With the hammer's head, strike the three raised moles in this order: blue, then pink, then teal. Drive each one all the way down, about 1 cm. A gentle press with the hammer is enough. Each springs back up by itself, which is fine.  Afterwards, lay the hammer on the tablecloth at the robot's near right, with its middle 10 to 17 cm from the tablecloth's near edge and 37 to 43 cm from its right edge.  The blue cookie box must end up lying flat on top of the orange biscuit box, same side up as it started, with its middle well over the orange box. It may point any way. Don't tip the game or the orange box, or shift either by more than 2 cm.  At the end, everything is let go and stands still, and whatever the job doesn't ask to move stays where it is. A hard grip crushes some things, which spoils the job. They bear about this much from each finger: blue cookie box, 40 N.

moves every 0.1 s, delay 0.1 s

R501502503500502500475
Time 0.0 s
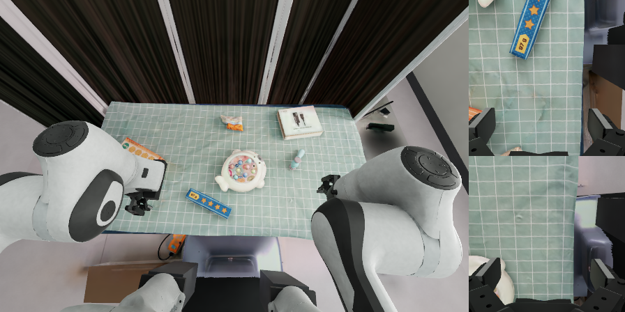C566 R569642271502600499493499400085e557558153 L442644281501600499492499400085e433558164

R502504506500504500475
R504509513500510499478
R506514521500515498488
R509520529499521498500
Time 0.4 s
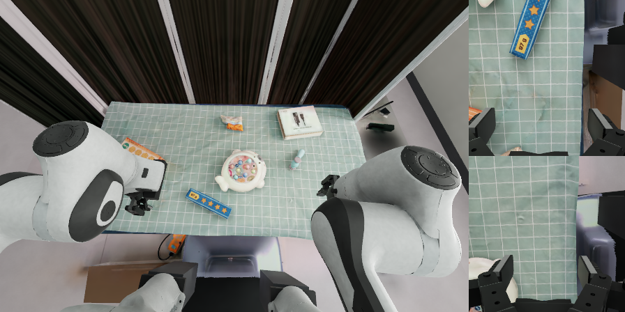C566 R569642272502600500488500401061e557557155 L442644281501600499492499400085e433558164

R510525536498524497500
R511527540497527497500
R511529543496528497500
R511529544496528498500
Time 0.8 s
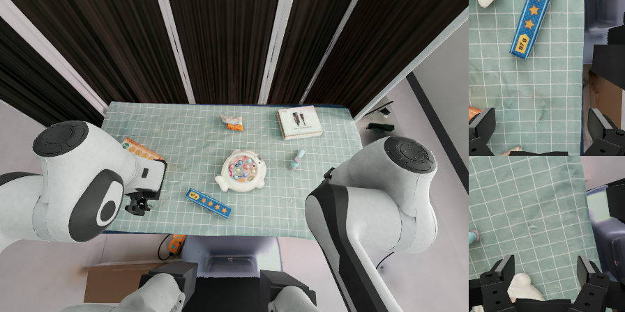C566 R572647280505600500466501406060e555554165 L442644281501600499492499400085e433558164

R511529544496528498500
R512528544497528498500
R512528544497528497500
R512528544496528497500
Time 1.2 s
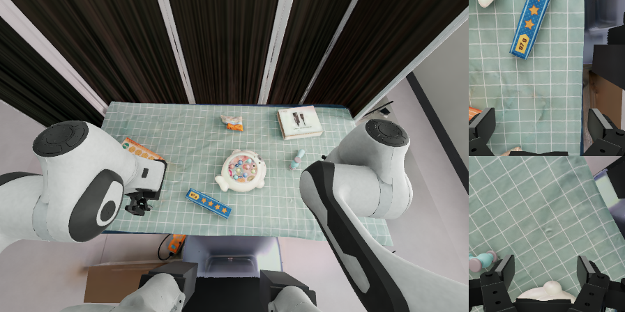C566 R574655291505600496441500420060e556550182 L442644281501600499492499400085e433558164

R513529544496528497500
R513529545496527497500
R514530545496527497500
R514530545496527497500
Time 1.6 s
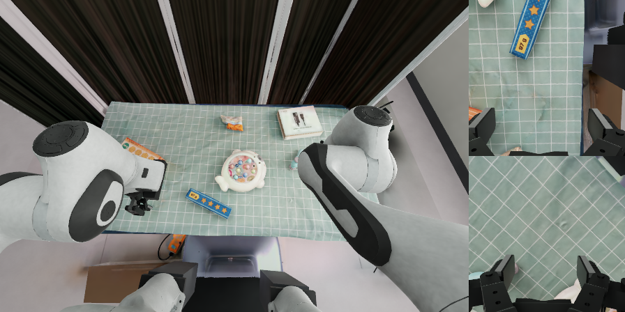C566 R577661301505600492420499439060e559550198 L442644281501600499492499400085e433558164

R514530546496528497500
R513530546496528497500
R513530545496528498500
R513530544495527498500
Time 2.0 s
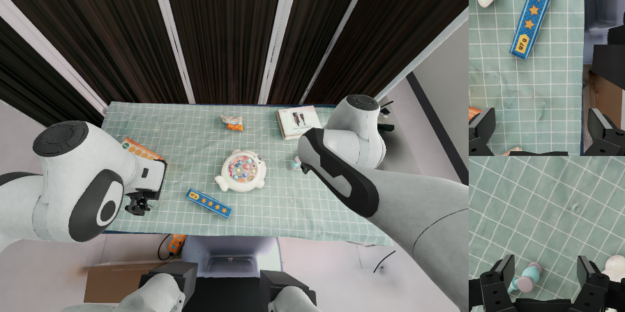C566 R580668313504599488407499464060e564553213 L442644281501600499492499400085e433558164

R514530543494527498500
R515530542494528499500
R515529541494528499500
R515529541493528499500
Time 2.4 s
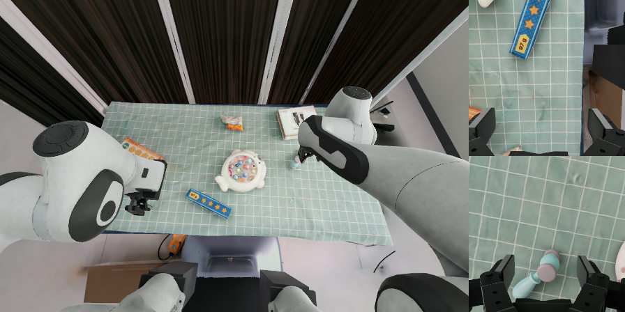C566 R583676324501599485400499491060e569559227 L442644281501600499492499400085e433558164

R512529541493528500500
R510529542494528501500
R507528541494527502500
R504522531495520502500
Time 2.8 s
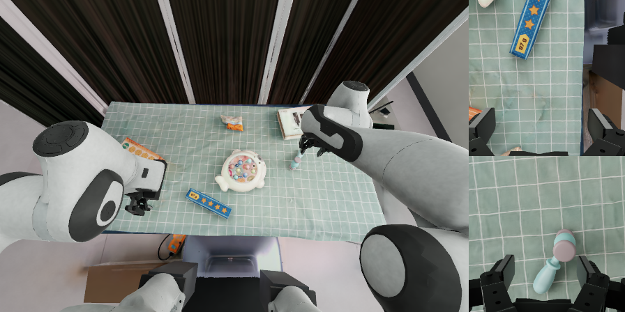C566 R587683335497598482402500519060e573567239 L442644281501600499492499400085e433558164

R503522526495519502500
R501521522495518501500
R501520520496518501500
R500516515496513501500
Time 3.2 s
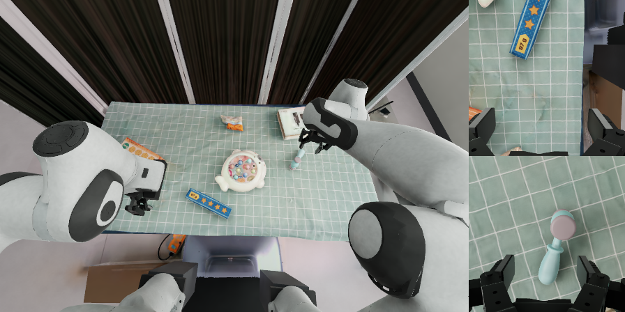C566 R589688342492598481407500537060e575574247 L442644281501600499492499400085e433558164

R499515511496512501500
R498514508497511501500
R497514506497510501500
R497514505497510501500e491513513
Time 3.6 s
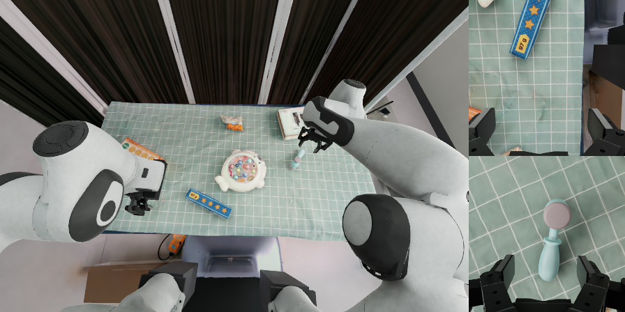C566 R589692345489597481412500547060e575578250 L442644281501600499492499400085e433558164

R498513505497508501500e489512512
R498513504497507501500
R497513503498507501500
R497511502498506501500
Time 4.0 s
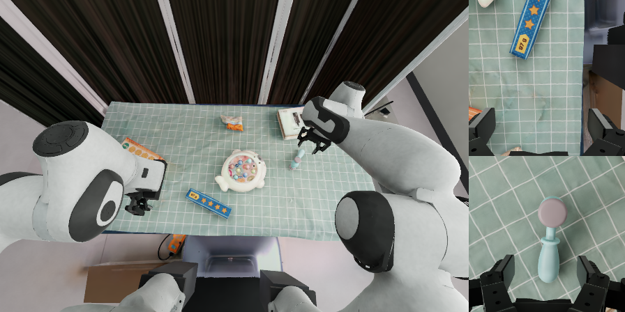C566 R589694345487597480416499554060e574580252 L442644281501600499492499400085e433558164

R498509502498505500500
R499507502499503500500e493506506
R499505503
R498505503
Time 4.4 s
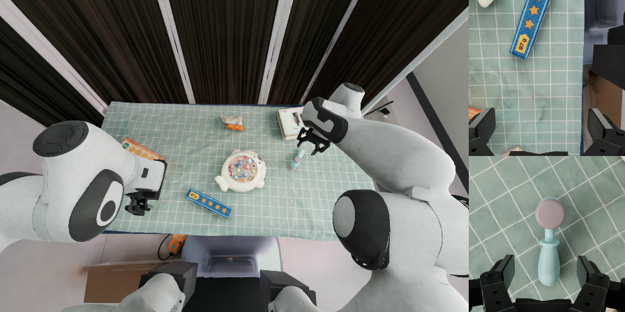C566 R589696345486597480418500557060e573580253 L442644281501600499492499400085e433558164

R498505503
R499505502
R500504502
R501502501
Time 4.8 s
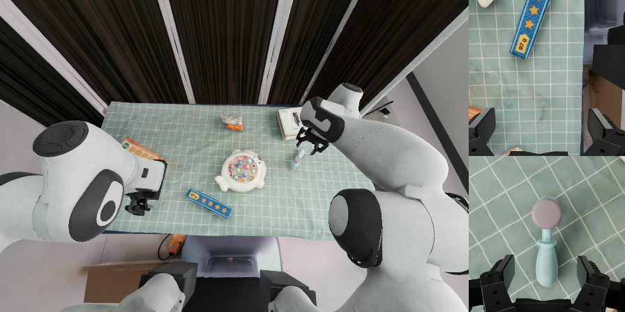C566 R588697345486597480418500557060e572581254 L442644281501600499492499400085e433558164

hold
hold
R500498499
R499498498
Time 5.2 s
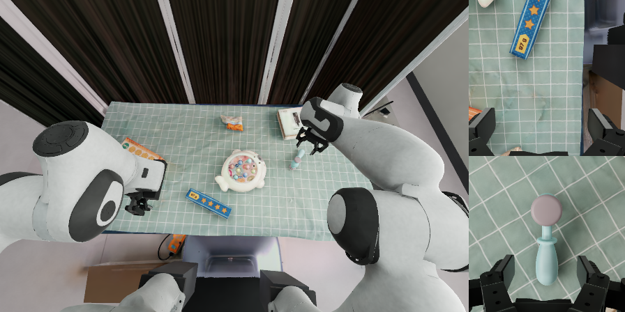C566 R589697346486597480418500558060e572582254 L442644281501600499492499400085e433558164

R499499498
R499499498
hold
hold
hold
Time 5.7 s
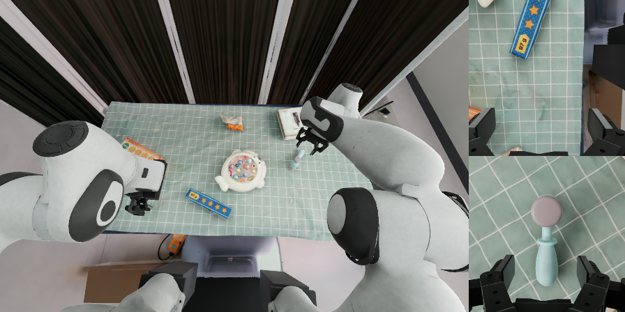C566 R588697346486597480418500557060e572582254 L442644281501600499492499400085e433558164

R500502499
R499505499
R498513498
R497521498
R496529497e492511509
R496533497e491512510
R498531498
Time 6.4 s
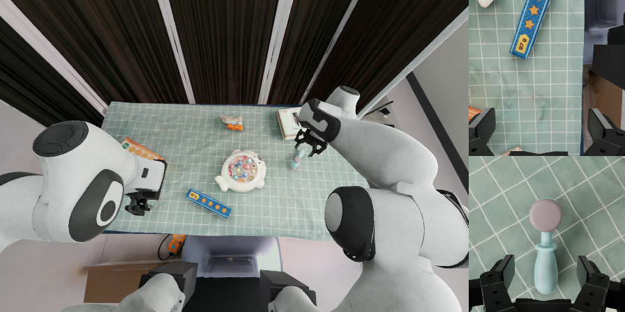C566 R587701345484596478418500557060e571583256 L442644281501600499492499400085e433558164

R499528498
R500523499
R501518499
R501515499
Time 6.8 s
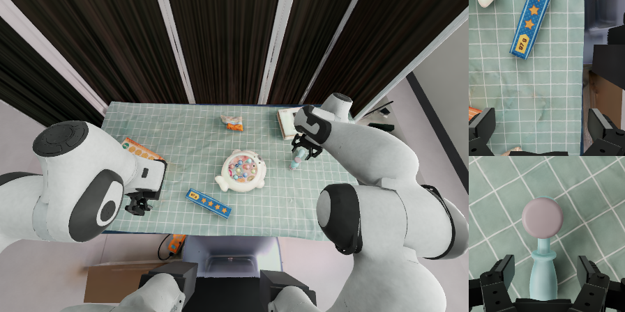C566 R586708344485596477418500557060e569586258 L442644281501600499492499400085e433558164

R501512499e491503503
R500512499e489503503
R500513499
R500513500
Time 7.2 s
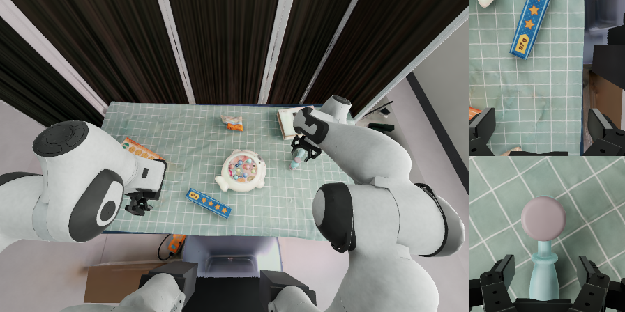C566 R586711343484596478418500557060e568587259 L442644281501600499492499400085e433558164

R501512499
R502511499
R503509500
R503507500
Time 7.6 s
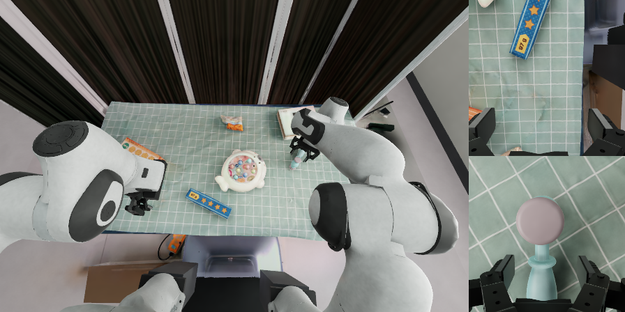C566 R585712343485596477418500557060e567588259 L442644281501600499492499400085e433558164

R503506500
R502506500
R502506500502500499460
R501505499501500499460
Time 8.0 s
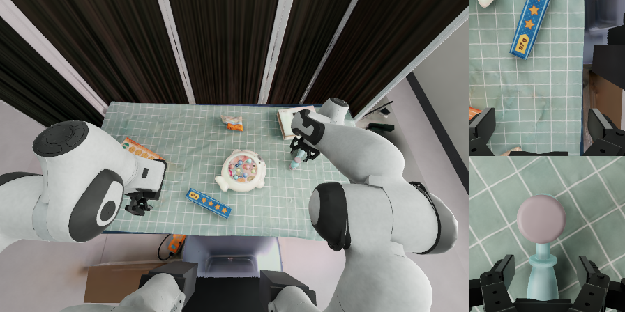C566 R586713343485596478418500557058e567588259 L442644281501600499492499400085e433558164

R501504499501500499460
R500502500501500500468
R500500500500500500478
R500499500500500500488
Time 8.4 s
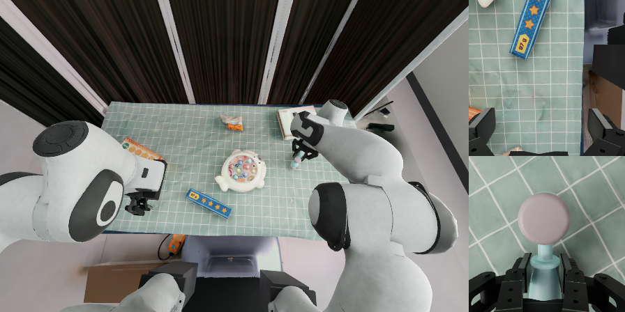C566 R586714343486597479418500557026e567588259 L442644281501600499492499400085e433558164

R500499500500500500490
R500499500500500500490
R500499500500500500490
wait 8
R500495500
R500492500
R496483500500497500490
R492475500501495499490
R485467498501490499490
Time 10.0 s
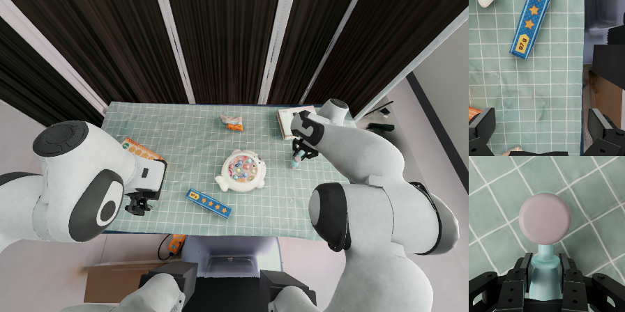C566 R586713344486597480417499556025e566587259 L442644281501600499492499400085e433558164

R479462495501485498490
R473461492502480497490e481471480
R469461490502477496490e480470477
R467462489503475496490
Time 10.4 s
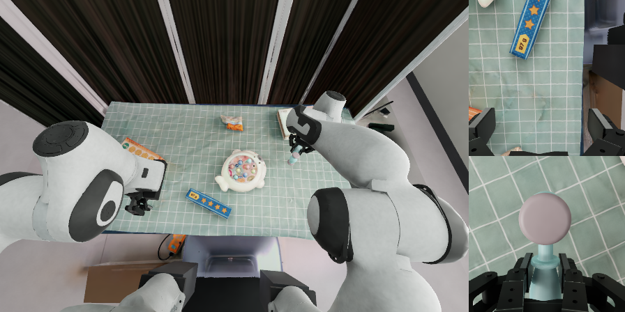C566 R579703346489598483410498544025e563582255 L442644281501600499492499400085e433558164

R468464489503475496490
R469467489504475496490
R470471491505475497490
R467478492506474498490
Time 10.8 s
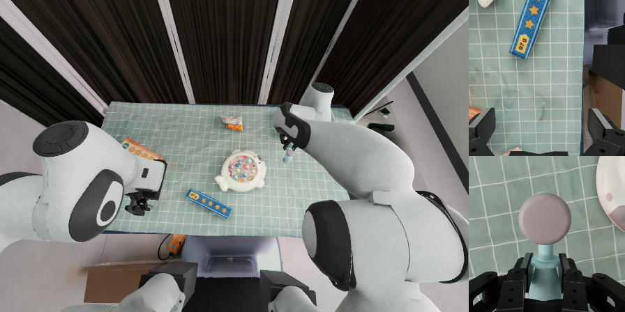C566 R567693346495599485402498520025e557575249 L442644281501600499492499400085e433558164

R464484493506474498490
R461492494506474498490
R458496494506474498490
R457499495506474499490
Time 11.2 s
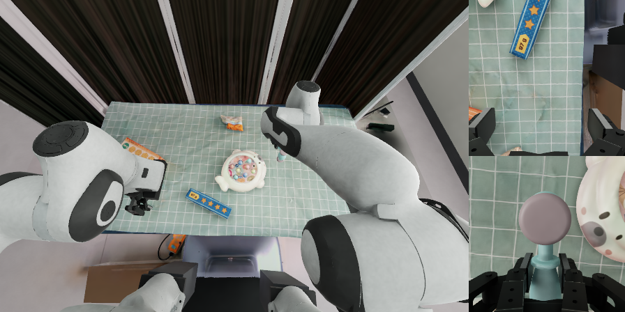C566 R555688345499600491400498495025e554570245 L442644281501600499492499400085e433558164

R457500495506474499490
R458499496506475500490
R459499497506475500490
R473498497505482500490
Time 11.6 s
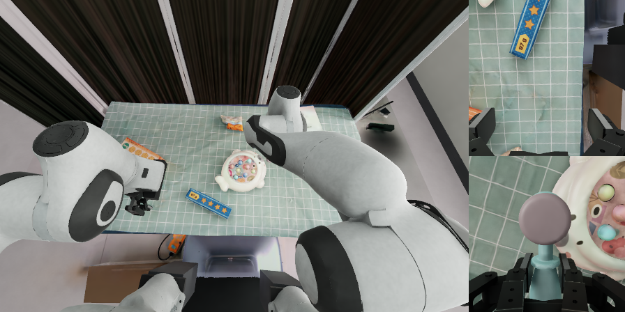C566 R540689345499600497405498470025e551569243 L442644281501600499492499400085e433558164

R476497498504483500490
R478497498504484500490
R478497499504484500490
R484497498503488499490
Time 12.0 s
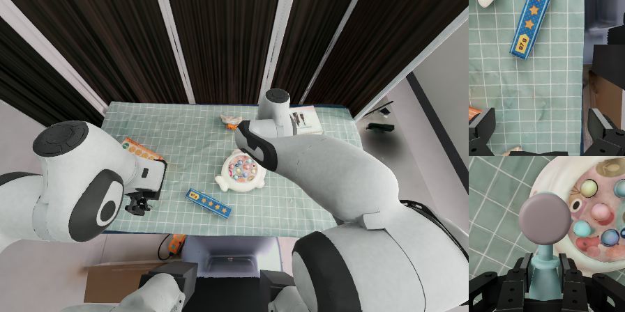C566 R531689345497600501411497454025e550569242 L442644281501600499492499400085e433558164

R486497498503490499490
R488497498503490499490
R489497498503491499490
R490498498502492499490
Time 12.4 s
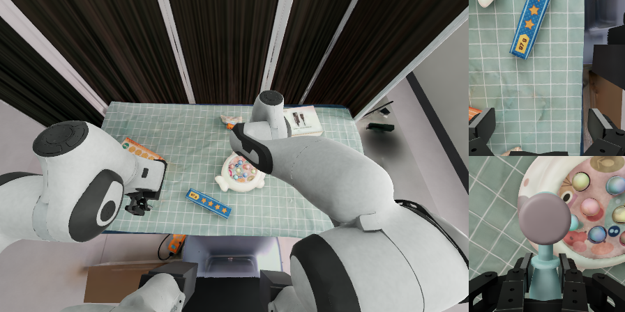C566 R526689345496600503416498445025e549569242 L442644281501600499492499400085e433558164

R491498498502493499490
R493497499502494499490
R493497499502494499490
R493498499502494499490
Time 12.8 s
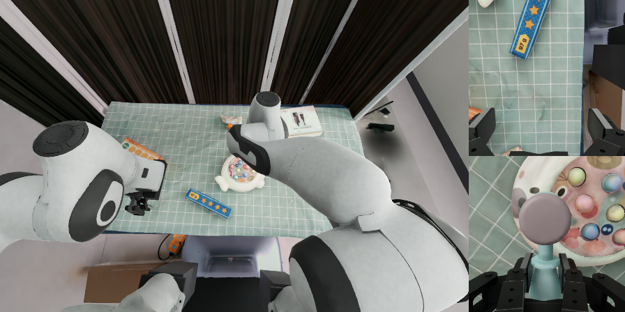C566 R523689345495600504420498441025e548569241 L442644281501600499492499400085e433558164

R493498499502494499490
R495498499501496499490
R498498499501497499490
R500498499
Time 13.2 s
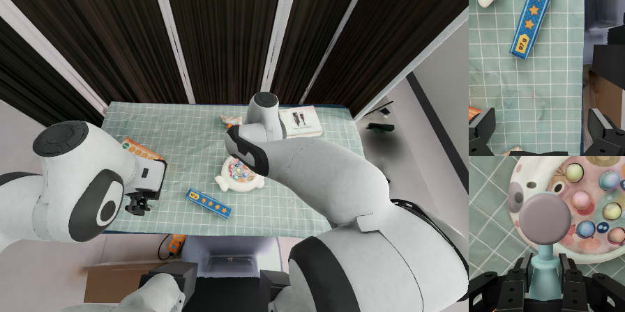C566 R521689345494600504422498438025e548569241 L442644281501600499492499400085e433558164

R500498499
R500498499
R500498499
R501498499
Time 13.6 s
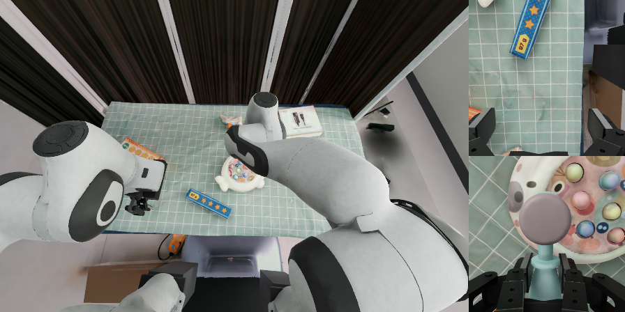C566 R521689345494600505422498437025e548569241 L442644281501600499492499400085e433558164

R501498499
R502499499
R502499499
hold
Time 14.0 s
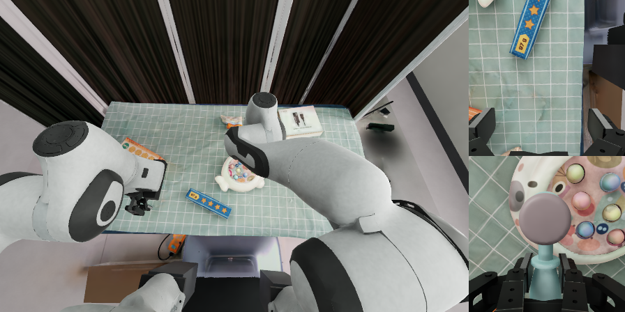C566 R521689344495600505424499436025e549568241 L442644281501600499492499400085e433558164

hold
hold
hold
hold
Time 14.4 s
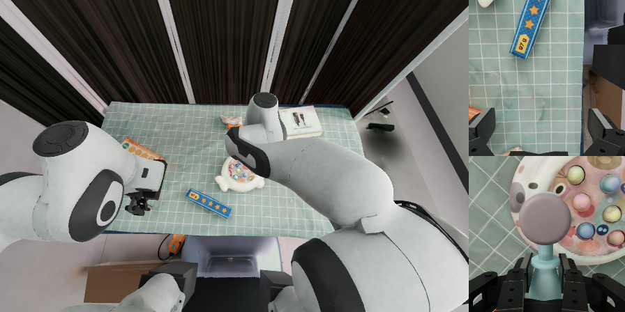C566 R521689344495600505423499436025e549568241 L442644281501600499492499400085e433558164

hold
hold
hold
R498501497
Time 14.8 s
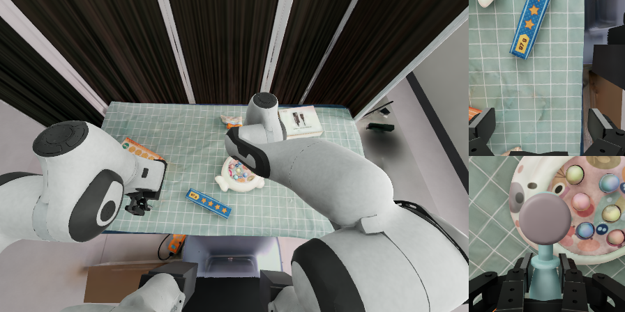C566 R521689344495600505423499436025e549568241 L442644281501600499492499400085e433558164

R495501493
R489502483
R483502474500499499490
R479502466
R476501462501499498490
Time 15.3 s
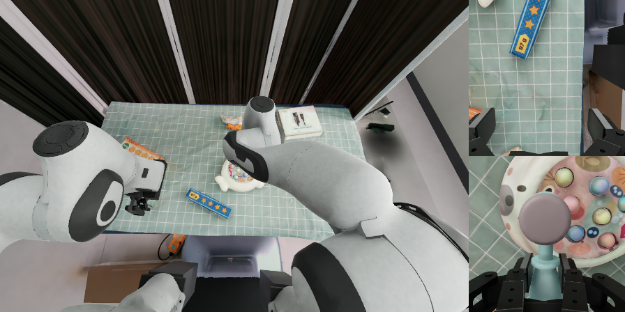C566 R518690340495600505423499436025e548567239 L442644281501600499492499400085e433558164

R479500464
R482500467
R489499476
R495499484
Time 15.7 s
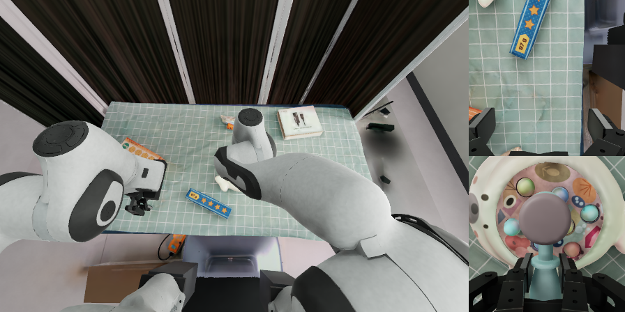C566 R511691330496600505424501435025e546564235 L442644281501600499492499400085e433558164

R500502492
R501506497
R501512499
R501517500
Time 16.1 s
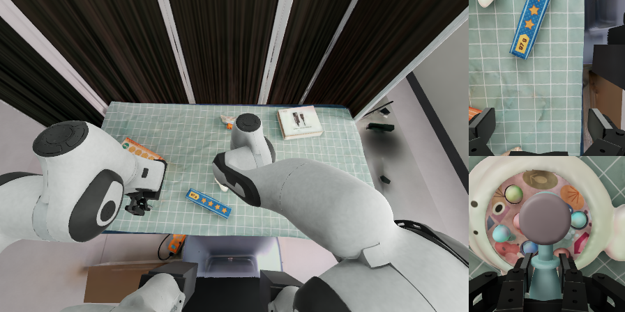C566 R510691327496600506424501436025e546563233 L442644281501600499492499400085e433558164

R500521501
R500524503
R500523504
R499521505
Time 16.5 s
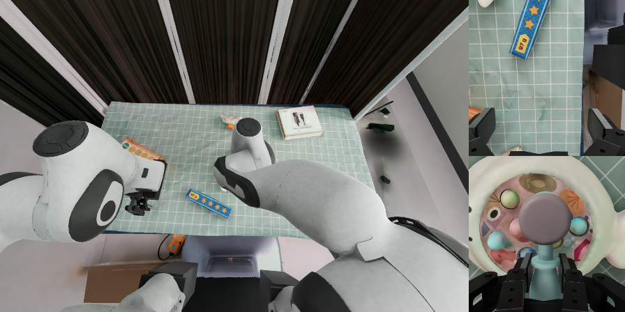C566 R510695326496600506424501436025e546564234 L442644281501600499492499400085e433558164

R499515505
R499511505
R500508505
R500508505
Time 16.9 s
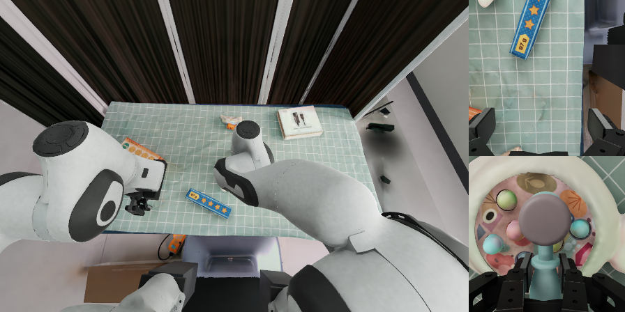C566 R510698326496600506424501436025e545565235 L442644281501600499492499400085e433558164

R500508505
R500508505
R500493505
R500479505
R502473515
R505469524
R508475528
R510484529
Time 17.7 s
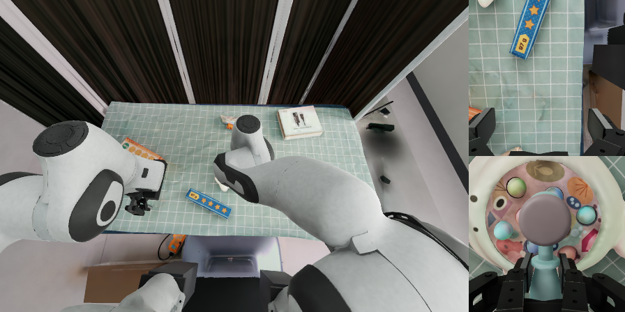C566 R510693331496600508423502436025e546565236 L442644281501600499492499400085e433558164

R508496520
R505506512497498500490
R503514505497497500490
R501518502497497500490
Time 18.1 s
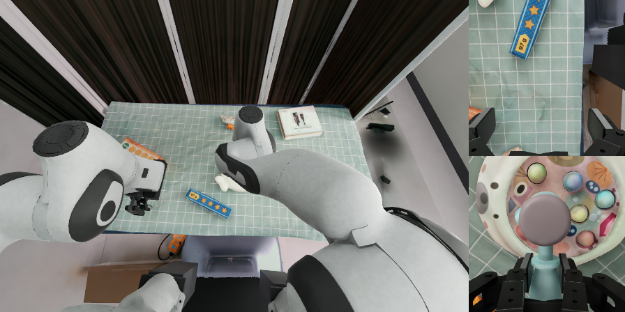C566 R512692337496600508422502437025e546566238 L442644281501600499492499400085e433558164

R501517503498497500490
R500516504
R500513505
R500510505
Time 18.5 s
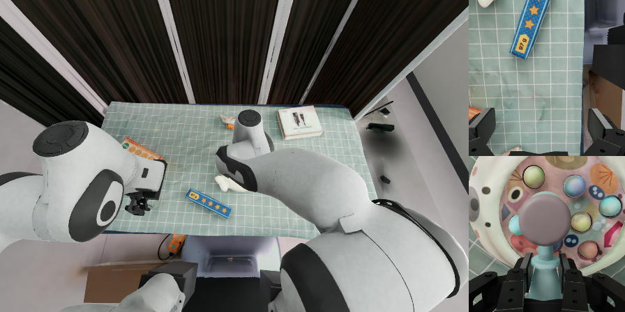C566 R512698336497600506422501437025e545569241 L442644281501600499492499400085e433558164

R500507504
R501507504
R501506503
R501506503
R501506503
R501506503
R501491503
R501477503
R504470512
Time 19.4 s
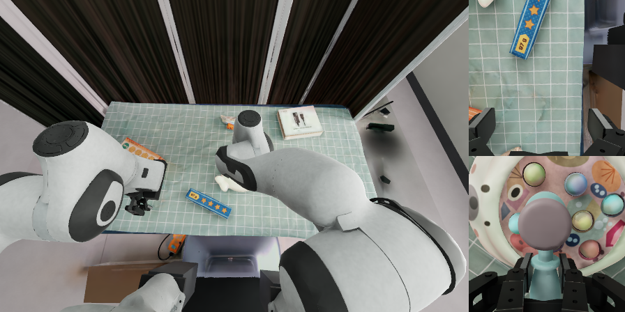C566 R512699337497600506422501437025e545569241 L442644281502600499492499400085e433558164

R507465520
R511472523499497500490
R513481524498497500490
R511493516497497500490
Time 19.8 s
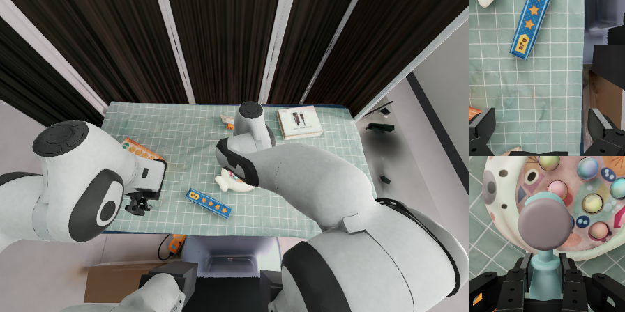C566 R513692342496600508422502437025e546569241 L442644281501600499492499400085e433558164

R506503509497497500490
R502512504497498500490
R500514501497498500490
R499511502498498500490
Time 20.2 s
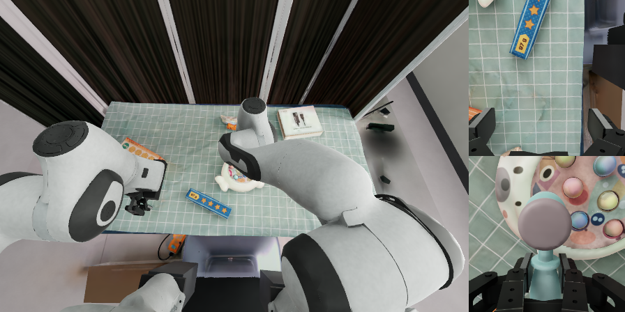C566 R515694345497600507422502437025e546571243 L442644281501600499492499400085e433558164

R499508504
R499505505
R499504505
R499504505
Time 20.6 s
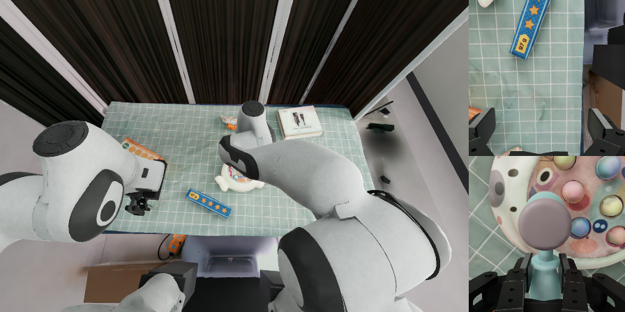C566 R515698344497600506422501437025e546573245 L442644281501600499492499400085e433558164

R499504505
R499506505
R499506505
R499505505
R499505505
R499505504
R499505504
R499505504
R499505504
R499505504
R499505504
R499501504
R499497504
R500488503
R501478502
R506471497
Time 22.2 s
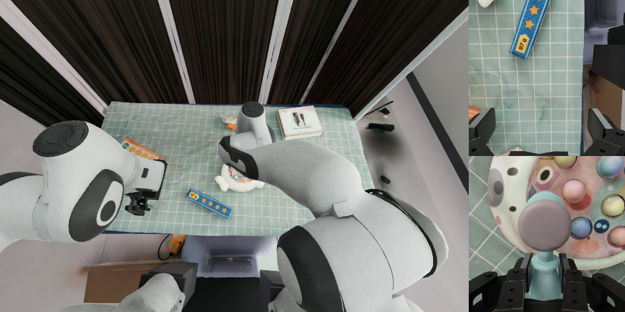C566 R515699345497600506422501437025e546573245 L442644281501600499492499400085e433558164

R512466489499498500490
R521469477497497499490
R529474465496497498490
R536481457495497498490
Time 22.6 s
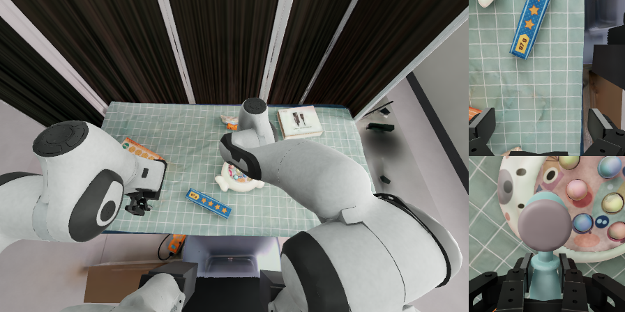C566 R517694345497600507422502437025e547570243 L442644281501600499492499400085e433558164

R539485452495497498490
R539487450495497498490
R539487449495498498490
R538487450496498498490
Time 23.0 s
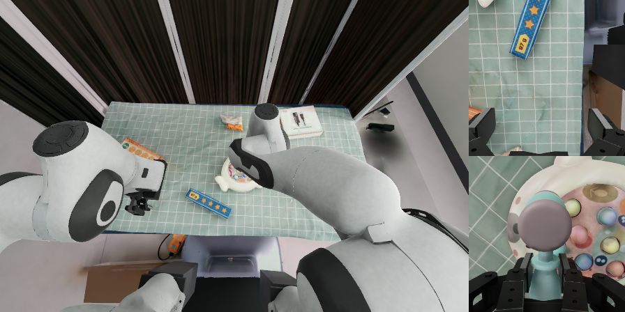C566 R527693335500600503422502437025e550565237 L442644281501600499492499400085e433558164

R537486451496497498490
R536486452496497498490
R536487452497497499490
R536487452497497499490
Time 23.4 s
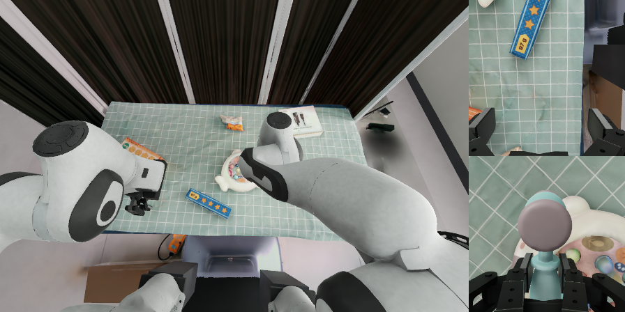C566 R538692324502600499422501437025e553560230 L442644281501600499492499400085e433558164

R537488452497497499490
R536488453497497499490
R536488454497497499490
R535489454498497499490
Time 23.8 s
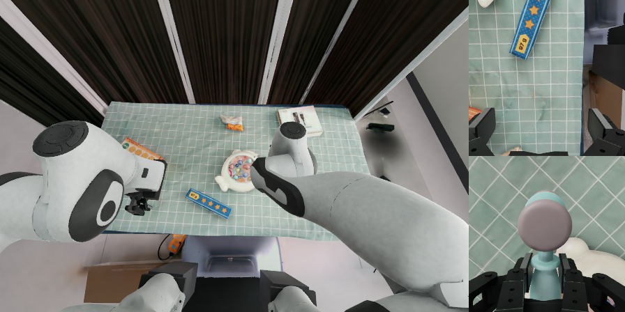C566 R548692312505600496422501437025e556556223 L442644281501600499492499400085e433558164

R535489454498498499490
R535489453498498499490
R535489454498498499490
R534491454497497499490
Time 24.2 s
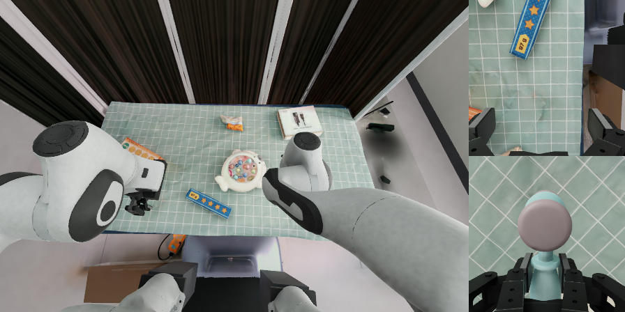C566 R559691301507599493422501437025e559553216 L442644281501600499492499400085e433558164

R534493455497497499490
R532499457497497499490
R530504458497498499490
R524514465
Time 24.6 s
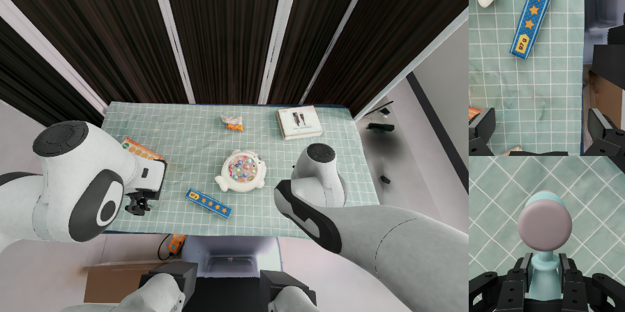C566 R569692291510599489422501437025e561552210 L442644281501600499492499400085e433558164

R519521472
R511529480
R507533487500497501490
R504531493499497501490
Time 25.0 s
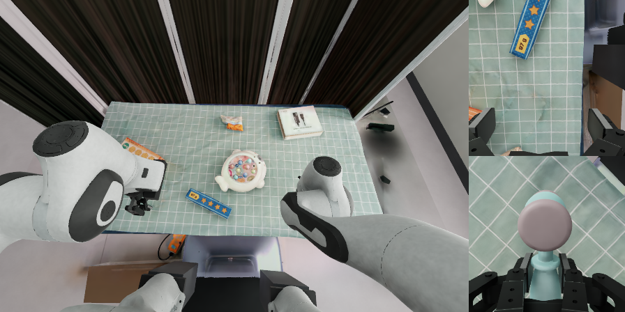C566 R574698284511599489422501437025e563552210 L442644281502600499492499400085e433558164

R504529496
R504524498
R505520499
R505516500
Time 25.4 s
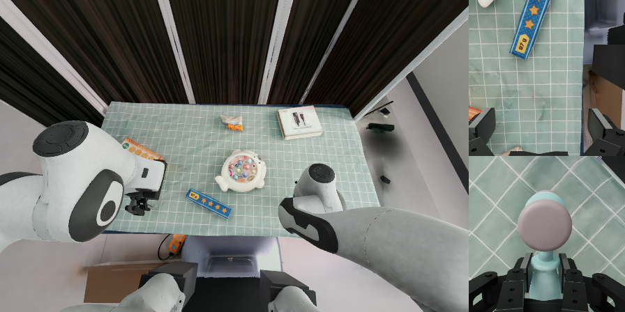C566 R574707282510599489423501436025e562554218 L442644281502600499492499400085e433558164

R506511501
R506509502
R506508502
R506508502
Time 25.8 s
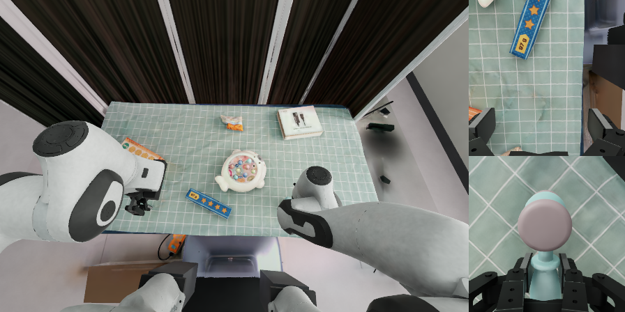C566 R573711282510599488423500436025e562556222 L442644281502600499492499400085e433558164

R506508502
R506507502
R506505502
R506503502
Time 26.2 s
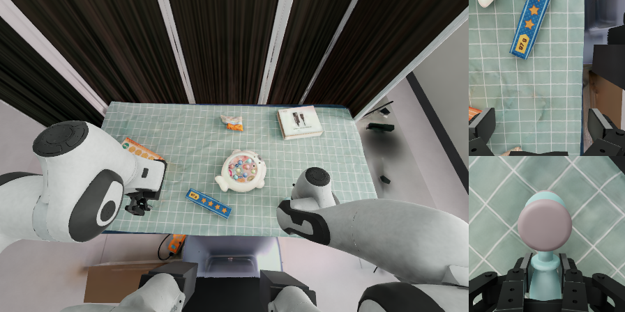C566 R573713282510599488423500436025e562557224 L442644281502600499492499400085e433558164

R506501502
R506500502
R506499502
R506499502
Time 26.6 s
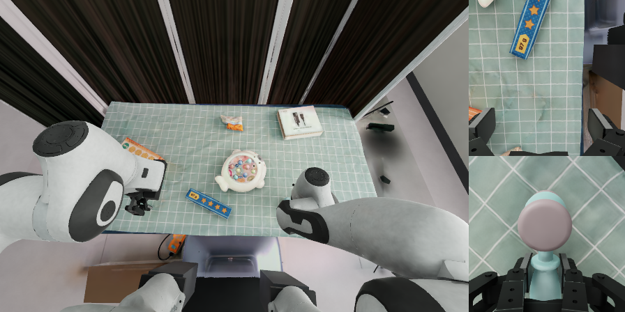C566 R574714282510599488423500436025e562557225 L442644281502600499492499400085e433558164

R505499501
R503500500
hold
hold
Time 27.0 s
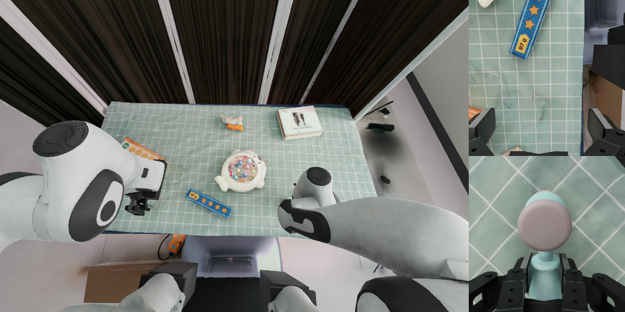C566 R575714282510599489423500436025e562557225 L442644281502600499492499400085e433558164

hold
hold
hold
R500499500500500500527 L502503500500501500491
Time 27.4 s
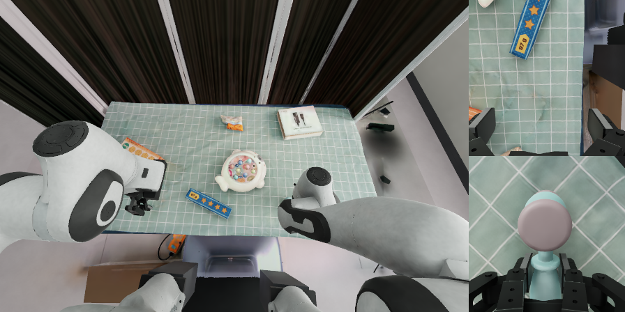C566 R575714282510599488424500435025e562557225 L442644281502600499492499400085e433558164

R500499500500500500527 L505506500500501500491
R500499500500500500527 L511513501500503500494
R500500500500500500517 L517520502500504500500
R499496500500500500508 L525529503501506500500
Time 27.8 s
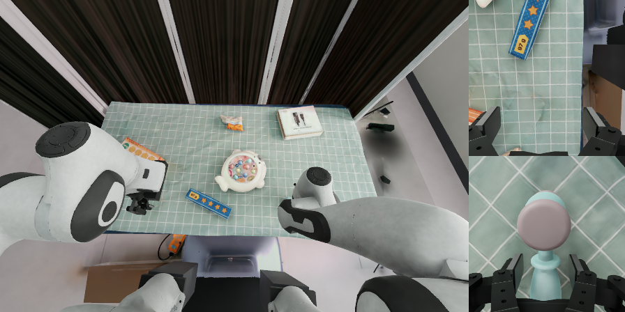C566 R575714282510599488424500435048e562557225 L443645281501600499491499400076e433558165

R499493500 L531535504500507500500
R498483501 L534539504500508500500
R497473502 L535540504500508499500
R496461502 L535540505500508499500
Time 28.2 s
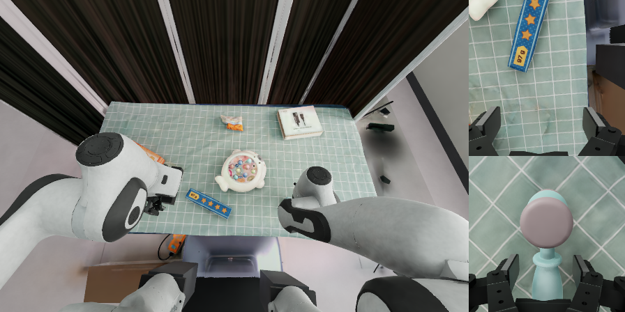C566 R575713283510599489424501435052e562557224 L451654282500600499484499401076e432556169

R494451502 L534540505500507499500
R492446500 L534540505500507499500
R490444499 L534540504500507499500
R489448497 L534540504500507499500
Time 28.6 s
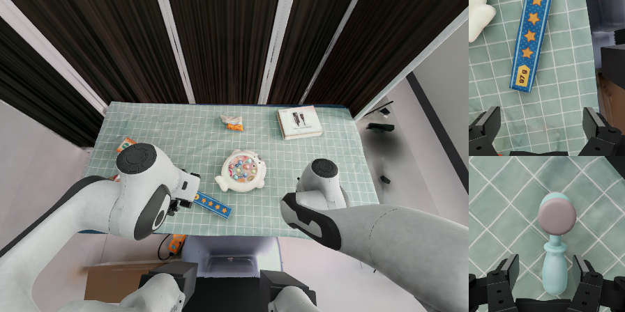C566 R576702285511599489424501435052e563553215 L460664283500600499476499403076e433553177

R488454496 L535540504500507499500
R488465494 L535540504500507499500
R488474494 L535540504500507499500
R489484493 L526530503499505499500
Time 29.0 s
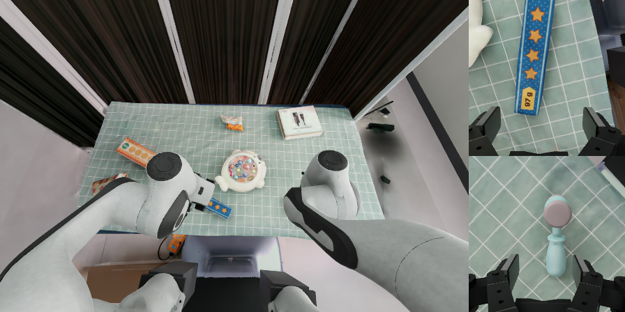C566 R576690286512599490424502435052e563551204 L468675283500600500468500405076e435550187

R489491494 L523529503499504499500
R489495494498501502500 L521525504500503499500
R489496494498501502500 L521523506500503499500
R489497494498501502500 L518518505
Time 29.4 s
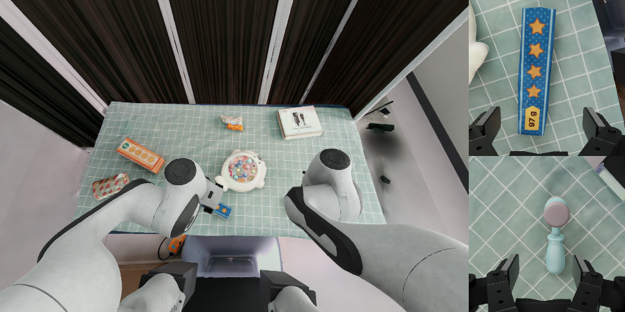C566 R576688286512599490424503435052e563550202 L474683283499600500463500407076e438549196

R489496495 L516517505500502499500
R491496496 L514515506500502499500
R495496498 L513514505
R498497499 L512513505500502500500
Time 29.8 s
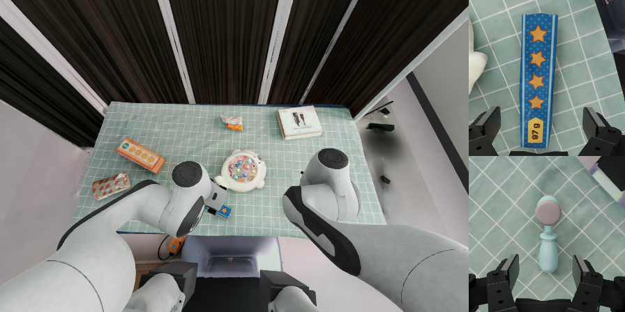C566 R573687285511599488424500435052e563550201 L476687283500600500460499408076e440549202

L511513505
L510510506
L508510506501502500500
R501502499 L507510506
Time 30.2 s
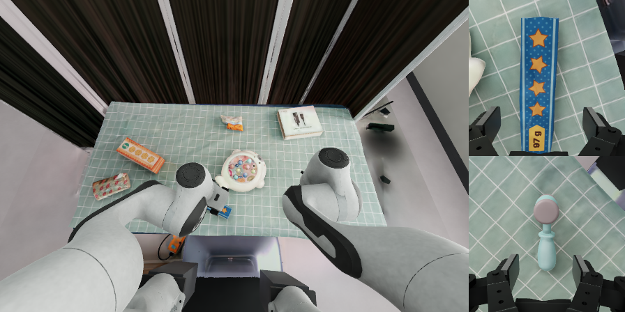C566 R573686285510599488424500435052e563550200 L478690283500600499459499409076e441550205

L507509505
R501502499 L506507505
L506505504
L505504505
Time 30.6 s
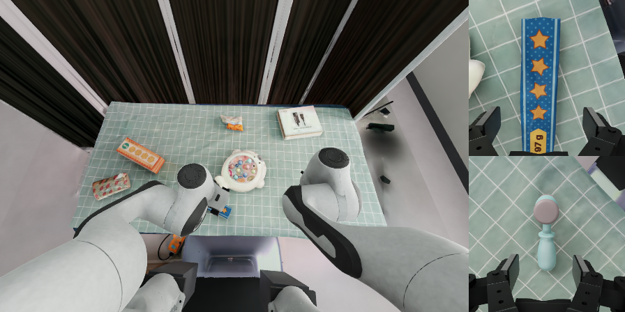C566 R573686285510599488424500435052e563550200 L478692283500600499459499409076e442550207

L505503505
L505503505
L505502504
L504502503
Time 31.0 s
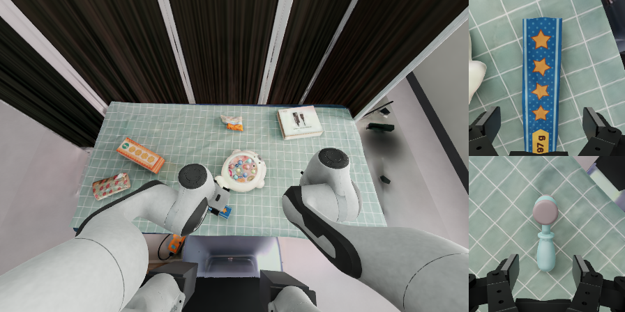C566 R573687284510599488424500435052e563550200 L479692284500600500458500409076e442550208

L503501501
hold
hold
hold
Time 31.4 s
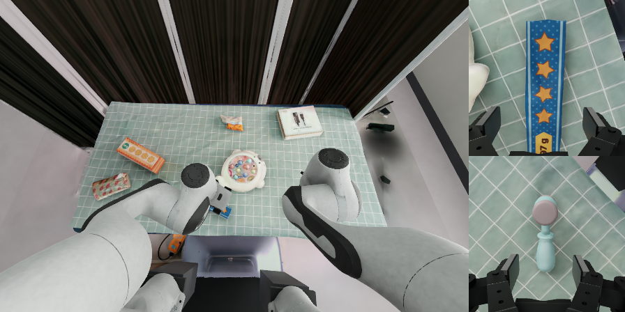C566 R573687284510599488424500435052e563550200 L480693285500600500458500409076e443550210

hold
L498503500
L497506500
L495516501500501500500
L493525501
L491534500
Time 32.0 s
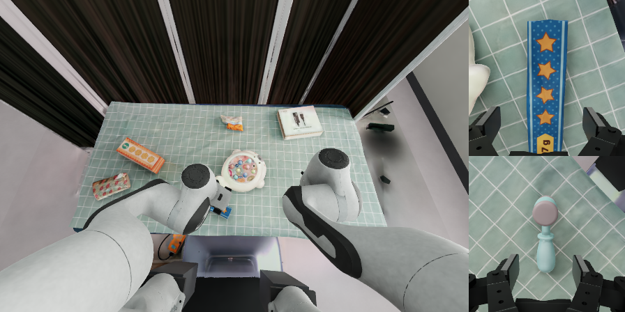C566 R573687284510599488424500435052e563550200 L480695285500600501457501410076e444550212

L490538500
L490534499
L491530500
L492524500
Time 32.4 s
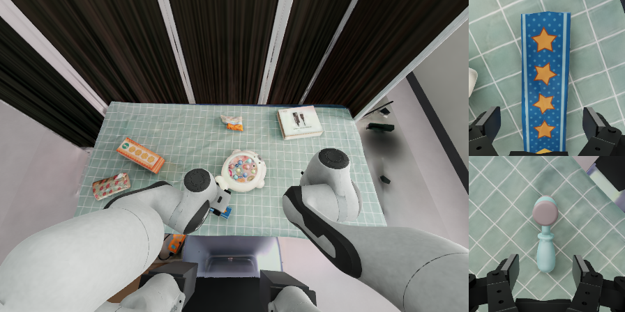C566 R573687284510599488424500435052e563550200 L479704285500600500456500410076e446553221

L494520502
L494516503
L495512503
L495510504
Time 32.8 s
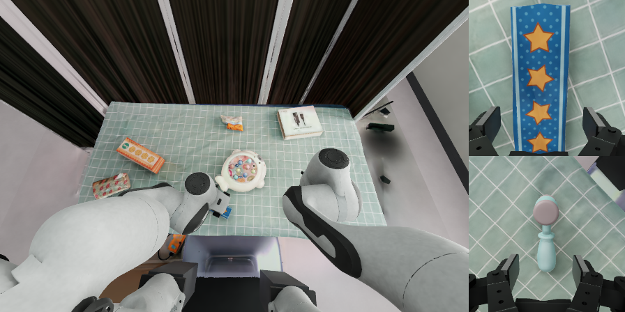C566 R573687284510599488424500435052e563550200 L479710284500600500457500410076e447555228

L496510504
L496510504
L496508503
L497507503
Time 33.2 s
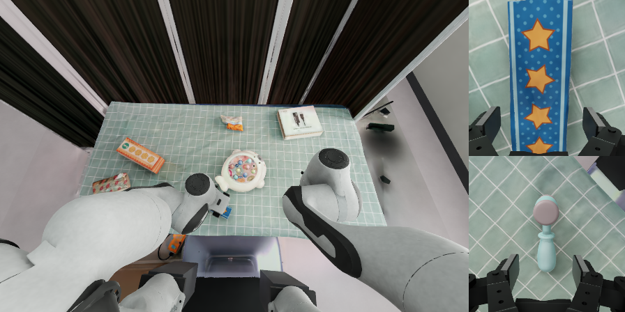C566 R573687284510599488424500435052e563550200 L478712284500600500457500410076e448556231

L497506503
L498504503
L497503503
L497502503
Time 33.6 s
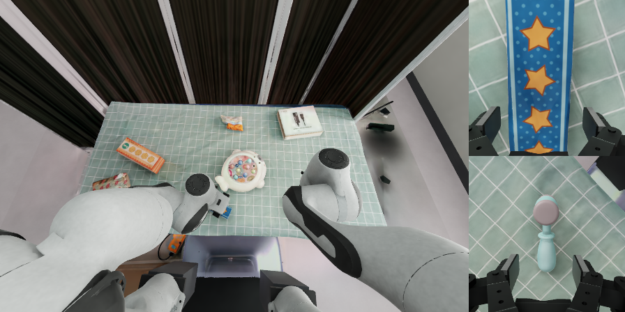C566 R573687284510599488424500435052e563550200 L478714284500600500457500410076e448557232

L497501503
L497500503500500500468
L497500502500501500468
L498500502500501500472
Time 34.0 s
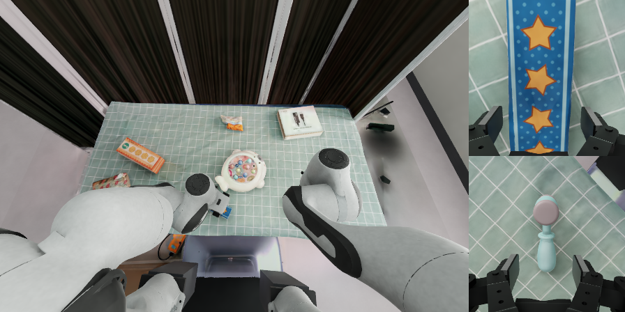C566 R573687284510599488424500435052e563550200 L478714285500600500457500410068e448557233

L498501501500501500480
L499501501500501500490
hold
hold
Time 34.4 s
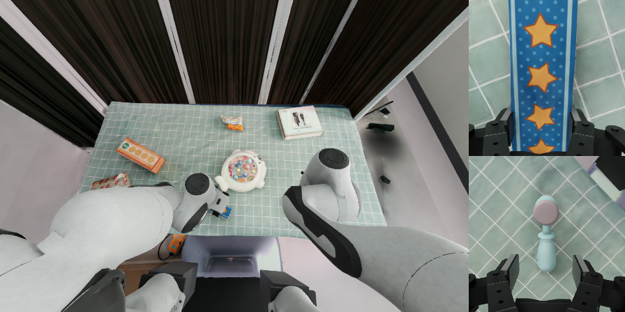C566 R573687284510599488424500435052e563550200 L478714285500600500457500410044e448557233

hold
hold
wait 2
L499501499
L499501499
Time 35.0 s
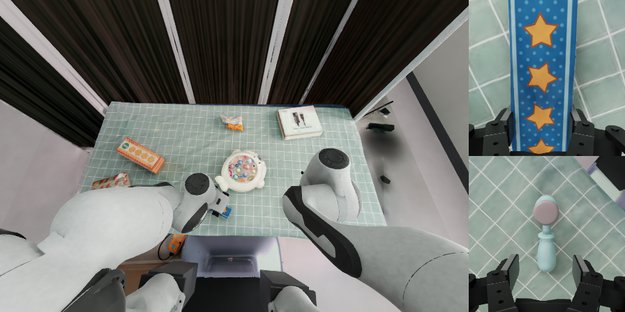C566 R573687284510599488424500435052e563550200 L478714285500600500457500410044e448557233

L499501499
L499501499
L499501499
L499501499
L499501499
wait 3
L499498499
L499494499
L499484499
L499474499
L498460500
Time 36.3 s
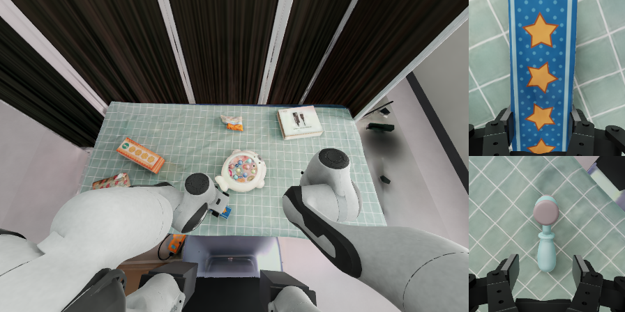C566 R573687284510599488424500435052e563550200 L478714285500600500455500410044e448556232

L497448500
L495444501
L492446500
L491456498
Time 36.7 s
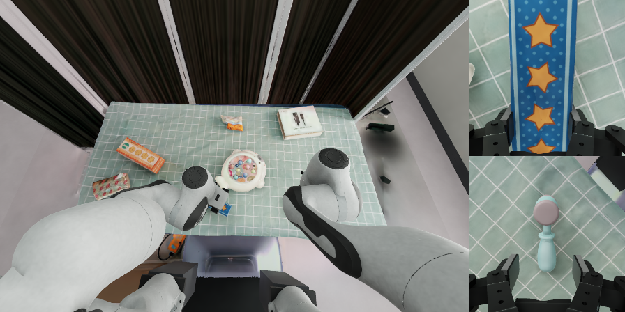C566 R573687284510599488424500435052e563550200 L477704287500600500455500411044e446553224

L491466496
L493477493
L495485492
L496489491
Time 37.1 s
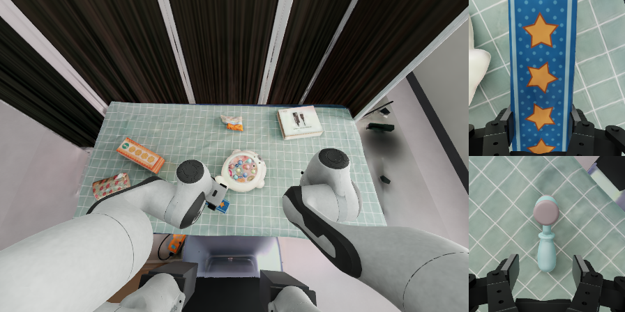C566 R573687284510599488424500435052e563550200 L476697289500600501455501411044e443551216

L497490490
L497490491
L497490491
L497491492
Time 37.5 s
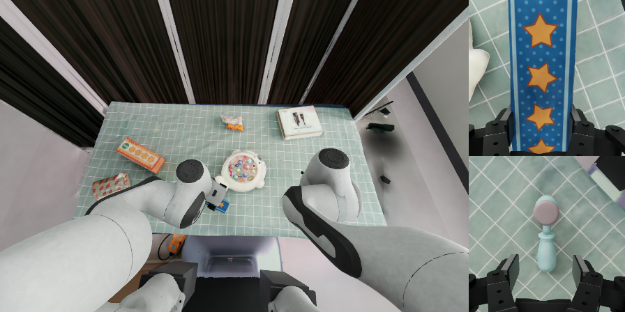C566 R573687284510599488424500435052e563550200 L475696288500600500456500410044e443551215

L498492494
L499494496
L500497499
hold
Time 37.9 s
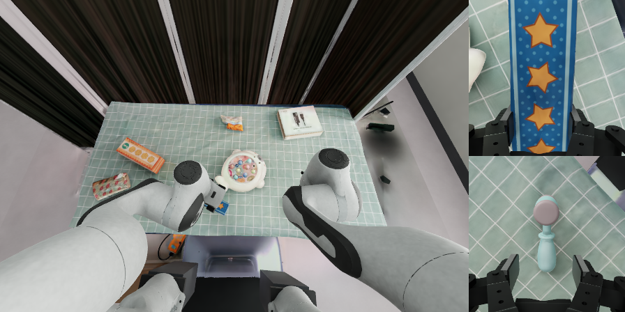C566 R573687284510599488424500435052e563550200 L475694287500600500456500410044e443550211

hold
L501502501
L501503501
L501503501
L501503501
L501503501
L501502501
L501502501
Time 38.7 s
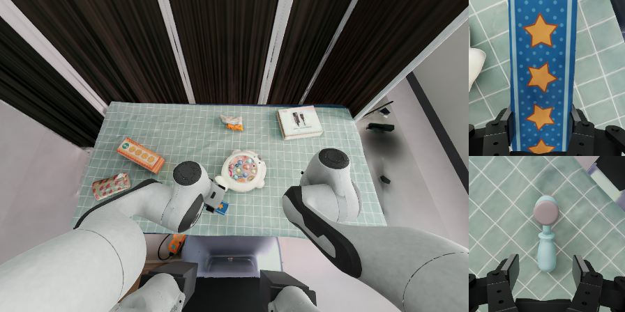C566 R573687284510599488424500435052e563550200 L475694286500600500456500410044e442550210

L501501502
L501500502
L501500503
L501500503
L501499503
L501500503
L501500502
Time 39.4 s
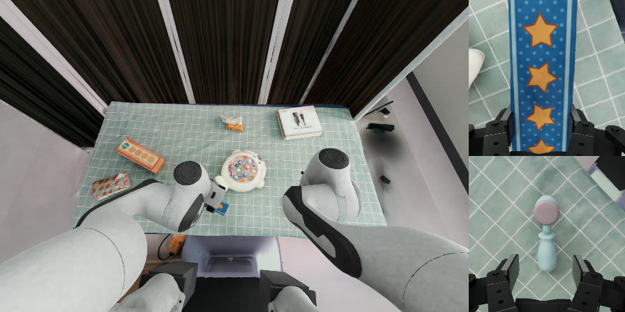C566 R573687284510599488424500435052e563550200 L475694286500600500456500410044e443550211

hold
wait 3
L496500503
L493499505
L485499510
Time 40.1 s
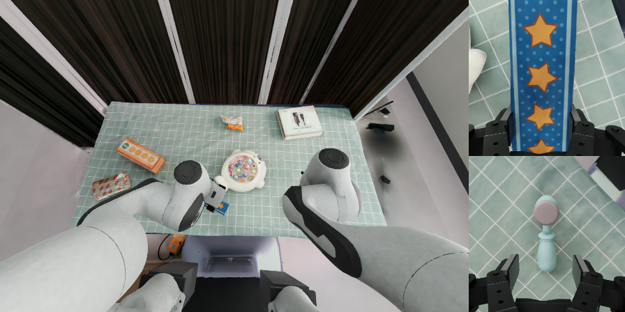C566 R573687284510599488424500435052e563550200 L475694287500600500457500410044e443550211

L477498515
L468498521
L462498524
L459498526499502501500
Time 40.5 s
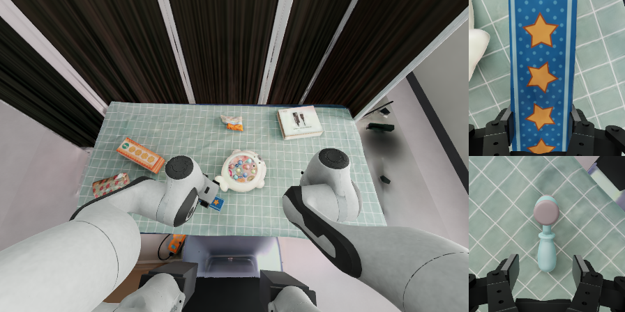C566 R573687284510599488424500435052e563550200 L469693291501600500457501410044e441550212

L459498526499503501500
L459498526499503502500
L460498525498503502500
L460498525498503502500
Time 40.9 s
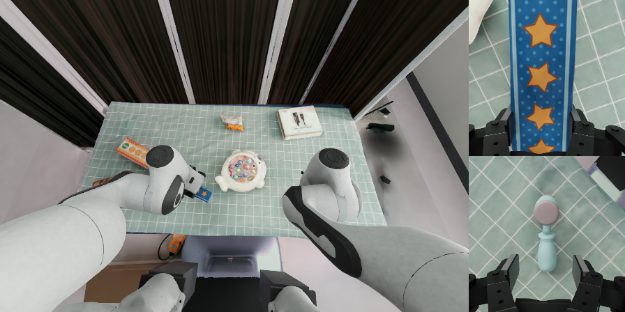C566 R573687284510599488424500435052e563550200 L456693300502600502457502410044e439551216

L459498525498503502500
L459498525498503502500
L459498525498503502500
L459498525497503502500
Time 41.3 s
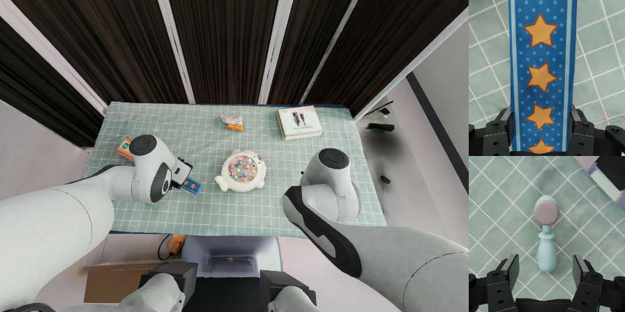C566 R573687284510599488424500435052e563550200 L444692308501600502456503410044e437552220

L459498525497503502500
L460498526497503502500
L460498526498502502500
L460498526498502501500
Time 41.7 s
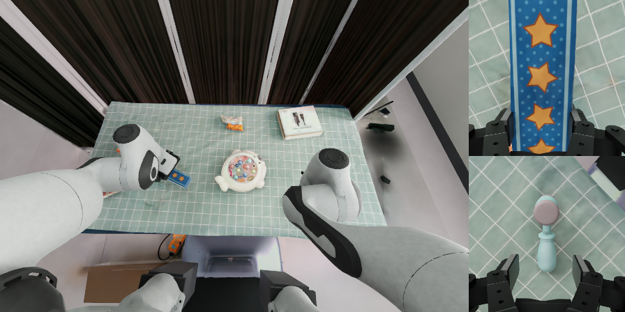C566 R573687284510599488424500435052e563550200 L432691315501600502455502411044e435553226

L460498525497503501500
L460497526497503501500
L461497526497502501500
L462497527497502500500
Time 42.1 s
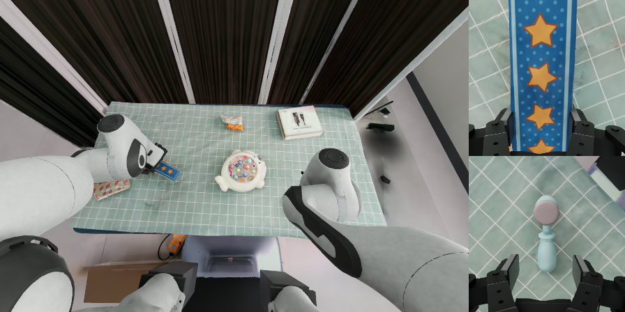C566 R573687284510599488424500435052e563550200 L420691323500600502454502411044e433555231

L462497527498502500500
L462497528
L463497528
L464500527497501499500
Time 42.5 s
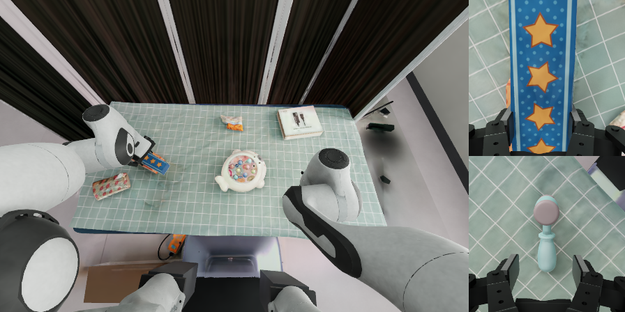C566 R573687284510599488424500435052e563550200 L407690331499600502453501412044e430558237

L465503527497502499500
L470510525498502499500
L475514521
L482515517
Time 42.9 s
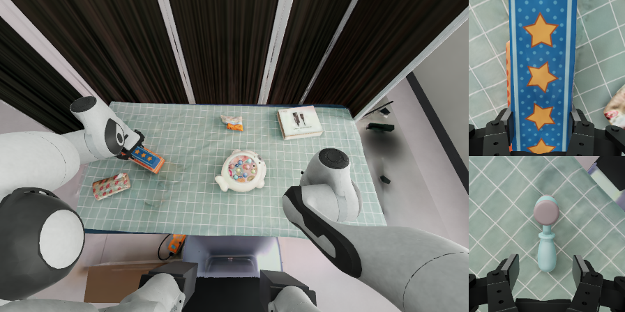C566 R573687284510599488424500435052e563550200 L396692338499600502452501412044e426562244

L488515513
L492512511
L494510509
L496507508
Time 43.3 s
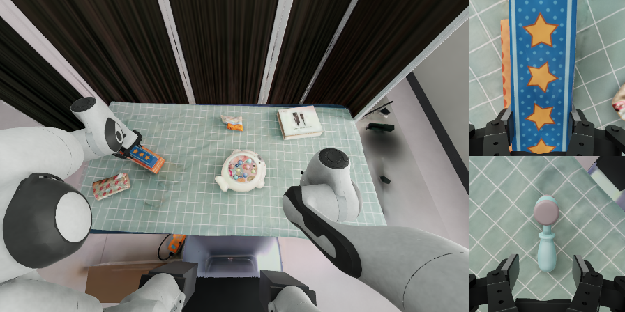C566 R573687284510599488424500435052e563550200 L392697341499600500452500412044e424566249

L497504506
L498504506
L499504505
L499505505
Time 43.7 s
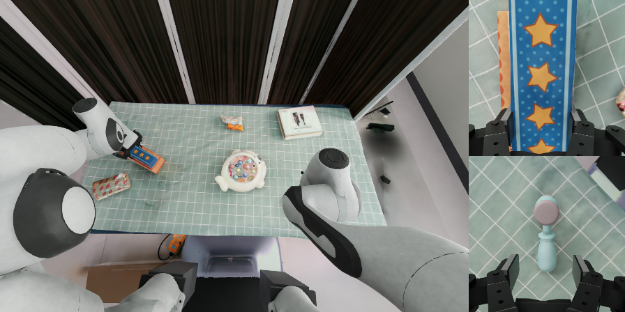C566 R573687284510599488424500435052e563550200 L391700342500600499452499412044e424568252

L499504505
L499503504
L500502504
L500501504
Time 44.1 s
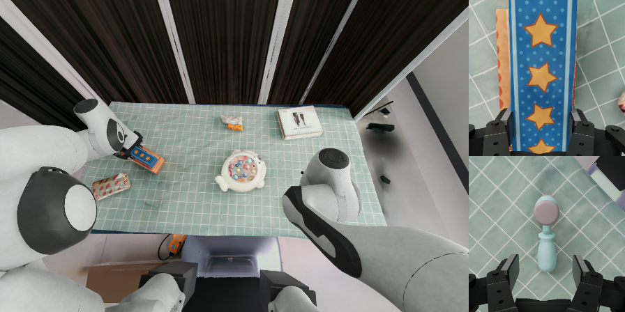C566 R573687284510599488424500435052e563550200 L390701342500600499452499412044e423569253

L500501504
L500501504
L500501504
L500501504
L500500503
L500500503
hold
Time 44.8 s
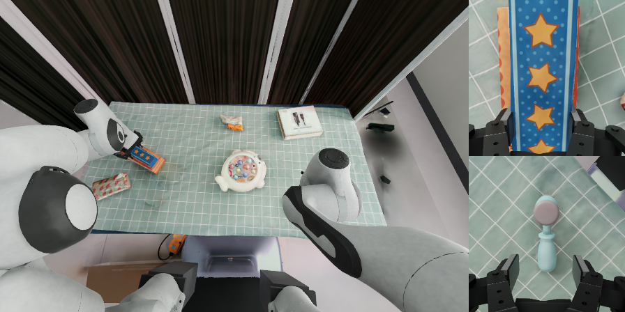C566 R573687284510599488424500435052e563550200 L390701342500600500452500413044e423569253

hold
hold
hold
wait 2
L501500499500500500526
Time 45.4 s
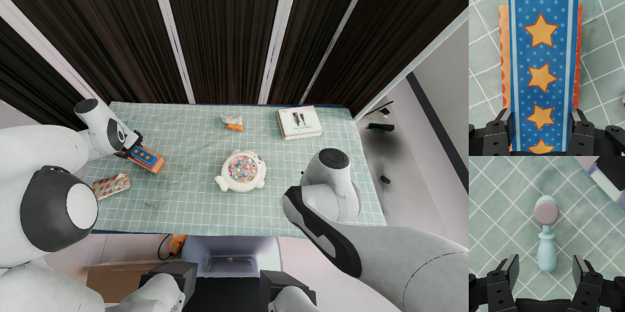C566 R573687284510599488424500435052e563550200 L390701343500600500452500412044e423570253

L501500499500500500526
L501500499499500500523
L501499498499500500515
L500498499499500500506
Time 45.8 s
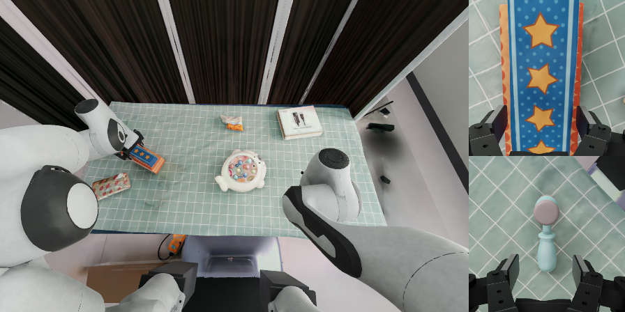C566 R573687284510599488424500435052e563550200 L390702343500600500452500413067e423570253

L500498499
L500498498
L500498498
L500499498
L500499498
L500499498
L500499498
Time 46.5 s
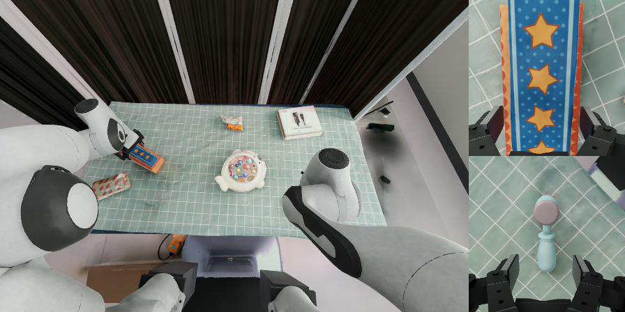C566 R573687284510599488424500435052e563550200 L390702343500600500452500413070e423570253

L500496499500500500515
L500493499500500500515
L500484499500500500512
L500477499
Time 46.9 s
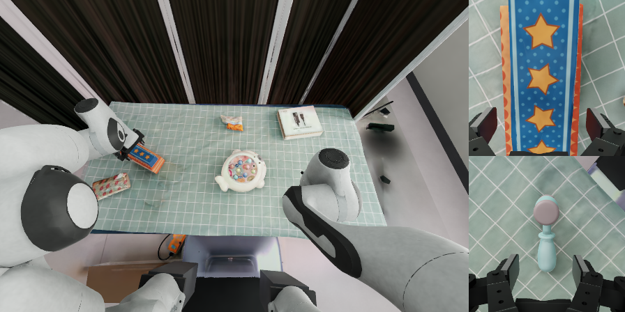C566 R573687284510599488424500435052e563550200 L390701343500600500451500413084e423570253

L500466498
L499459497
L499459496
L498462495
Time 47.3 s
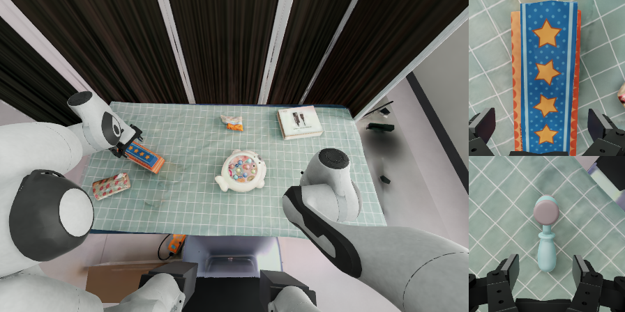C566 R573687284510599488424500435052e563550200 L391693344501600500451500413085e424567250

L498472494
L497480494
L497489494
L497495494
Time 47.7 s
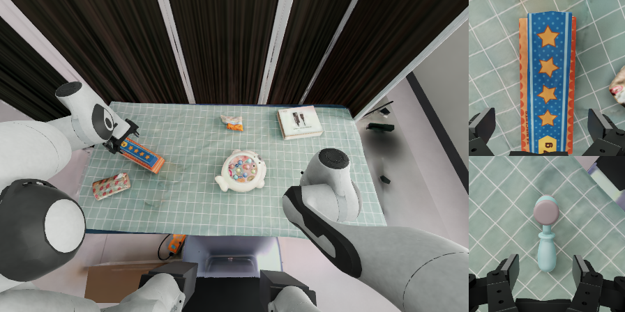C566 R573687284510599488424500435052e563550200 L391685344502600500451501413085e425564246

L497498495
L497499495
L497499495
L497499495
L498499496
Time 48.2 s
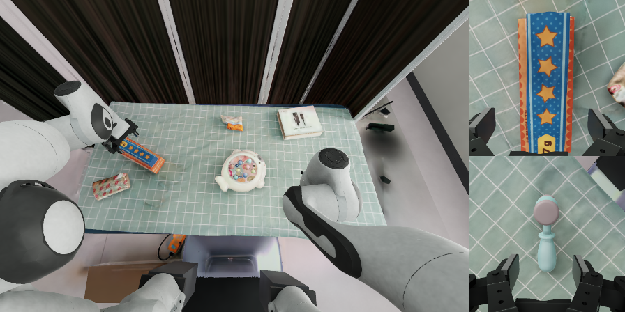C566 R573687284510599488424500435052e563550200 L391684344501600500451501413085e425564246

L499499496
L501499497
L502499497
L502499497
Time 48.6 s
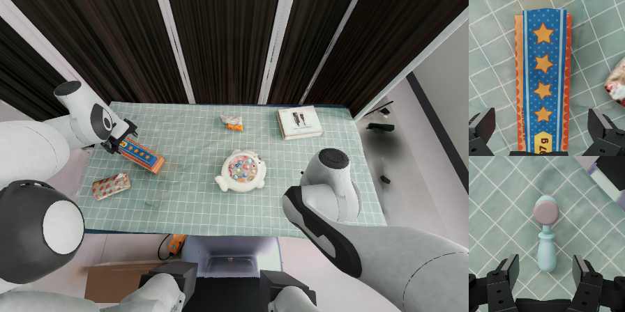C566 R573687284510599488424500435052e563550200 L390684343500600500451500413085e425564245

L502499498
hold
hold
hold
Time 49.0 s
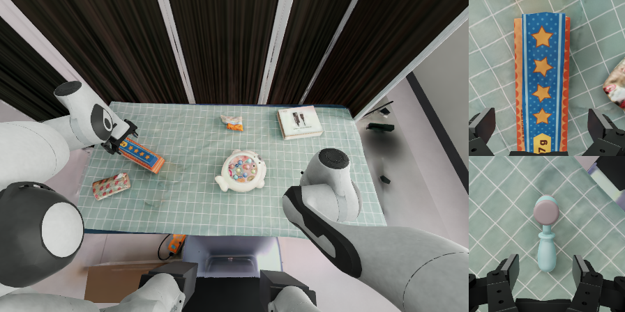C566 R573687284510599488424500435052e563550200 L391684343500600500452500413085e425563245

hold
hold
hold
hold
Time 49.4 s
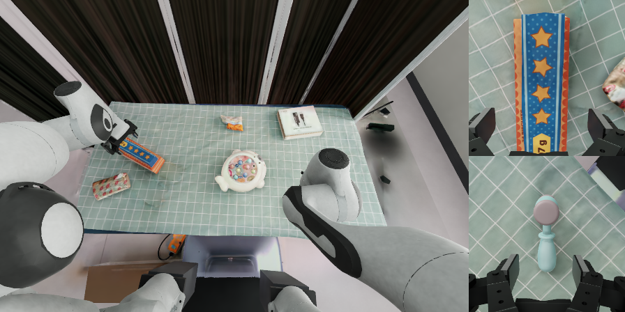C566 R573687284510599488424500435052e563550200 L391684343500600499452500413085e425563245

hold
hold
hold
hold
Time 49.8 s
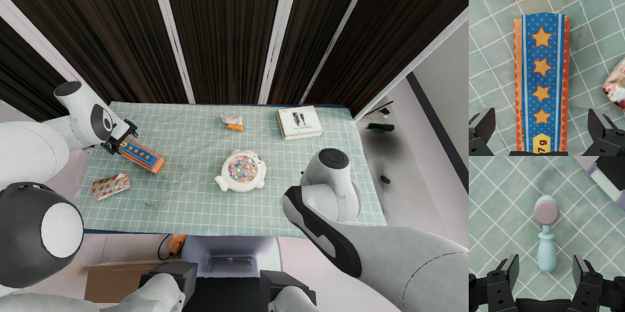C566 R573687284510599488424500435052e563550200 L391684343500600499452500413085e425563245

hold
hold
hold
hold
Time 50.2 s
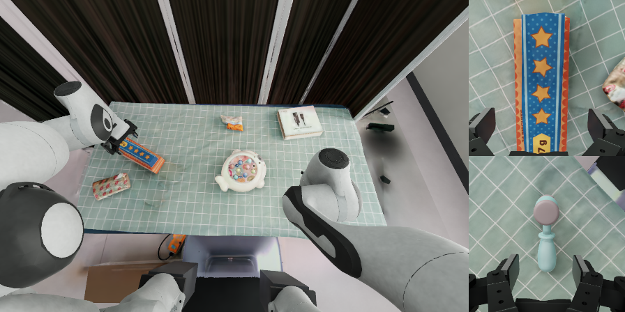C566 R573687284510599488424500435052e563550200 L391684343500600499452500413085e425563245

done
